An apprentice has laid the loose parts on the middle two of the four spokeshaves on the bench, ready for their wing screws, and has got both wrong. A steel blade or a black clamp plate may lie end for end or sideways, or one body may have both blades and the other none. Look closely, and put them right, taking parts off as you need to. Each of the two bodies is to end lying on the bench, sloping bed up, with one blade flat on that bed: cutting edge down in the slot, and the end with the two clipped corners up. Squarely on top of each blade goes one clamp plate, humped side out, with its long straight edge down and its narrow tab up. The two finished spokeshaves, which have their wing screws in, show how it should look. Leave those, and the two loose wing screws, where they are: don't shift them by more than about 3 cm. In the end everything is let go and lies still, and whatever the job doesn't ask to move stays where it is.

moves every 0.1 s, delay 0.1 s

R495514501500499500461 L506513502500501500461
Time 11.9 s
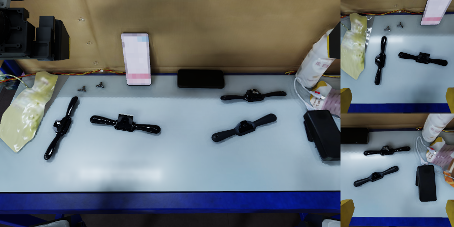C557 R581566326499587550600500502094 L444568325499588548600500503095

R489527503500497500461 L511526504500501500462
R485538504501495500479 L515536504500502500479
R483536507504495500500 L516534507502502500500
R485531510507495500500 L514530510505501501500
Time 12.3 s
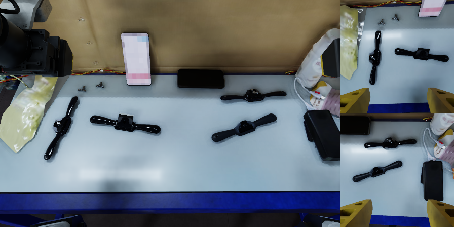C557 R578578325496589545600501506055 L448579324501590543600500499057

R485529512507495500500 L514529512506501501500
R485530513507494500500 L514530512506501500500
R484531514507494500500 L513529512506501500500
R484532513507493501500 L514530513506502500500
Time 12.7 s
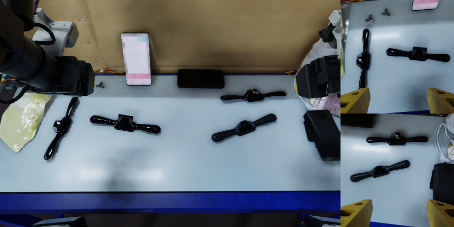C557 R573591326493589545599501513055 L453592326503590543600500495057

R483531513508492501500 L515530513506502500500
R483529514508492501500 L515529513506502500500
R481530514508491501500 L514529513506502500500
R481530515508490502500 L514530514506502500500
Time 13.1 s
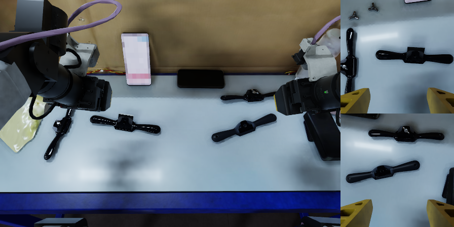C557 R568605327490589545598502520055 L459605327504590544600500490057

R481531514508490502500 L514531514505502500500
R481532514507490502500 L515533514504502500500
R480534515507490501500 L514534515504501500500
R481532515506491501500 L513532514504501499500
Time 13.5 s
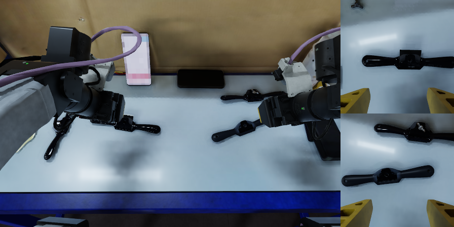C557 R563617328485587546596502528055 L464617329506589544599500486057

R485521513506493501500 L509520513504500499500
R488515513506495502500 L507516512504500499500
R489512512506496502500 L507513511504499500500
R489515509504496502500 L507517508
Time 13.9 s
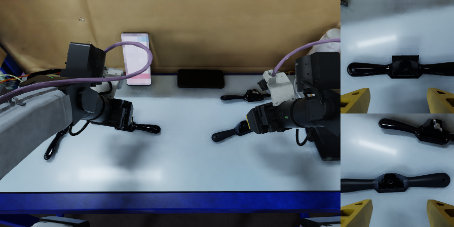C557 R560626331482586547594501533055 L467625331507589546599500484057

R489515507503496501500 L506516506502499500500
R491512506503496501500 L503512506
R492509506503497501500 L502509505
R493508505503497501500 L502508505
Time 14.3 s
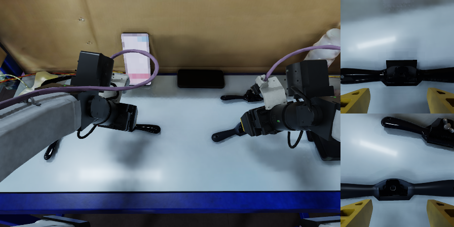C557 R558630332481586548594501535055 L468630333507588547599501483057

R493508504502497501500 L502509503
R493509503 L502510503
R493510502 L502511502
R494508501 L501508501499500500500
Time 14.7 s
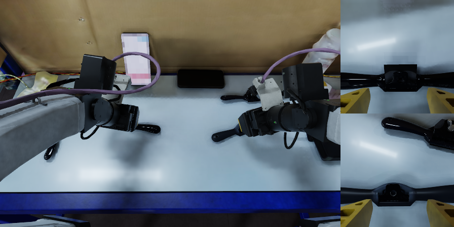C557 R557633333480585549593501536055 L469632334507588548599501483057

R496505501 L500505501
R496502501 L500503500
R497501501
R497502500
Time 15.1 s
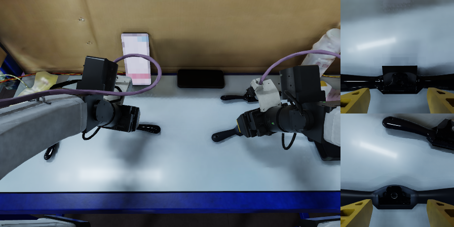C557 R557634333480585550593501537055 L469633334507588547599501483057

R497502499
R497502499
R497502499
R497502499
R497502499
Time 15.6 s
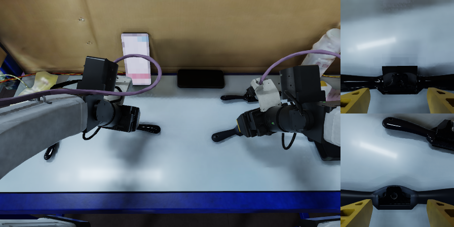C557 R557634333480584550593501537055 L469633334507588547599501483057

R497502499
R497502499
R498502499
hold
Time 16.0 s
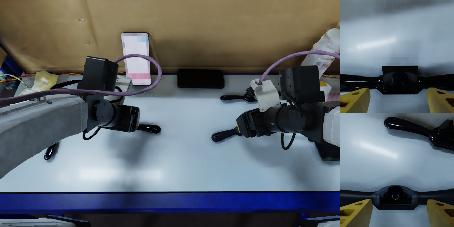C557 R556634333479584549593501537055 L469634334507588547599501483057

hold
hold
R497506502501500500479 L501505502502500499482
R495510504502500500479 L502510504504500499482
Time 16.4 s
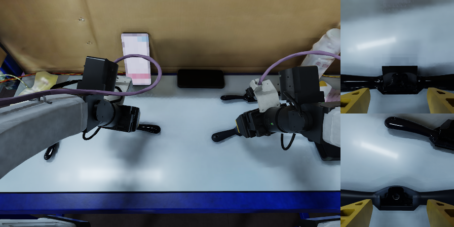C557 R556634333479584550593501537050 L469634334507588547599501483053

R495510505502500500489 L502511505504500499490
R497508507503501500500 L502509506504500499500
R499504509504502500500 L503505509505500499500
R499504508504502500500 L503504508505500499500
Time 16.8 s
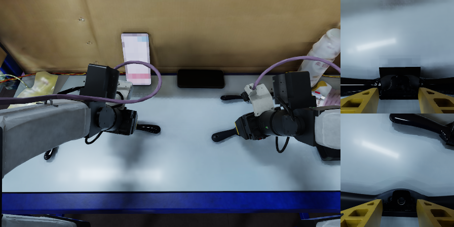C557 R554638334478584549592501540035 L470638334508587549599501483040

R500505507503502500500 L503505506504500499500
R501505507503503500500 L502505505503500499500
R502503506502503500500 L502503504
R502501504502503499500 L501502502
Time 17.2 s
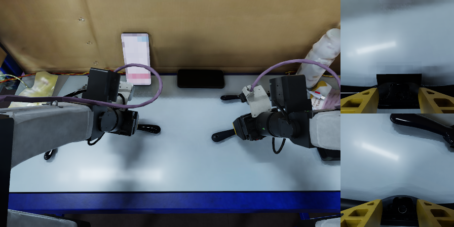C557 R553641335477583551592501540035 L470640336508586551599501483040

R503499503502502499500
R503500502
R504501501 L500501500
R504500501 L500501499
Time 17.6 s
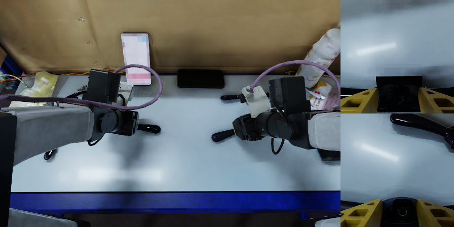C557 R553641335477583552592501540035 L470640336508585552599501483040

R503500501
R503500501
R504500501
R504500501
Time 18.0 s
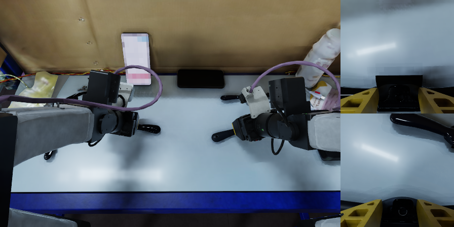C557 R553641335477582552592500540035 L470640336508585552599501483040

R503500501
R503499502
R503499502
R503499502
R503499502
R504499502
R503499502
R502499501
R502499501
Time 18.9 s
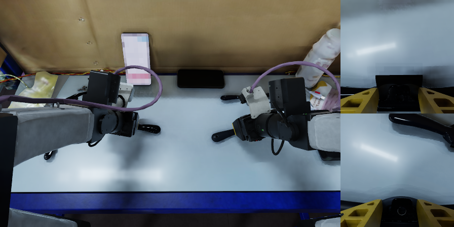C557 R553641335478582552592500540035 L470641336508585552599501483040

R502499501
R502499501
R502499501
R502499501
hold
hold
R501500500
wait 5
R500500499500501500482 L500500500500500500478
R500500499500500500482 L500500500500500500478
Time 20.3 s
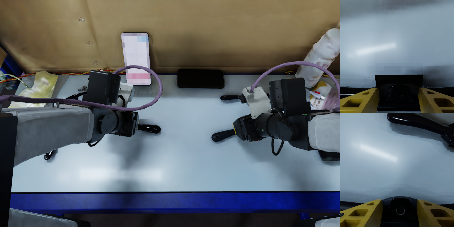C557 R554642335478582552592500539031 L470641336508585552599501483035

R500499500500500500490 L500500500500500500488
R501499500500500500494 L500500500500500500494
R500500500500500500494 L500500500500500500494
R500500500500500500494 L500500500500500500494
R500499500500500500504 L500500500500500500504
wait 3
R499494502502500500500 L501494502502500500500
R499489504504500501500 L501489504504500499500
R499482506506500501500 L501482505507500499500
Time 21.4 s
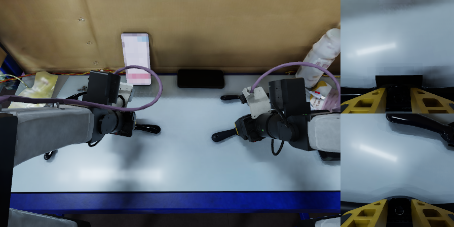C557 R554641335479582553592500538023 L470640336508585553599501483024

R499477507508500501500 L501478506508500499500
R508478501502500499500 L492480499502500500500
R519481494495500497500 L482484492495500501500
R526489489486499495500 L476492484485500503500
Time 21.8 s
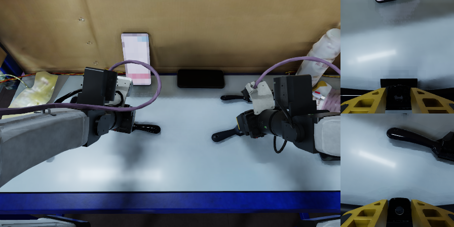C557 R555636336479579557593498537023 L470634336509581558599501484024

R527494487481498494500 L472497482480501504500
R523501483477496493500 L476503480476503504500
R521509478473495493500 L478510475473504504500
R521514475471495492500 L479516472470504504500
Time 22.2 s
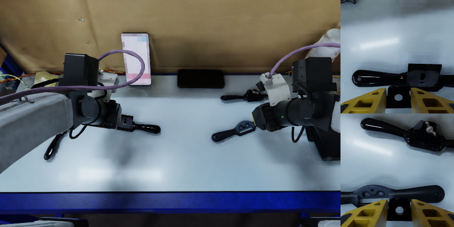C557 R564633336486588546594497534023 L460632334504589546599502487024

R522513475471496492500 L479516471470504504500
R522513476472496492500 L479515473471504503500
R521513477474497492500 L480515474474503503500
R517510479479497494500 L484512477478503503500
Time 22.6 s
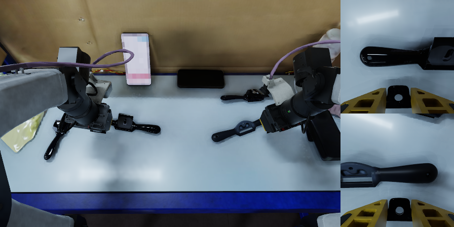C557 R571637332492597523594499535023 L454637329502598522599501485024

R514510481483497495500 L487512480482503503500
R512508484486497496500 L489510484486503502500
R510508488488497497500 L490509487488502502500
R508507490489497498500 L490508489490501502500
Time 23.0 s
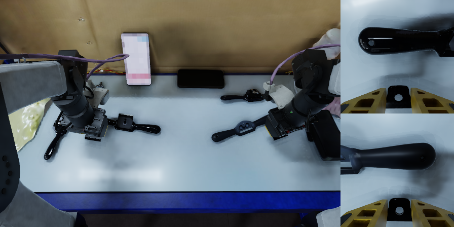C557 R575641329498600509593499536023 L451641325501600507599500484024

R506504492491497498500 L492505492491501502500
R505504493493497499500 L493506493493501501500
R503505494494497499500 L495507493494501501500
R503507494495498500500 L495508493495501501500
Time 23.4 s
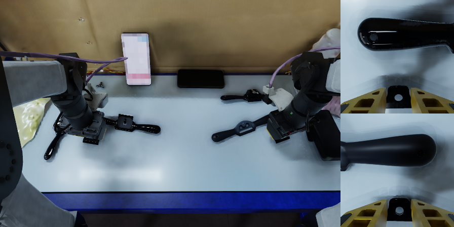C557 R577643328500600504593499536023 L449643324500600503599501484024

R502506494495498500500 L496508494495501500500
R502504495496498500500 L496507494495501500500
R501503495497498500500 L497506493495501500500
R501502495497498500500 L497504493495501500500
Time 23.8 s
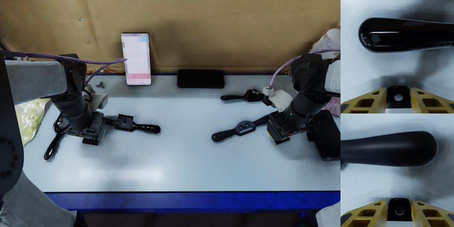C557 R578644328500600503593499536023 L449644324499600502599501484024

R501502495496498500500 L498504493496501500500
R500502494496498501500 L498504493496501500500
R500502493496498501500 L498504493496501500500
R500502493496498501500 L498504492495501500500
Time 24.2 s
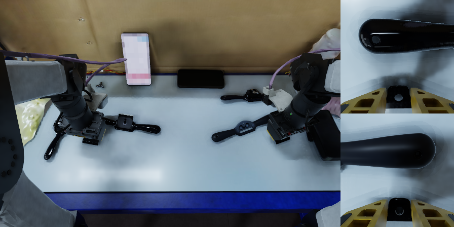C557 R578644328500600503593499536023 L449644324499600503599501483024

R500502493496498501500 L498504492495501500500
R500502494496498501500 L498504492495501500500
R499502493496498501500 L498503492495500500500
R499502494496498501500 L498503492496500500500
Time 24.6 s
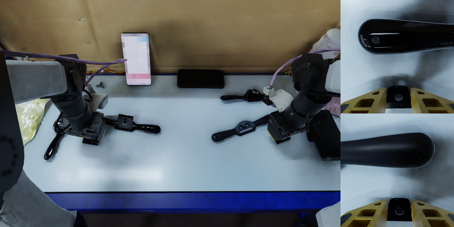C557 R578645328500600503593499536023 L449644324499600502599501483024

R499502494496498501500 L498503492496500500500
R499502494496498501500 L498503492496500500500
R499502494496498501500 L498503492496500500500
R499501494496498501500 L499502493496500500500
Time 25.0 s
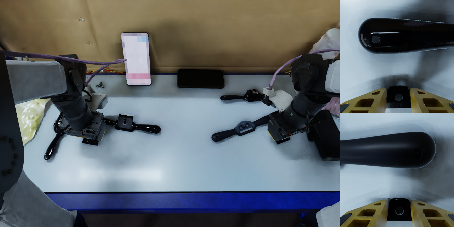C557 R578645328500600503593499537023 L448644324499600502599501483024

R499501494496499501500 L499502493496501500500
R499501494496499501500 L500502494496501500500
R499501494496499501500 L500502495497501500500
R499501494496499501500 L500501495497500500500
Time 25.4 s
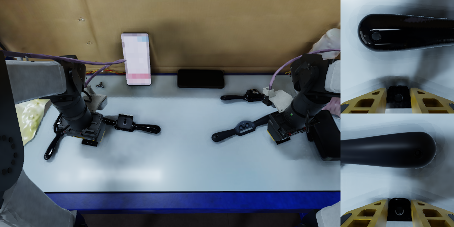C557 R578645328500600503593499537023 L448645323499600501598501483024

R499501494496499501500 L500501496
R499501494496499501500 L500501496
R499500495497499501500 L500501496
R499499497 L500501496
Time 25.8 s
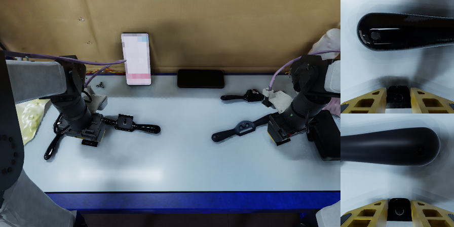C557 R578645327500600501593500538023 L448645323499600501598501483024

L500501496
L500501497
hold
hold
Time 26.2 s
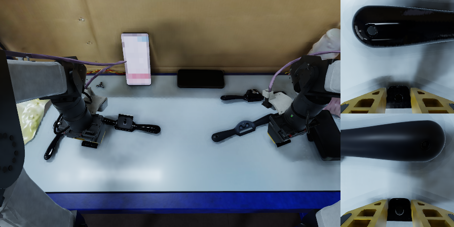C557 R578645326500600499592500538023 L448645322500600499598500483024

R499499502
R499500502
R499500502501500500514 L500499501500500500514
R500500501500500500511 L500499501500500500511
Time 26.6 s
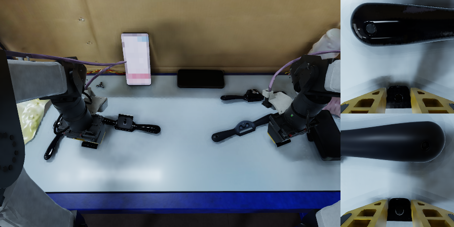C557 R578645326500600499592501538025 L448645322500600498598500483025

R500500501500500500507 L500499501500500500507
L500499502
L499499502
L499499502
L499498502
L500498503
R500495503503500500500 L499494505503500501500
R500491505505500499500 L499489507505500501500
R500485507507500499500 L499483509508500501500
R500479509510500499500 L499478512510500501500
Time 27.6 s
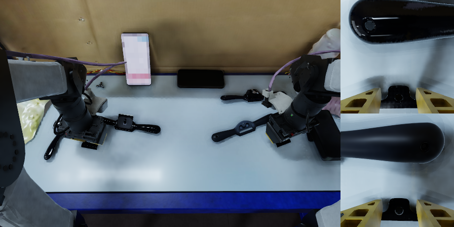C557 R578645326500600499592500538034 L448645321499600498598500483035

R501475511511500499500 L508471515513500500521
R501475510511500499500 L517468516514500499521
R500480508509500499500 L527470519518500497513
R500483506508500499500 L534473521522500495500
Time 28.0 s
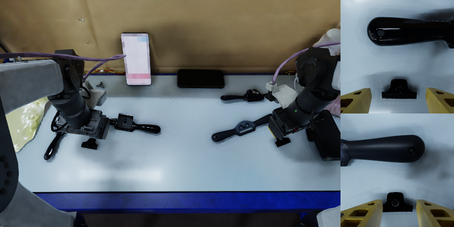C557 R578639329501600508592496538034 L450638324498600508598503482055

R500487505506500499500 L537479523525499493500
R500490503505500499500 L536485523526498492500
R500493503503500500500 L528489521521498492500
R500493502503500500500 L524489523520498493500
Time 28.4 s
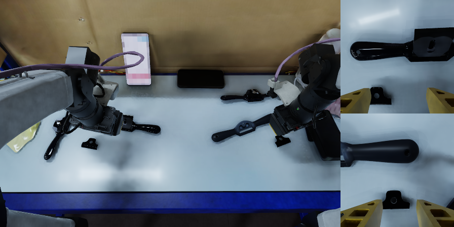C557 R578637329501599511592495538034 L460634327501597525598504481056

R500494502503500500500 L522489524518498493500
R500493503504500500500 L522490523517498494500
R500493504504500499500 L521489521516499494500
R500493503504500499500 L516489519514499495500
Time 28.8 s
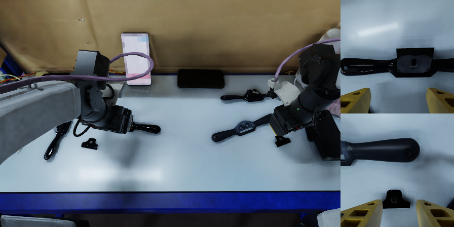C557 R578637329501599510592495538034 L465634331504593536598503482056

R500493503504500499500 L512491517512498496500
R500493503504500500500 L511493516511499497500
R500494503504500499500 L511495514509499497500
R500494503504500499500 L510497513508499498500
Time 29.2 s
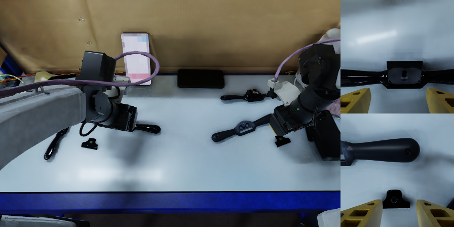C557 R578637329501599510592495538034 L468633333506591542598501483056

R500493504504500499500 L508499513507499498500
R500494503504500499500 L506499511506499498500
R500494503504500499500 L505499509506499498500
R500494503504500499500 L504497507506499499500
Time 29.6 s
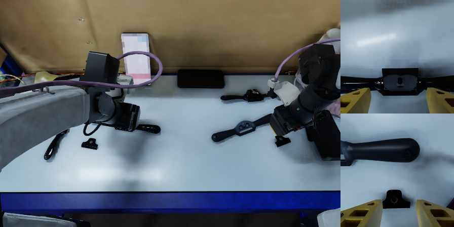C557 R578637329501599510592495538034 L469634335507590544599501483056

R501493503504500499500 L504497507505500499500
R501493503504500499500 L504496507505500499500
R501495503503500500500 L504495507505500499500
R500497502 L504496507505500499500
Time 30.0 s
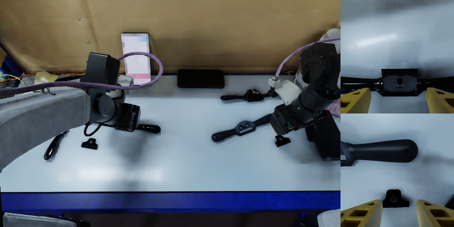C557 R578636329501599512592495538034 L470634335507590544599501483056

R500497502 L503496507505500499500
R500497502 L503495507505500499500
R500497502 L503495507505500499500
R500497502 L503496507505500498500
R500497502 L504496507505500499500
R500497502 L504496507505500499500
R500497502 L504496507505500499500
R500497502 L503496507505500498500
R500498501 L504496507505500498500
L504496507505500499500
L504496506505500499500
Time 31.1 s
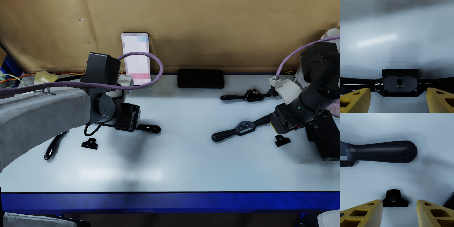C557 R578635330501599513592494538034 L470634335506589544599501483056

L504496506504500499500
L503496506504500498500
L503496506505500498500
L504496506505500499500
L505496506505500499500
L504496506505500498500
L503495507505500498500
L503496507504500498500
L504495507505500498500
L505495507505500499500
L505495506505500499500
L504495507505500498500
L504495507505500498500
L504495507505500498500
L504495507505500498500
L504495507505500498500
L504495506504500498500
L505495507504500498500
L505495507505500498500
L504495507505500498500
L504495507504500498500
L504495507505500498500
L505495506505500498500
L505495507505500499500
L504495507505500498500
L504495507505500498500
L504496507504500498500
L504495507505500498500
L504495507505500498500
L504495507505500499500
L505495507505500499500
L504495507505500498500
L504495507505500498500
L504495507505500498500
L504495507504500498500
L504495507504500498500
L504495507505500498500
L505495507505500498500
L505495507505500499500
L504495507505500498500
L504495507505500498500
L504495507505500498500
L504495507505500498500
L504495507505500498500
L504495507505500498500
L505495507505501498500
L505495507505500498500
L504496505504500499500
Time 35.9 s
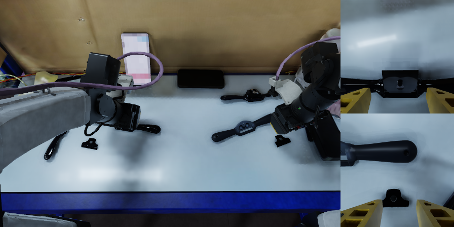C557 R578635330501599513592494538034 L470634335506589545599501483056

L503497504503500499500
L503497504503500499500
L503497504503500499500
L503497504503500499500
L503497504503500499500
L503497504503500499500
L502497503
L502498502
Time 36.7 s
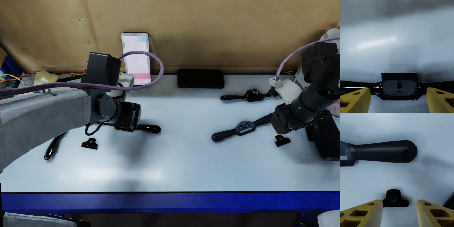C557 R578635330501599513592494538034 L470634336507588546599501483056

L501498501
L501498501
L500498501
L500498501
L501503504503500499500
L501507507504500499500
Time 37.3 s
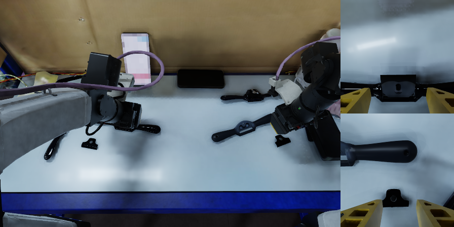C557 R578635330501599513592494538034 L470634337507588547599501484056

L501508507504500499500
L501508508504500499500
L502506509504500498500
L502506508504500498500
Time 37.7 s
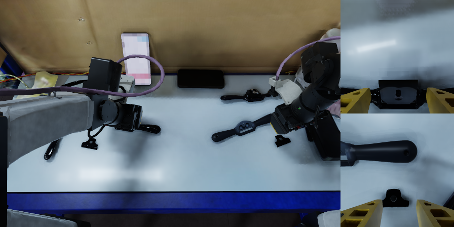C557 R578635330501599513592494538034 L471636338507587550599501484056

L502506507503500499500
L501506506503500499500
L501505506
L500505505
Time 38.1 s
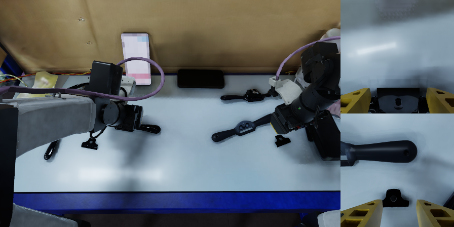C557 R578635330501599513592494538034 L471638339508585552599501484056

L501503504
L501502502
hold
hold
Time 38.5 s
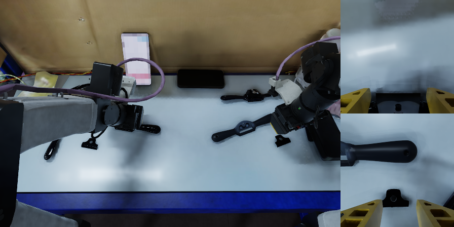C557 R578635330501599513592494538034 L471639340508585553599501484056

hold
hold
hold
hold
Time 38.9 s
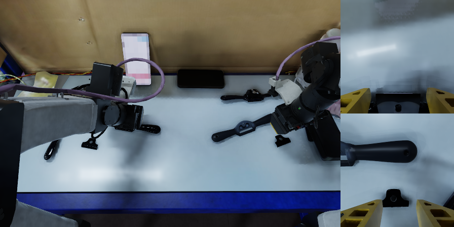C557 R578635330501599513592494538034 L471639340508584553599501484056

hold
hold
hold
hold
L500501500
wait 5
L501500500500501500481
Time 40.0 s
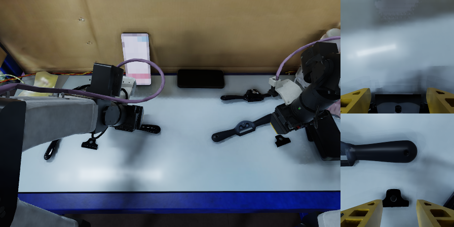C557 R578635330501599513592494538034 L471639340508585553599501484056

L501499500500501500481
L500500500500500500489
L500499500500500500495
L500500500500500500495
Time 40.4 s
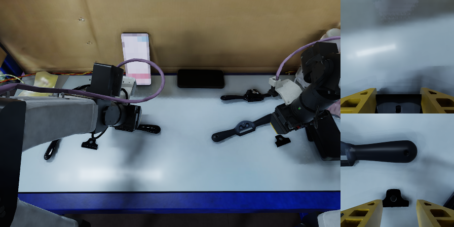C557 R578635330501599513592494538034 L471639340508584553599501484043

L500500500500500500495
L500500500500500500505
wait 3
L500494502502500500500
L501488503504500499500
L501480505507500499500
L501473507509500499500
L512472500506505499500
L523476492501510500500
L535485481492521503500
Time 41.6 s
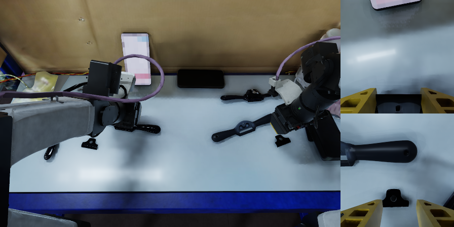C557 R578635330501599513592494538034 L473635340510582557598500482043

L542491476487530505500
L543494474484537509500
L543501469481543512500
L541509464479546516500
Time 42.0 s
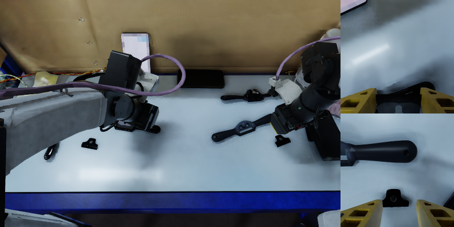C557 R578635330501599513592494538034 L487632336521587544589501455043

L538510462479547518500
L536511461482548520500
L534510461484548522500
L531512463487545522500
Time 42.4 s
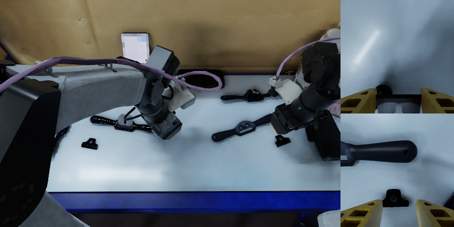C557 R578635330501599513592494538034 L503636327520597517559502419043

L527514466490541523500
L517514473494532520500
L510514478496524517500
L501511487497514512500
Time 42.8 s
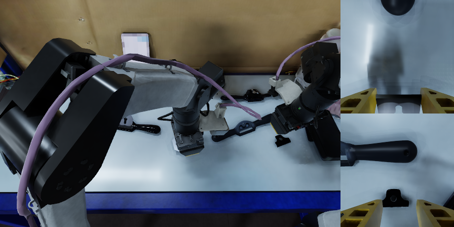C557 R578635330501599513592494538034 L516642317507600502521501402043

L498509494499508508500
L495504499499504505500
L495500499500503504500
L495500500500502504500
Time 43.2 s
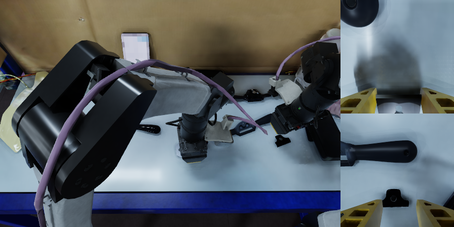C557 R578635330501599513592494538034 L517645314502600500513500401043

L495500500500502504500
L495500500499502504500
L495500500499501504500
L495500500499502504500
L495500500499502504500
L495500500499501504500
L495500499499501504500
L495500499499501503500
L495500500499501503500
L495500499499501504500
L495500499499502504500
L496500499499502504500
L495500500499501504500
L495500499499501504500
L495500499499501504500
L495500499499501504500
L495500500499501503500
L495500500499501503500
L495500499499501503500
L496500499499502503500
L496500498499502503500
L496500499499501503500
L496500499499501503514
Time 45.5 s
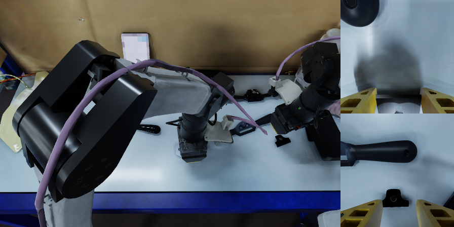C557 R578635330501599513592494538034 L517645314501600501512500401043

L496500499499501503513
L496500499499501503509
L496500499499501503500
L496500499499501503500
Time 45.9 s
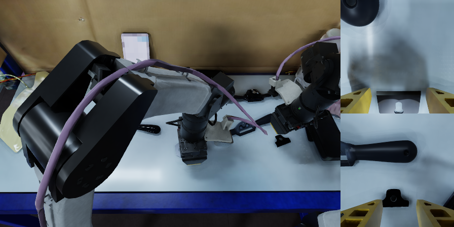C557 R578635330501599513592494538034 L517645315501600501512500401055

L496500498
L496500498
L496500498
L498494500501501501500
L499488501502501499500
L501481503504501497500
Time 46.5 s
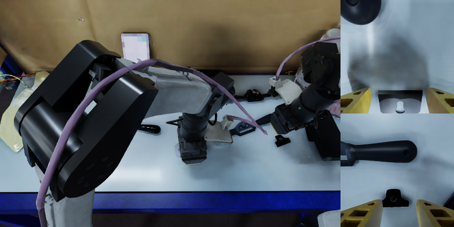C557 R578635330501599513592494538034 L517645315500600501512501401055

L503474504505501495500
L490470504505497495495
L476470505504493496495
L455477504501483498500
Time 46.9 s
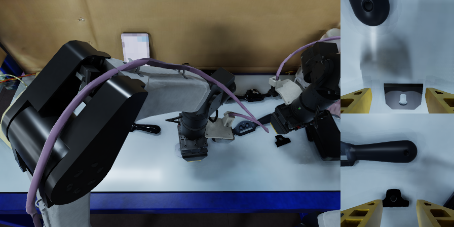C557 R578635330501599513592494538034 L516641316503600505513505401052

L440485503498475500500
L433490501497467501500
L434492500497462500500
L436492500497457500500
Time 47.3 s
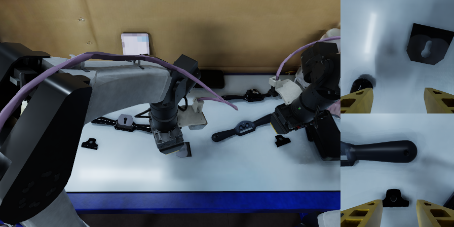C557 R578635330501599513592494538034 L498638319501600505538504407051

L436493501497455500500
L437495500497454500500
L436497499498454500500
L437498498498456500500
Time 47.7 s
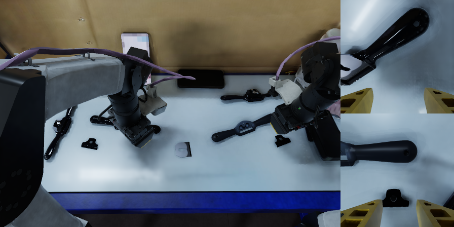C557 R578635330501599513592494538034 L476637322499600502575502434051

L438499499498459500500
L447500499498467500500
L454502498498474500500
L468506497498484500500
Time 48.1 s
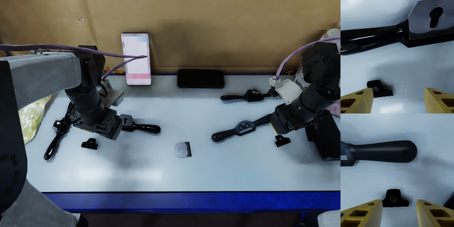C557 R578635330501599513592494538034 L456638323499600500596501471051

L476508498499490500500
L487505500500495500500
L494502500
L498501499
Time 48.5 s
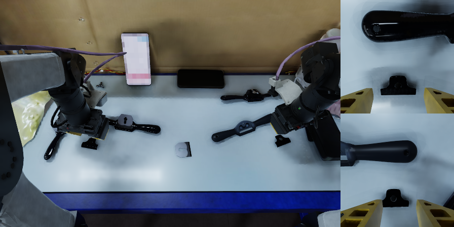C557 R578635330501599513592494538034 L449640323499600498598501482051

hold
L499500498
L499500498
L499500498
L499500498
L499500498
L499500498
L499500498
L499500498
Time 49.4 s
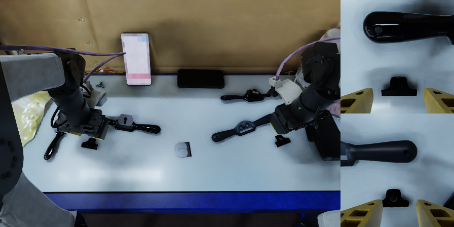C557 R578635330501599513592494538034 L448640323499600498598501482051

hold
hold
L500498501
L500498501
L500498501
L500498501
L500498501
L500498501
L499498501
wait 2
L500498501
hold
L500504499501500500486
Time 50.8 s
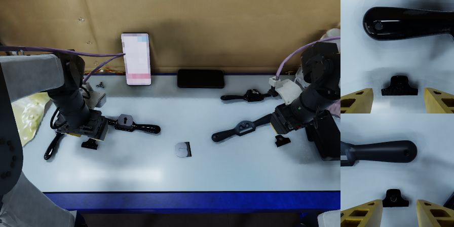C557 R578635330501599513592494538034 L448641322499600498598501482051

L500510497501500500486
L500512496501500500493
L500512499
L500509502
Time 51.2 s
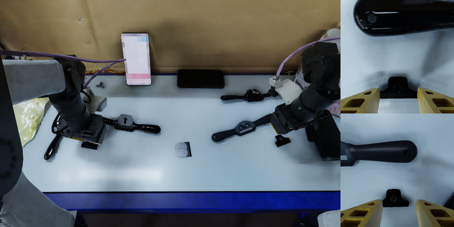C557 R578635330501599513592494538034 L448643320499600497598500483038

L500509503
L500507501
L500506500
L500505499
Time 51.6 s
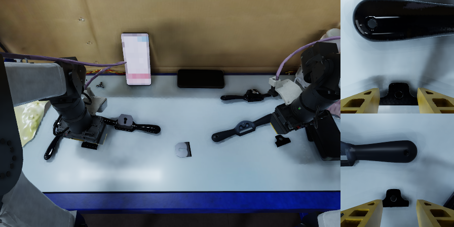C557 R578635330501599513592494538034 L448645321499600500598501483038

L500505499
L500505498
L501505498
R485500498500496499521 L501505498
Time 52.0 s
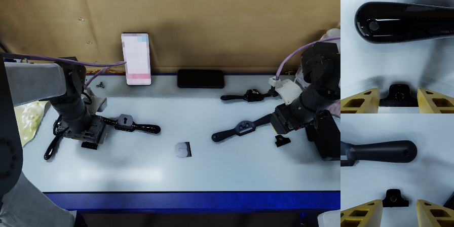C557 R578635330501599513592494538034 L448645322499600500598501483038

R471500495499491499521 L501505498
R453501491498481498512 L501505498
R443500487497474498500 L501505498
R440501485496468497500 L501504498
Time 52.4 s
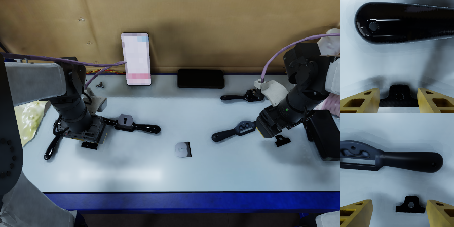C557 R568636329499599513586494551055 L448645322499600500598501483038

R441501483496464496500 L501503498
R442502483495460496500
R442502485495458495500
R442503488495457495500
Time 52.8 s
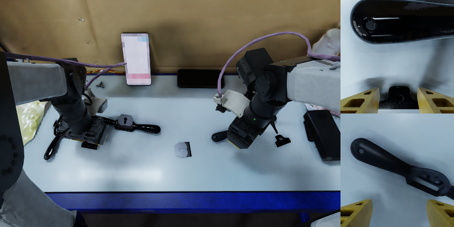C557 R546636323497600509560495580055 L448646321499600499598501483038

R441504490495457495500
R441505489495459495500
R441506488495461495500
R448507488495468496500
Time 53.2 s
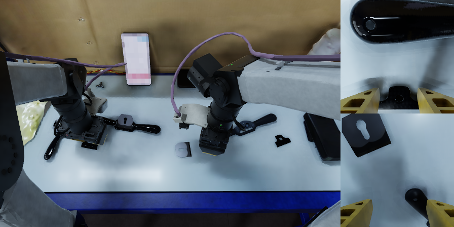C557 R525637319497600504519497598055 L448646321499600499598501483038

R456508488496474496500
R470510490496483497500
R478512491497489497500
R489509494497494498500
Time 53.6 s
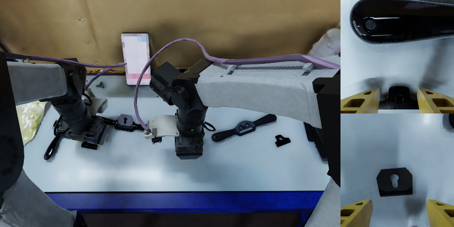C557 R510639316498600502494498600055 L448646321499600499598501483038

R494506497498496498500
R496503499498498499500
R497503499
R497503498
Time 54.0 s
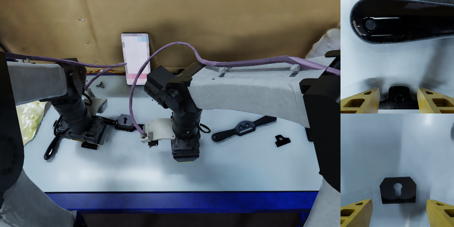C557 R509640315499600501491499600055 L448646321499600499598501483038

R498504498498498498500
R498504498498498498500
R498504498498498498500
R498504497498498498500
R498504497498498498500
R499503497
R500502497
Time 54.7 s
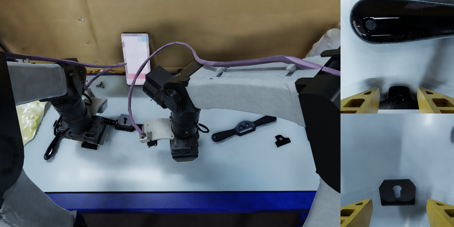C557 R508640315500600501491499600055 L448646321499600499598501483038

R499502498
R499502498
R499502498
R499502498
R499502498
R500502498
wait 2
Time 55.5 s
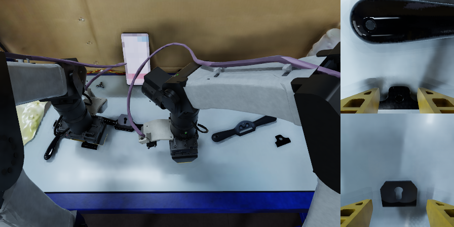C557 R508641315500600500490500599055 L448646321499600499598501483038

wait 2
R499504499
R497507499500499500500
R497509499
R496510500
R497511501501499501500
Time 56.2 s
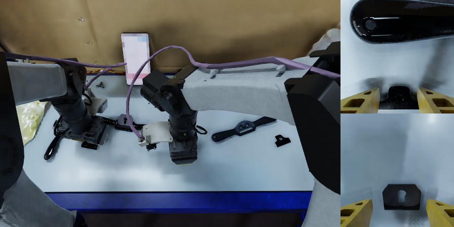C557 R508642314502600499488502599055 L448646321499600499598501483038

R498509501
R499509501
R500509500
R501509499
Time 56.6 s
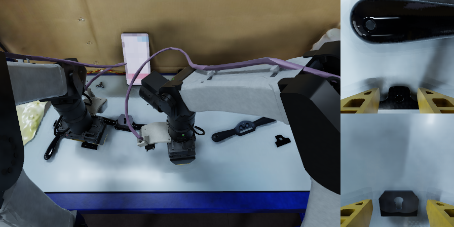C557 R507643315501600499488501599055 L448646321499600499598501483038

R502508498
R502506498
R502505498
R502505498
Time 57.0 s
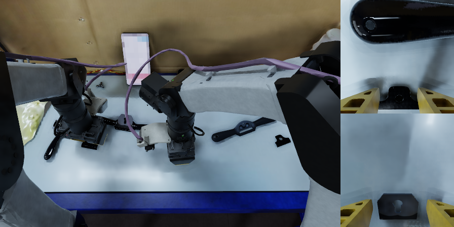C557 R506644315501600500488501599055 L448646321499600499598501483038

R502505498
R502505498
R502505498
R502505498
R502504498
R501502499
hold
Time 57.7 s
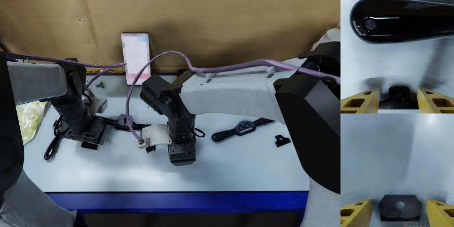C557 R507645314501600499488501599055 L448646321499600499598501483038

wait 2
R500501500
R500501500
R500501500500500500481 L500500500499500500480
R500501500500500500481 L500500499499500500480
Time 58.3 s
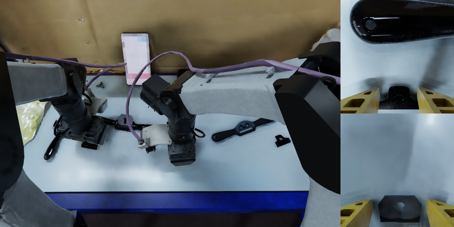C557 R507645314501600500488501599051 L448646321499600499598501483033

R501501499500500500490 L499500500499500500489
R500501500500500500494 L499500500499500500494
R500501500500500500494 L499500500499500500494
R500501500500500500494 L500500500499500500494
R501501500500500500504 L500500500499500500504
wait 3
R499496501501500502500 L499496502501500501500
R497490503503500503500 L499491504503500501500
R496483504504500505500 L499486506506500501500
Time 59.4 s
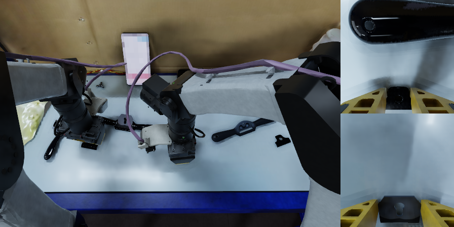C557 R507645314500600500488500599043 L448646321499600499598501483024

R494475506506500507500 L498480509508500501500
R505469509505505508500 L508471512513500499500
R516465513503511509500 L517465515516501497500
R531468515501523513500 L527466516521501493500
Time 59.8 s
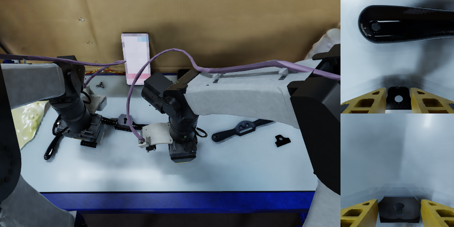C557 R507642315497600502488497599043 L449642322499600504598502483024

R543473517498533515500 L533472517524501490500
R547478515498541519500 L534477518526500487500
R541479517500545522500 L534478523528500486500
R536480518504547524500 L536478530530500486500
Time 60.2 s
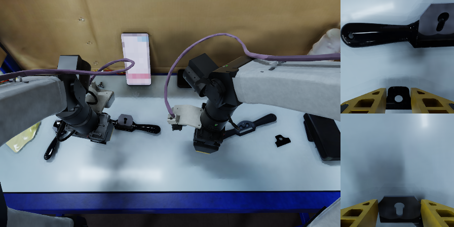C557 R524637319486599502522501598043 L457637322506598521598498480024

R533480521507548525500 L538477535531501486500
R534481525511549525500 L531480535526500488500
R536482529513549524500 L522481534521499491500
R535483532514543521500 L514482531517499493500
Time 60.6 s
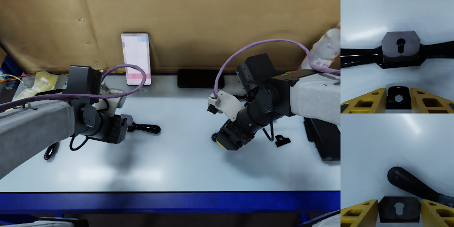C557 R540635322472595516565506575043 L467637326516591538597492477024

R533483534515537517500 L511484526514499495500
R522485531513525513500 L509487519510499496500
R513487527512515509500 L508488516509500496500
R506487523510508507500 L506488515508500497500
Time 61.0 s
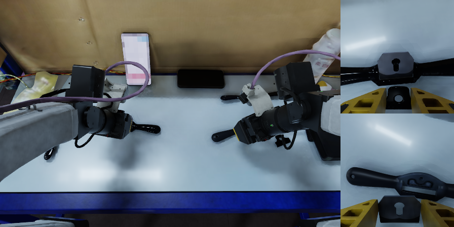C557 R552635328470589534587511548043 L469636330518588545597491478024

R504488519509505505500 L505488513508500497500
R503489516507504504500 L504488512507500497500
R503491513505503503500 L504487512507500498500
R501492511505503503500 L504487512507500498500
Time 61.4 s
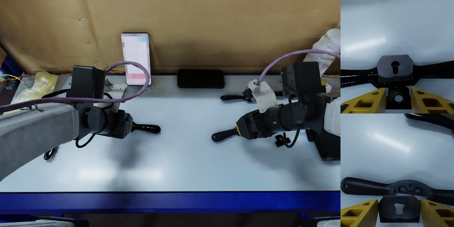C557 R553635331469587539588511546043 L469636330518587545597491478024

R501492510504503503500 L504487512507500498500
R500491510504502503500 L504487512507500498500
R500491510504502502500 L504487512507500498500
R500491510504502502500 L504487512507500498500
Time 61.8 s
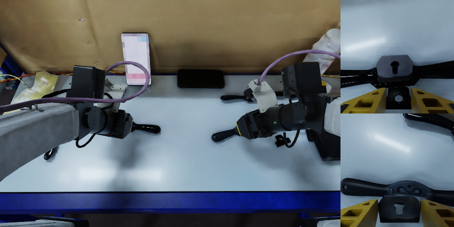C557 R553635331468586539588512545043 L469636331519587546597491478024

R501491510504502502500 L503488511506500498500
R501491510504502502500 L503489509505500498500
R501491510504502502500 L502491506504500499500
R500491510504502502500 L501491505503500499500
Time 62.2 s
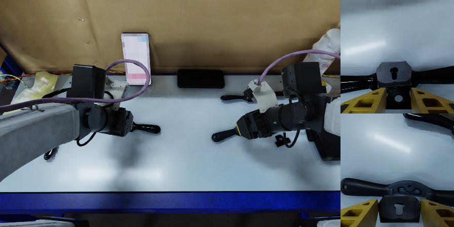C557 R553635331468587539588512545043 L470635332519586548597491478024

R500491510504502502500 L501492505503500499500
R500491509504502502500 L501492505503500499500
R500491509504502502500 L501492505503500499500
R500491509504502502500 L501492504
R500491509504502502500 L501492504
R500492508504502502500 L501493504
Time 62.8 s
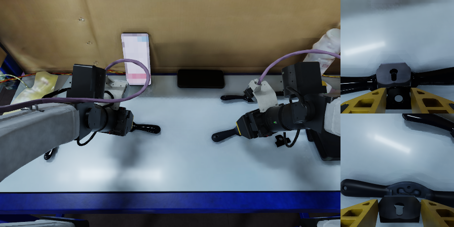C557 R553635331468586540588512545043 L470635332520585549597490478024

R500492508503502502500 L500494504
R500492507503502501500 L500494504
R500493506503501501500 L500494503
R500493506503501501500 L501494503
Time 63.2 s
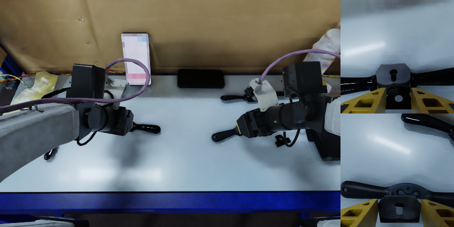C557 R553634332468586540589512544043 L470635333520585549597490478024

R500493506503501501500 L501494503
R500493506503501501500 L500494503
R500493506503501501500 L500494503
R500493506503501501500 L500494503
R500493506 L500494503
R500493505 L500494503
R500494505 L500495503
R500494504 L501496503
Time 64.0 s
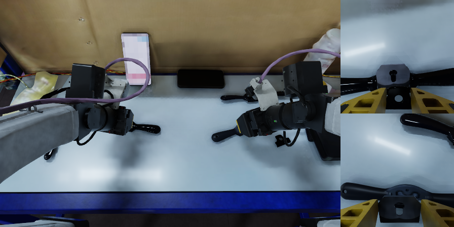C557 R553634332468585541589513544043 L470634333520584550597490478024

R500494504 L500497502
R500495504 L500498502
R500494504 L500498502
R500494504 L501498502
R500495503 L500498502
R500495503 L500498502
R500495503 L500498503
R500495503 L500498502
R500495503 L500498502
R500495503 L500498502
R500496503 L500498502
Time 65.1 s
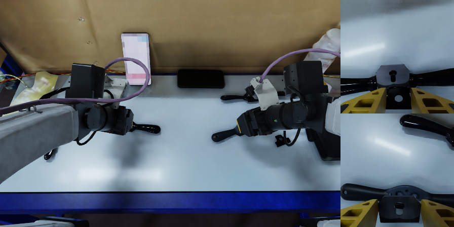C557 R553634332468585542589513544043 L470634333520584550597490478024

R500497503 L500498502
R500497502 L500498502
R500497502 L500498502
R499502506502500500500 L501502506502501500500
R499506509503500500500 L502506509
R499508509503500500500 L502508509
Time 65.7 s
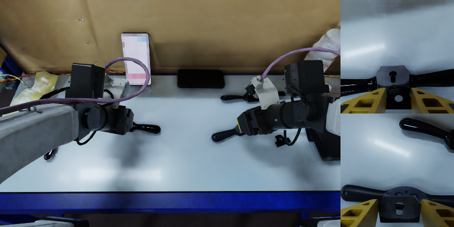C557 R553633333467584544589512544043 L471633333520584551597490477024

R499513506502500500500 L501512507502501500500
R499516503 L501512505
R499518500500501500500 L501512504
R499519498 L501516499
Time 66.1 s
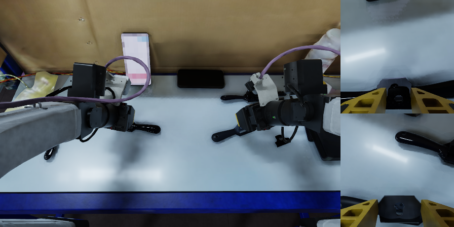C557 R553633337467581548589510544043 L471634337521581554597490477024

R499519496 L500519496499501500500
R500517496 L499519494
R500517495 L499518494
R501515494 L500514494
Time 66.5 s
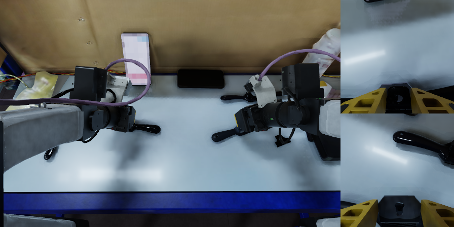C557 R553635338467580549589510544043 L471636338522580555597490476024

R500514493497500499500 L500512494
R500513493497500499500 L500512493497501501500
R500513492496500499500 L500513492496501501500
R501513492496500499500 L499513492496501501500
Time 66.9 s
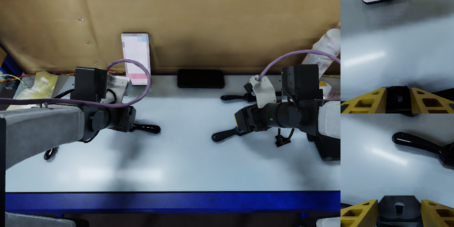C557 R553636338467580550589509544043 L471636338522580556597490476024

R501513492496500499500 L499513492496500501500
R501513492496500499500 L499513492496500501500
R500513492496500499500 L499513492496501501500
R500513492496500499500 L499513492496500501500
R500513492496500499500 L499513492496500501500
R500513492496500499500 L499513492496501501500
R500514492496500499500 L498513492496500501500
R501512493496500499500 L499513492496500501500
R501509494 L499513492496501501500
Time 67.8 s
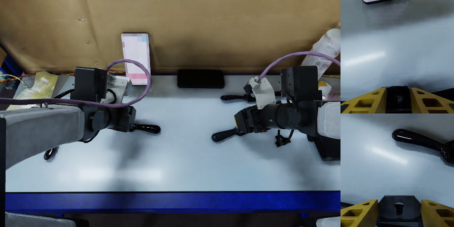C557 R553637338467580549590510543043 L471636338522580556597490476024

R501508495 L499513492496500501500
R501508495 L499513492496500501500
R501508495 L499513492496501501500
R500508495 L498513492496500501500
R500508495 L499513492496500501500
R500508495 L499513492496501501500
R501508495 L499513492496500501500
R501508495 L499513492496500501500
R501507495 L499513492496501501500
R501506496 L498513492496500501500
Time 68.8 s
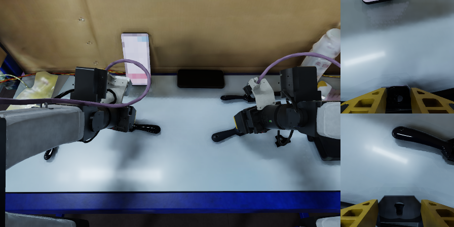C557 R553638337467581549590510543043 L471636338522580556597490476024

R501506496 L498513492496500501500
R501506496 L499513492496501501500
R501506496 L499513492496500501500
R501506496 L499513492496501501500
R501506496 L500513492496501501500
R501505496 L499513492496500501500
R501504497 L499513492496501501500
R501502499 L499512492496500501500
L499512492496500501500
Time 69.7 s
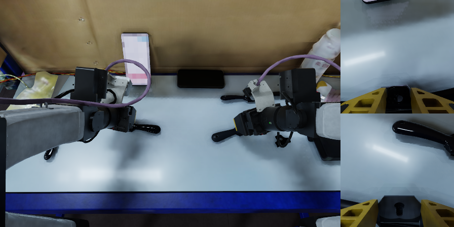C557 R553639337467582548590511543043 L471636338522580556597490476024

L499513492496501501500
L498512492496500502500
L499513492496500501500
L499513492496500501500
L498513492496500502500
L498514491496500502500
L498516490495500502500
L497516490495500502500
L497516490495500502500
L497514491496500502500
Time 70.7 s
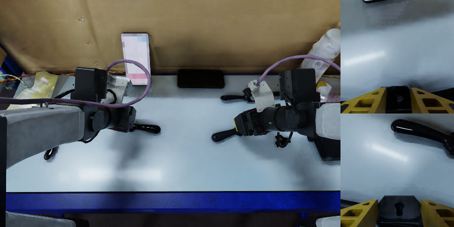C557 R554639336468582547590510543043 L471636338522580556597490476024

L498511493497500501500
L498511493497500501500
L498512493497500501500
L498512492497500501500
L498512492496500501500
L498512492496500502500
L499512492496500502500
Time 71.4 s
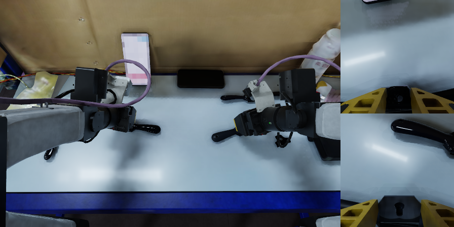C557 R554639336468582547590510543043 L471636338522580556597490476024

L499512492496500501500
L497512492496500501500
L497512492496500502500
L498512492496500502500
L499512492496500501500
L498512492496500501500
L498512492496500502500
L498512492496500502500
L498512492496500502500
L497512492496500501500
L497512492496500501500
L498512492496500502500
L499512492496500502500
L499512492496500501500
L497512492496500501500
L497512492496500502500
L498512492496500502500
L499512492496500501500
L498512492496500502500
R501500500 L496512492496500502500
R503500501 L494513492496500501500
R504500501 L493513492496500501500
R504500501 L494513492496501501500
R503499501 L495513492496501502500
R503499501 L496513491496501502500
R502499501 L497513491496500501500
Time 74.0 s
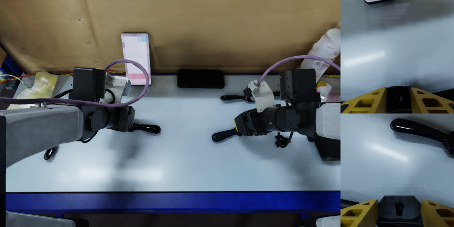C557 R554639336468582547590511543043 L471636339522580556597490476024

R502499501 L497513491496500501500
R502499501500499500514 L497513491496500501514
R502499501500499500511 L497513491496500501510
R502499501500500500506 L497513491496500501505
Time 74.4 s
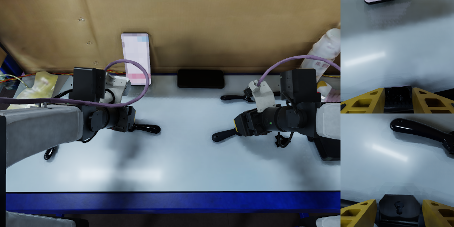C557 R554639336468582547590510543050 L471636339522580556597491476031

L497513491496500501500
L497511492496500501500
L498507495
L499503498
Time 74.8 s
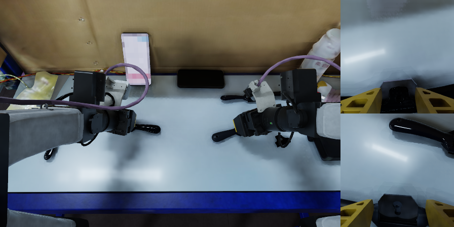C557 R554639337468582547590510543053 L470639337522581554597490476033

L499503498
R500494503502499501500 L499497500501500500500
R500488504504499501500 L500491502503500500500
R499481506507499501500 L500485504505500500500
R499475508509499501500 L500478505508500500500
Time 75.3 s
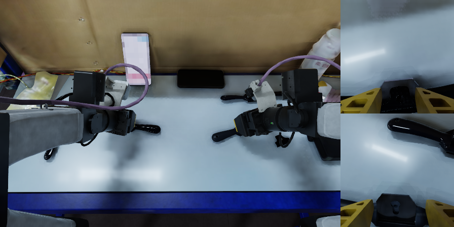C557 R555639337468582548590510543053 L470638337522581555597490476033

R508474501504499498500 L500474501504498503527
R518478494496500495500 L501473495499496506527
R525487487487500491500 L500481488494494509516
R526495483481500489500 L500487485491492511500
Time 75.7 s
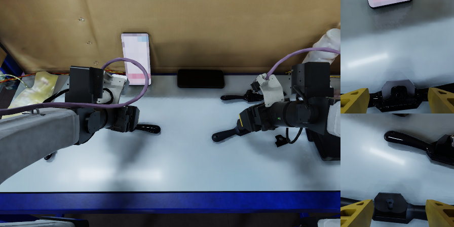C557 R558633338470581550590507542053 L470632337519579558597494476059

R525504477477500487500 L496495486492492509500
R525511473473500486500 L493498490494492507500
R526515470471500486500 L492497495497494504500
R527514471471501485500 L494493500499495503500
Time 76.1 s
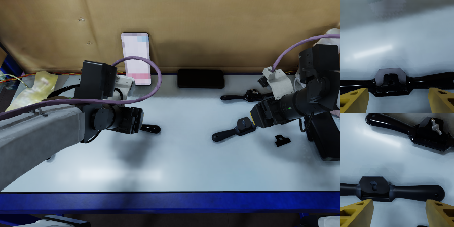C557 R565632336480591535591505541053 L472631333512584552598499479060

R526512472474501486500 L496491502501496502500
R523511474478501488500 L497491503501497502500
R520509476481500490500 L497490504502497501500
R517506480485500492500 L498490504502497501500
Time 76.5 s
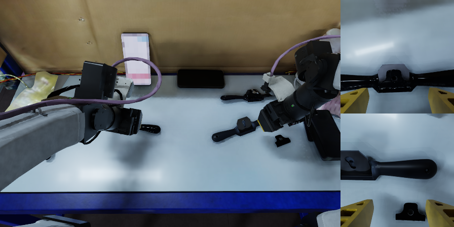C557 R572636332491599514592503538053 L471632333511585551598499481060

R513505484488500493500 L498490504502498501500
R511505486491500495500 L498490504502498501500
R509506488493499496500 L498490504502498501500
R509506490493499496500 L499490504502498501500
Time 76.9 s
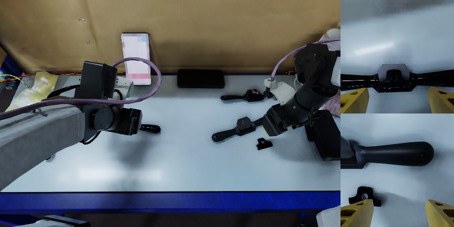C557 R575638329496600506593501538053 L471632333511585551598499481060

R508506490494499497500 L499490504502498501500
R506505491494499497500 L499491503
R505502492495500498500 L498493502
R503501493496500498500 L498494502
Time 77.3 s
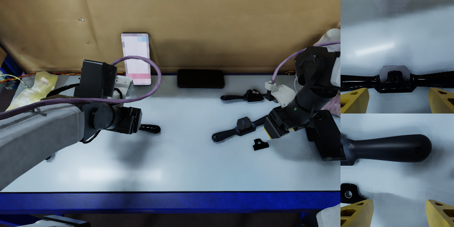C557 R577640328498600503593501538053 L471631333510585552598500481060

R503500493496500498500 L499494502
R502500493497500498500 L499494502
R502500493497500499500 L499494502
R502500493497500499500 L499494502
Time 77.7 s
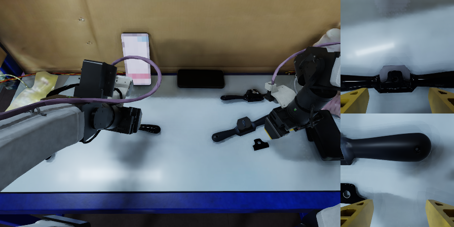C557 R578640328499600503593500538053 L471631333510585552598500481060

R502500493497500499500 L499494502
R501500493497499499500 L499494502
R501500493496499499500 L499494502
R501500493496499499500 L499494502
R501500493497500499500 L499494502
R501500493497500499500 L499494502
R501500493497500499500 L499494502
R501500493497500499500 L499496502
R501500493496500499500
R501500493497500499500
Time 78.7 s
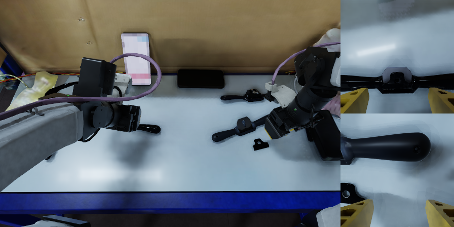C557 R578640328499600502593500538053 L470630334509584553599501483060

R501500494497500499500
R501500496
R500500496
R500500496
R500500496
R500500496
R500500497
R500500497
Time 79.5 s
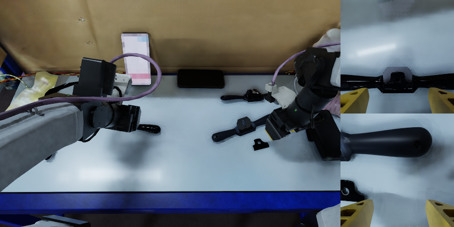C557 R578640327500600501593500538053 L470630334508584553599501483060

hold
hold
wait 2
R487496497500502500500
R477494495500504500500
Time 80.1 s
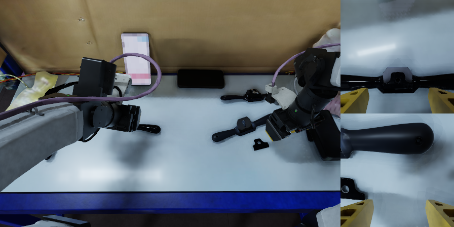C557 R578640326500600500593500538053 L470630334508584553599501483060

R477493495500505500500
R477493494501506500500
R481493494501508500500
R481494494501507500500
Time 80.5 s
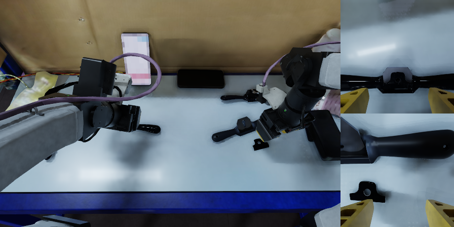C557 R571639325500600499593500536053 L470630334508584553599501483060

R483496493501507500500
R487497493501506500500
R489499493501505500500
R491501494501504500500
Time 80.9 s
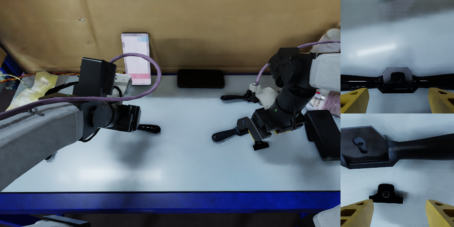C557 R566639324500600499595500532053 L470630334508584553599501483060

R492503495501504500500
R492503497502503500500
R493503499502503501500
R495502500502502501500
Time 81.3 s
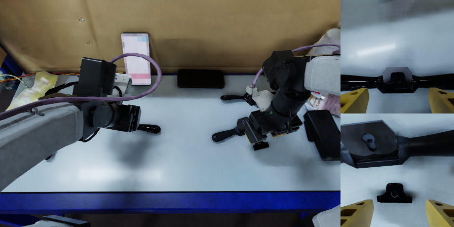C557 R564640323501600497596500529053 L470630334509584553599501483060

R497501500
R497501500
R497501500
R497501500
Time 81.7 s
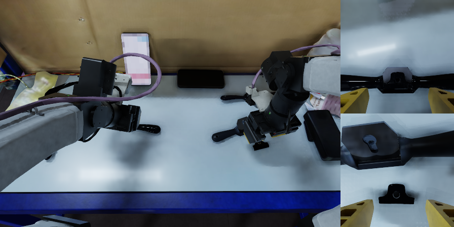C557 R564640323501600498596500528053 L470630334509584553599501483060

R497501500
R497501500
R498500500
hold
R498498501
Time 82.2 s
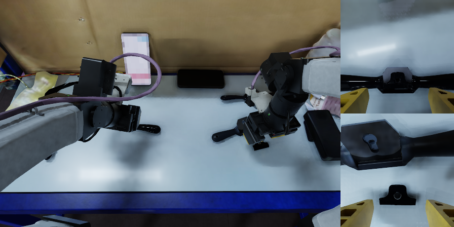C557 R563641322501600498596500528053 L470630334509584553599501483060

R498498501
R499498501
R499498501
R499498501
R499498500
R499498500
R499498500
R499498501
R499498501
R499498501
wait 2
R499503500501500500483
R499507500501501500483
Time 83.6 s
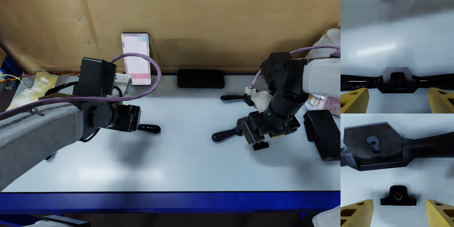C557 R563640323500600499596500528049 L470630334509584553599501483060

R499510500500501500491
R500508501
R500509501
R500511500
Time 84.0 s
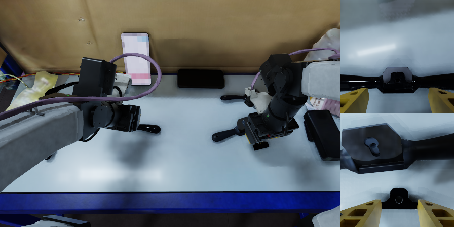C557 R563641323500600500596500527037 L470630334509584553599501483060

R500512498
R500512498
R500513498
R500512498
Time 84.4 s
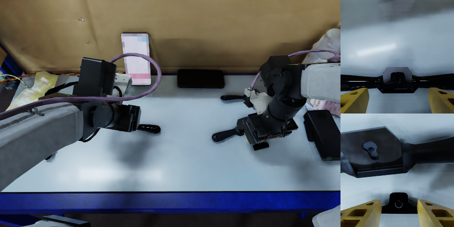C557 R563643323500600501596500527037 L470630334508584553599501483060

R500510498
R500508497
R500507497
R500507497
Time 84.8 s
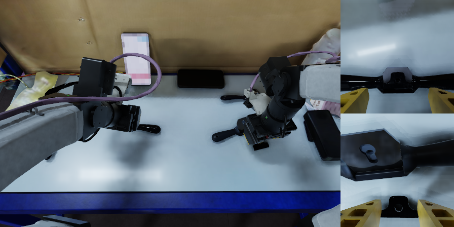C557 R563644324500600502596500527037 L470630334508584553599501483060

R500507497
R500507497
R500507497
R500507497
R500506497
R500504498
hold
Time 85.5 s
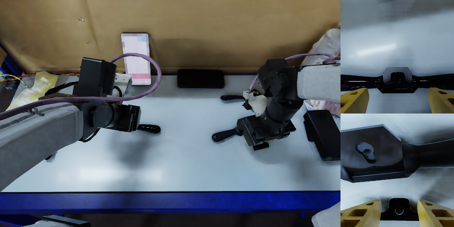C557 R563645323500600500596500527037 L470630334508584553599501483060

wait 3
R501502499
R501502499500501500480
R500501499500501500480
R500501499500501500490
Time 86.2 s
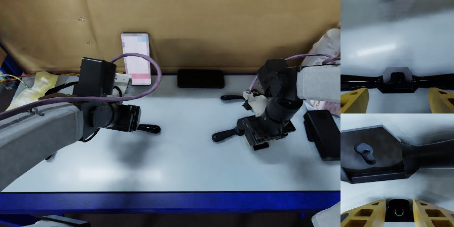C557 R563645323500600500596500527025 L470630334508584553599501483060

R500501499500500500494
R500501499500500500494
R501501498500500500494
R500502498500500500504
R500501499
R501501498
R501501498
R500497500501500500500
R500493502503500500500
R500487505506500501500
R499482508509500501500
R497474510512499503500
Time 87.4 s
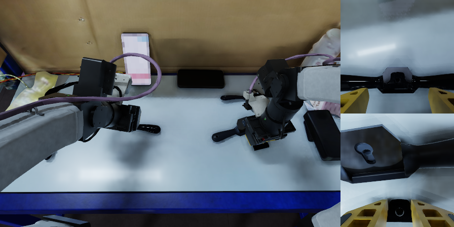C557 R563644323500600502596500526023 L470630334508584553599501483060

R495470511515497506500
R493473511517495509500
R492477511519494511500
R490481513521492512500
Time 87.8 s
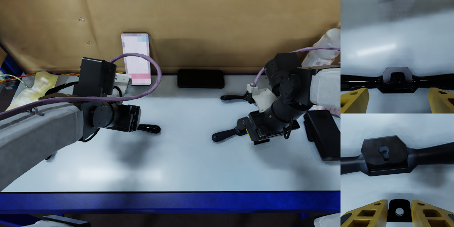C557 R561638324494599513596502528023 L470630334508584553599501483060

R490482516522491513500
R489482520523491513500
R489482522522492512500
R489483522520493511500
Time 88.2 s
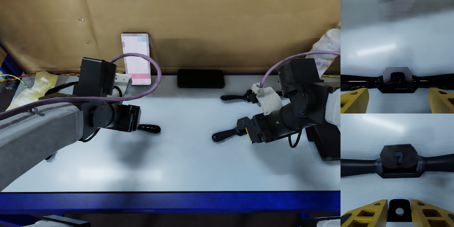C557 R558636325480594527594510534023 L470630334508584553599501483060

R491486521517494508500
R493488521515495506500
R495490518512496504500
R497491517511497503500
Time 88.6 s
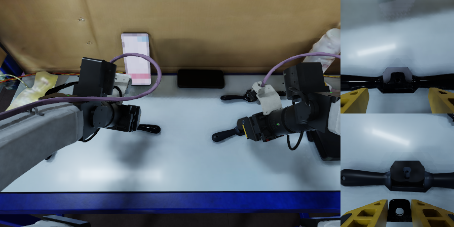C557 R555635328472589536591513539023 L470630334508584553599501483060

R498493516509497503500
R499494513508498502500
R500495512507498501500
R500495510506498501500
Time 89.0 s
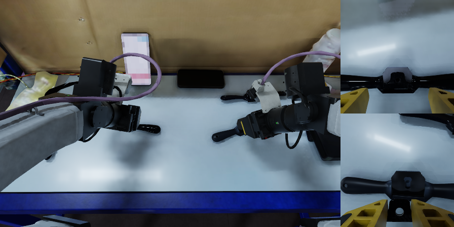C557 R555634330469587539590514541023 L470630334508584553599501483060

R500494509505498500500
R501494508505499500500
R501494508505499500500
R501494508505499500500
R501494507505499500500
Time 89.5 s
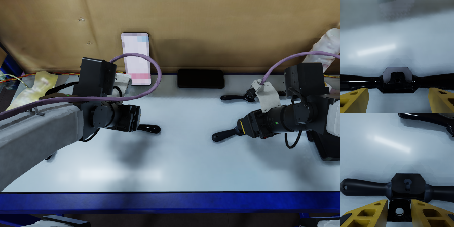C557 R554635330469586540590514541023 L470630334508584553599501483060

R501494507505499500500
R501494507504499500500
R501494507504499500500
R501494507505499500500
R501494507505499500500
R501494507505499500500
R501494507504499500500
R501493508504499500500
R501494507504499500500
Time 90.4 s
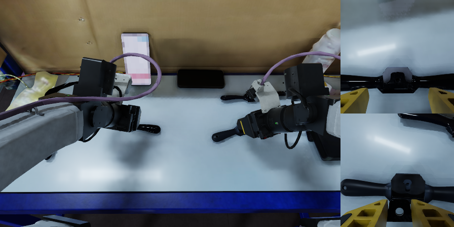C557 R554635330469586540590514541023 L470630334508584553599501483060

R501494507504499500500
R501494507504499500500
R501494507504499500500
R501494506504499500500
R501494506503499500500
R501495505503499500500
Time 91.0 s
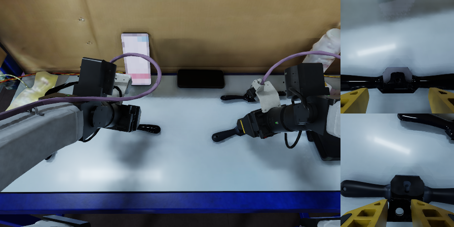C557 R554634331468586541590513542023 L470630334508584553599501483060

R501495505
R501495505
R501495505
R501495505
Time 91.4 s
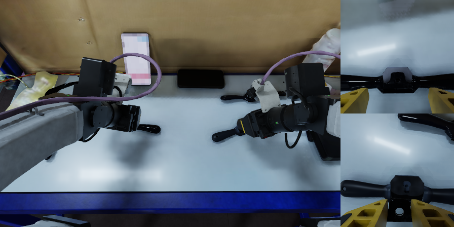C557 R554634331468585541590513542023 L470630334508584553599501483060

R500495504
R500495504
R500496503
R500496503
R500496503
R500496503
R500496503
R500496503
R500496503
R499501507
R498504510503500500500
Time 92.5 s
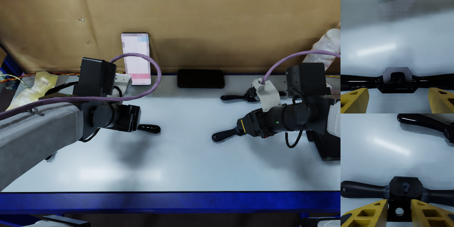C557 R555634332468585542589512543023 L470630334508584553599501483060

R498506511503500500500
R498509509
R498510506502500500500
R498512504
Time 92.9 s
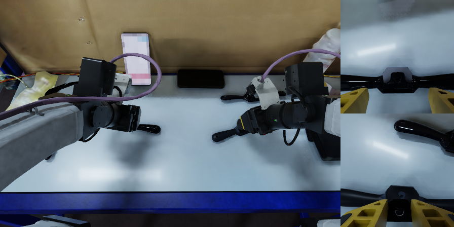C557 R554635335468583545589511543023 L470630334508584553599501483060

R499513501
R499516498499500500500
R499516495
R499516495
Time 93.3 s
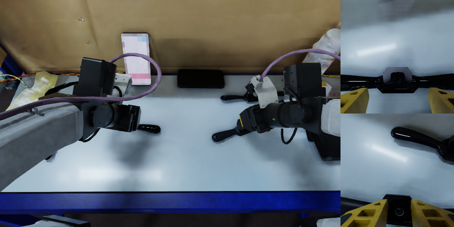C557 R554636337468582548589510544023 L470630334508584553599501483060

R499513494
R499512494
R499510493
R499510493497500500500
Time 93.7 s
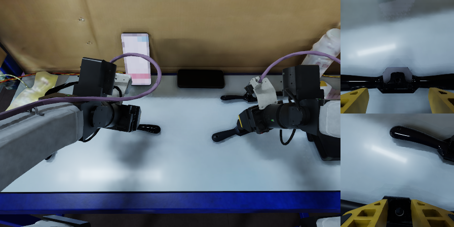C557 R554637338468581549589509544023 L470630334508584553599501483060

R499511492496500499500
R499511492496500499500
R499511492496500500500
R499511492496500500500
R499511492496500500500
R499511492496500499500
R499511492496500499500
R499510493497500500500
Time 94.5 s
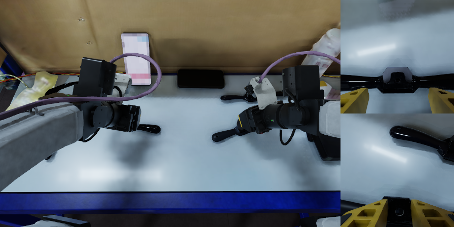C557 R554637337468581548589509544023 L470630334508584553599501483060

R499508494
R499508494
R499507494
R499507494
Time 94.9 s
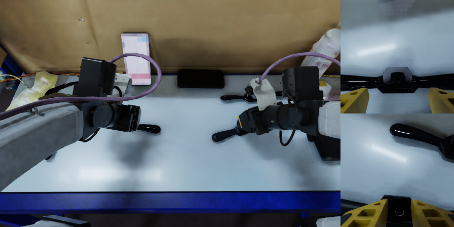C557 R554638337468582548589510544023 L470630334508584553599501483060

R499507494
R499507495
R499507495
R499506496
R499505497
R499504497
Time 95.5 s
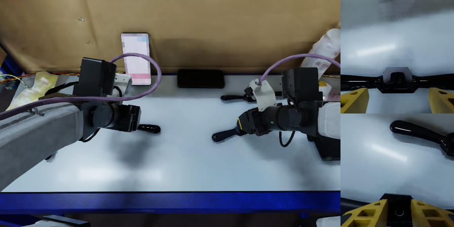C557 R554638337468582547589510544023 L470630334508584553599501483060

R499504497
R499503497
R499503497
R499503497
R499503497
R499503497
R499502498
R499502498
R501502498
R502503498
R504503499
R504503499
R503503499
R503503499
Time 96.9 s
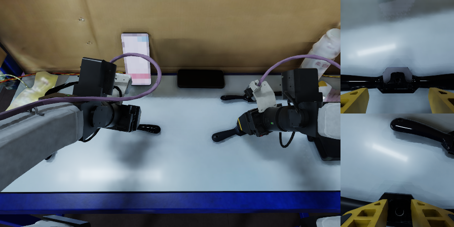C557 R554639336467582547589510544023 L470630334508584553599501483060

R503503499
R503503499
R503503499499500499514
R503503499499500499509
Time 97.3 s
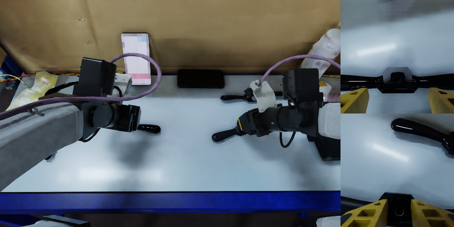C557 R554639336467582547589511545025 L470630334508584553599501483060

R502502499499500499505
hold
hold
hold
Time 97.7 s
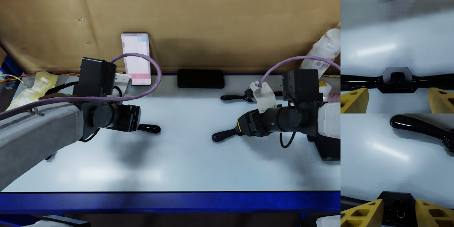C557 R555640336467582546589511545032 L470630334508584553599501483060

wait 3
R501494502502501499500
R501489504504501499500
R501482505506501499500
R501476507508500500500
R501473501505503497527
R500473495501505495527
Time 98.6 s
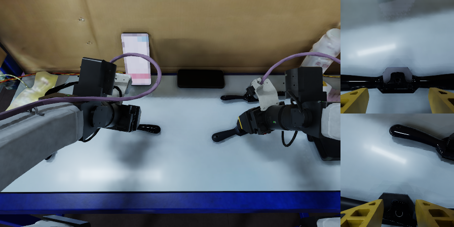C557 R555636337468580550589508545038 L470630334508584553599501483060

R501479492499506494515
R500485492498506495500
R502493491497506495500
R502496491497506496500
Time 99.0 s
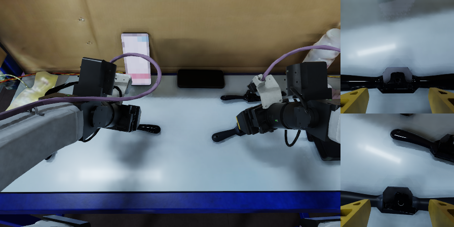C557 R555631334474582551591503542059 L470630334508584553599501483060

R501494495499505497500
R501493498500504498500
R500494500501503499500
R500494501501503500500
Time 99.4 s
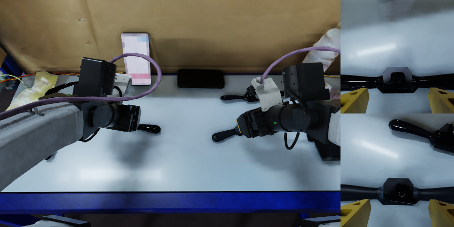C557 R556631332479584549592500539059 L470630334508584553599501483060

R499493502502502501500
R499493502
R498493503
R498493503
R498493503
R498493503
R498494502
R498493503
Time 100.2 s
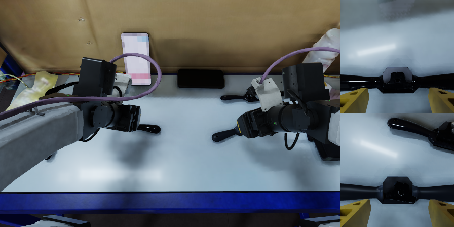C557 R556631332479585549592500539059 L470630334508584553599501483060

R498494502
R498495502
R498495502
R499495502
R499495502
R499495502
R498495502
R498495502
R499495502
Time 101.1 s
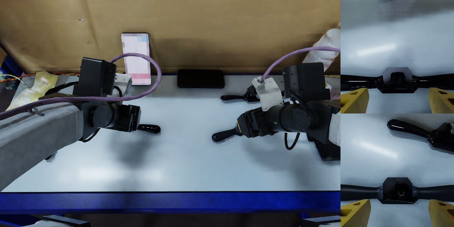C557 R556631332479584550592500538059 L470630334508584553599501483060

R499496502
R499496502
R499496502
R499496502
R499496502
R500500502498504498490
R502504501495507497490
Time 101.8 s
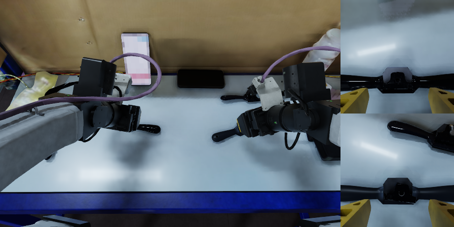C557 R556630332479584550593500538057 L470630334508584553599501483060

R503506501494508496494
R505511500493508496500
R505514499493508496500
R504514499493507496500
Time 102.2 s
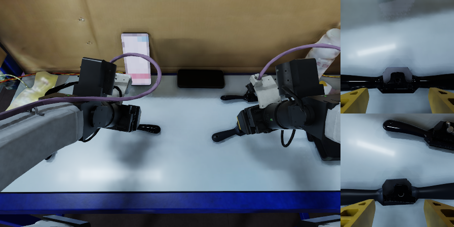C557 R556631333485586548595499532050 L470630334508584553599501483060

R503510500495505497500
R503506501497504498500
R502504501498502499500
R502504501
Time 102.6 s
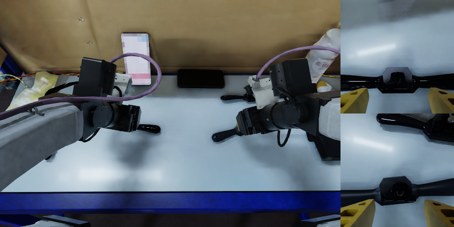C557 R556633332488588545596498528050 L470630334508584553599501483060

R501504500
R501504500
R501504500
R501504500
R501504500
R501504500
R501504500
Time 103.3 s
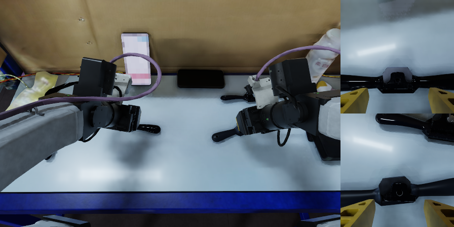C557 R556633333489589545596498528050 L470630334508584553599501483060

R501502500
hold
hold
hold
R500506504501501500482
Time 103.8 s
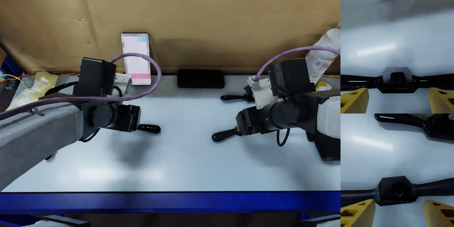C557 R556634333489589544596498528050 L470630334508584553599501483060

R499510506503501500482
R499511508504501500490
R498510507505500500500
R498511505504500500500
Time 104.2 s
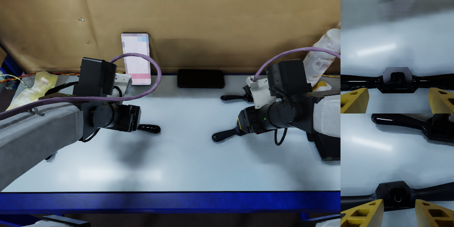C557 R556636334490589545596498527032 L470630334508584553599501483060

R498512503503500500500
R498512502
R499512501
R499510499
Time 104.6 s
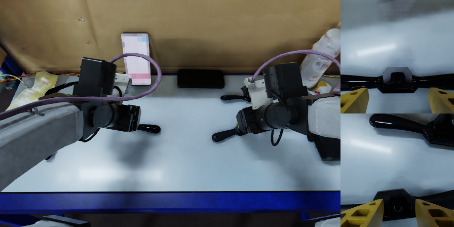C557 R556638336490588547596497527032 L470630334508584553599501483060

R500509498
R500507496
R500507496
R500507495
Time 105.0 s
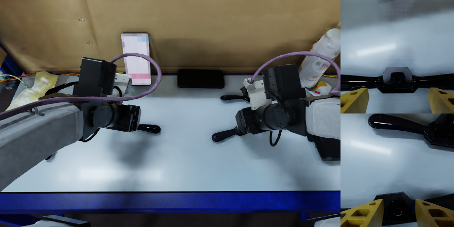C557 R556639336490587548596497527032 L470630334508584553599501483060

R500507495
R500507495
R500507495
R500507495
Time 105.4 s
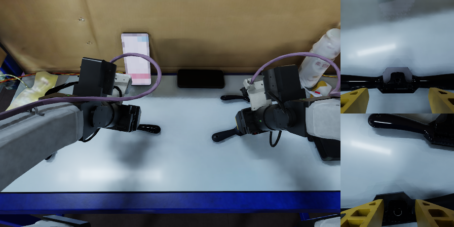C557 R556639336490587548596497527032 L470630334508584553599501483060

R500507495
R500506495
R500506495
R500506495
R500506495
R500506495
R500505496
R500502499
hold
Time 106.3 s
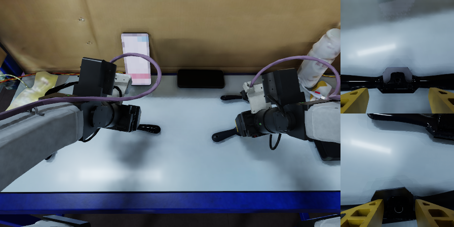C557 R556641335490587548596497527032 L470630334508584553599501483060

hold
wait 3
R500501499
R500502499
R500502500500500500485
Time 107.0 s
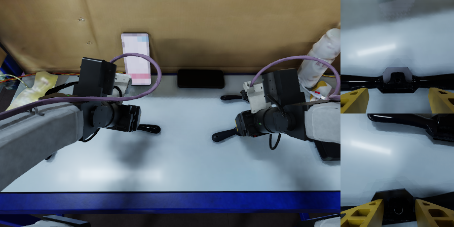C557 R556640335490587548596497527032 L470630334508584553599501483060

R500501500500500500485
R500500500500500500492
R500500500500500500494
R500500500500500500494
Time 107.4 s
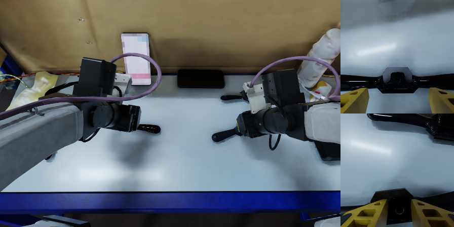C557 R556641335490587548596497527023 L470630334508584553599501483060

R500500500500500500494
R500500500500500500504
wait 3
R500495502502500500500
R499490504504500500500
R499483506507500501500
R499476508509500502500
R498472505507497504500
R497472500504494506500
R497479495499490508500
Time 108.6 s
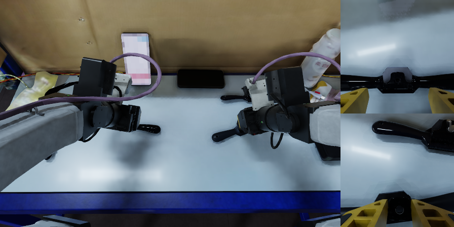C557 R555636336488584553596497527023 L470630334508584553599501483060

R496484492496488509500
R494487494496487509500
R492490494497487508500
R492493494498488508500
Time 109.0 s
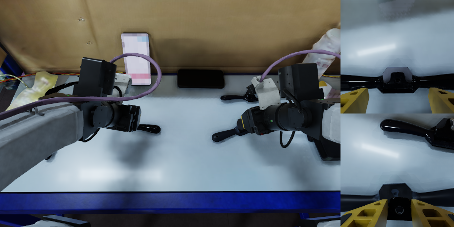C557 R556634334478585548594505533023 L470630334508584553599501483060

R493494496499490506500
R494494498500491505500
R494495499500493504500
R496495499500494504500
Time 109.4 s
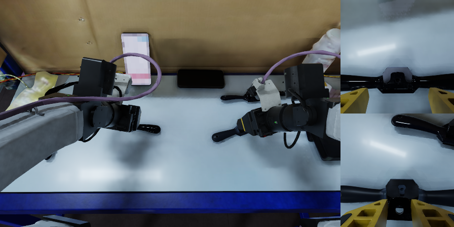C557 R555634332471584545591510540023 L470630334508584553599501483060

R497495500499496503500
R497495500499496502500
R497495500500497502500
R497494502501497502500
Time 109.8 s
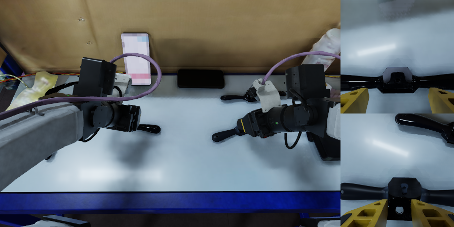C557 R555634332469585543590512541023 L470630334508584553599501483060

R497493503501497502500
R498493503501497502500
R498493503501498502500
R498493503
R498493503
R498493503
R498493503
R498493503
R499494503
R499495502
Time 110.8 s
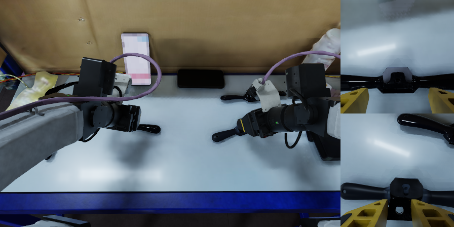C557 R554634332468584543590513542023 L470630334508584553599501483060

R499498500
hold
hold
hold
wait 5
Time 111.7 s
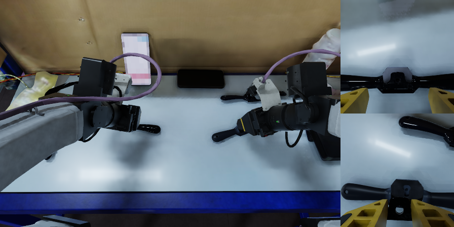C557 R554633332467584543589513543023 L470630334508584553599501483060

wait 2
R499503504502499499500
R499507507503498499500
R499508508504499499500
R499511508504499499500
R499512505504499499500
R500515503503499499500
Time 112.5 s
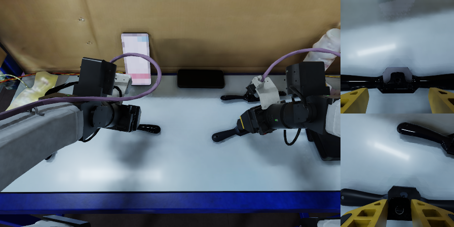C557 R554634335466582546589511545023 L470630334508584553599501483060

R500516500
R500516499
R500514498
R500514497
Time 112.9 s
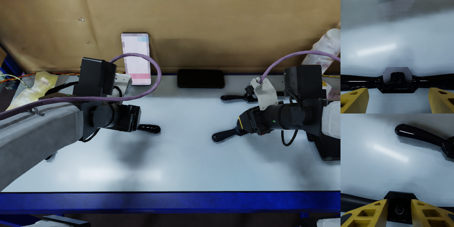C557 R554636336466581547588510546023 L470630334508584553599501483060

R500512497
R500511496
R500510496
R500510495
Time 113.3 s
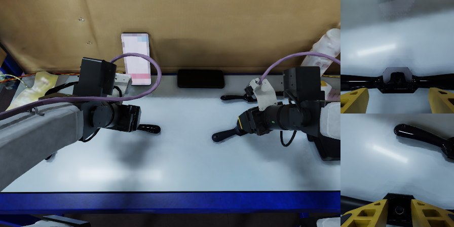C557 R554637336466581548588510546023 L470630334508584553599501483060

R500510494
R500510494
R500510494
R500510494
R500510494
R500510494
R500509495
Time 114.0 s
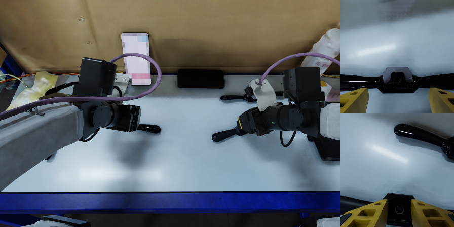C557 R554637336466581548588510546023 L470630334508584553599501483060

R500505498
hold
hold
hold
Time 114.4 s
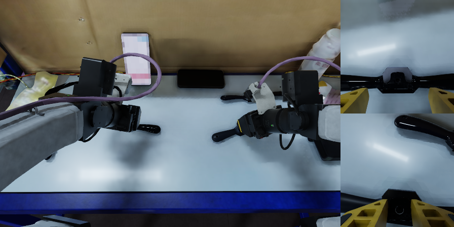C557 R554639335466582547588510546023 L470630334508584553599501483060

hold
R500501500
R500502500
R501502500
R503502500
R504502500
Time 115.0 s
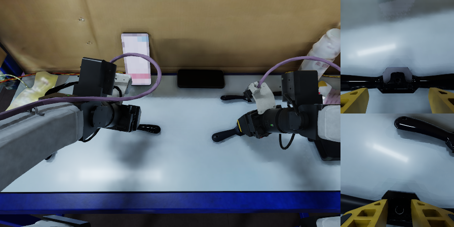C557 R554639335466582547588510546023 L470630334508584553599501483060

R505501500
R503501500
R503501500
R503500500
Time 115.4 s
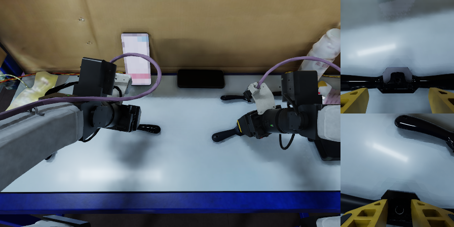C557 R554639335466582547588509547023 L470630334508584553599501483060

R502500500
R502500500500500500514
R502500500500500500509
R502500500500501500505
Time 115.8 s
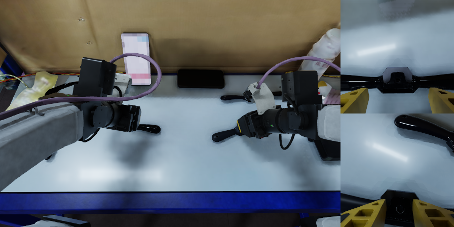C557 R554640335466582547588509547030 L470630334508584553599501483060

R502500500
R502500500
R502500500
R502500500
R502500500
R502500500
R502495501502501500500
R502490503504501500500
R502483505506501500500
R501476507509501500500
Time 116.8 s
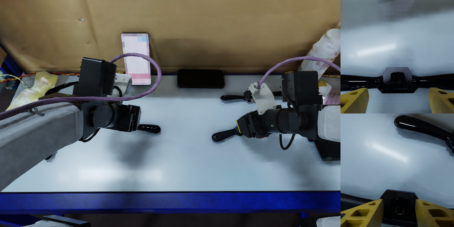C557 R554639335467581548588509547032 L470630334508584553599501483060

R502473503505503498527
R503473497501506495527
R504481492497507494515
R503486491496507494500
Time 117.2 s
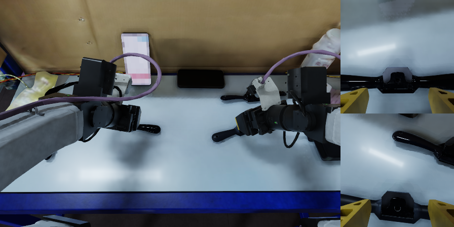C557 R555632336469579553589504545059 L470630334508584553599501483060

R504492491495507495500
R504494490495508495500
R503492495497506496500
R502490499499505497500
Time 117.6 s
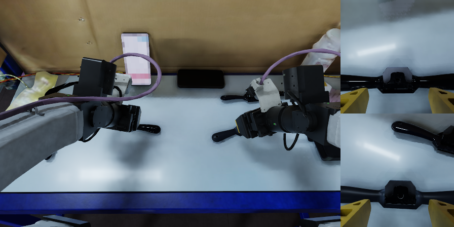C557 R555632332476583550591502541059 L470630334508584553599501483060

R502490502501503499500
R502490503
R501490504
R501490504
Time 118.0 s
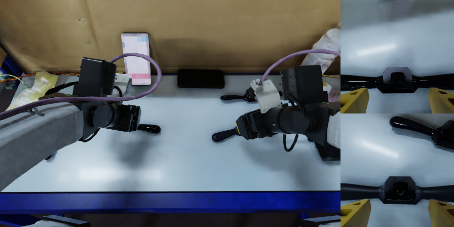C557 R555632331478584549592501539059 L470630334508584553599501483060

R500490504
R501490504
R501490504
R501490504
R500490504
R500490504
R501491504
R501492504
R501492504
R500492504
R500492504
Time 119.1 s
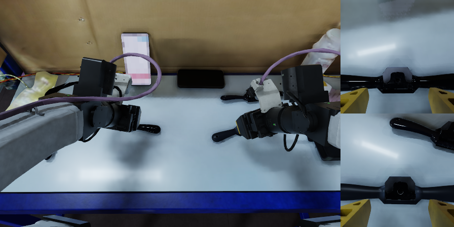C557 R555631332478584549592501539059 L470630334508584553599501483060

R500493503
R501495502
R501496502
R501496502
R500496502
R500496502
R500496502
R501496502
R501496502
R500496502
R500496502
R500496502
R500496502
R500496502
R500496501
R500497501
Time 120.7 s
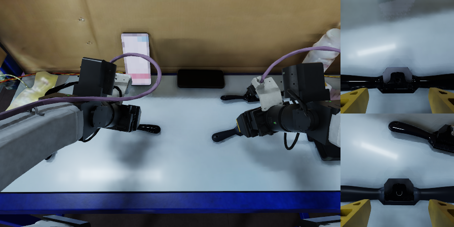C557 R556630332479584550592500538059 L470630334508584553599501483060

hold
hold
hold
hold
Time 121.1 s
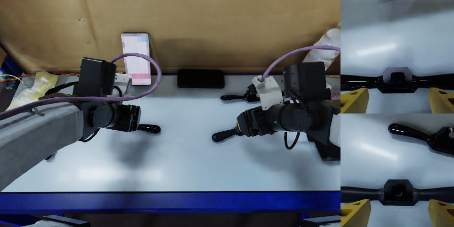C557 R556630332479583551592500538059 L470630334508584553599501483060

done
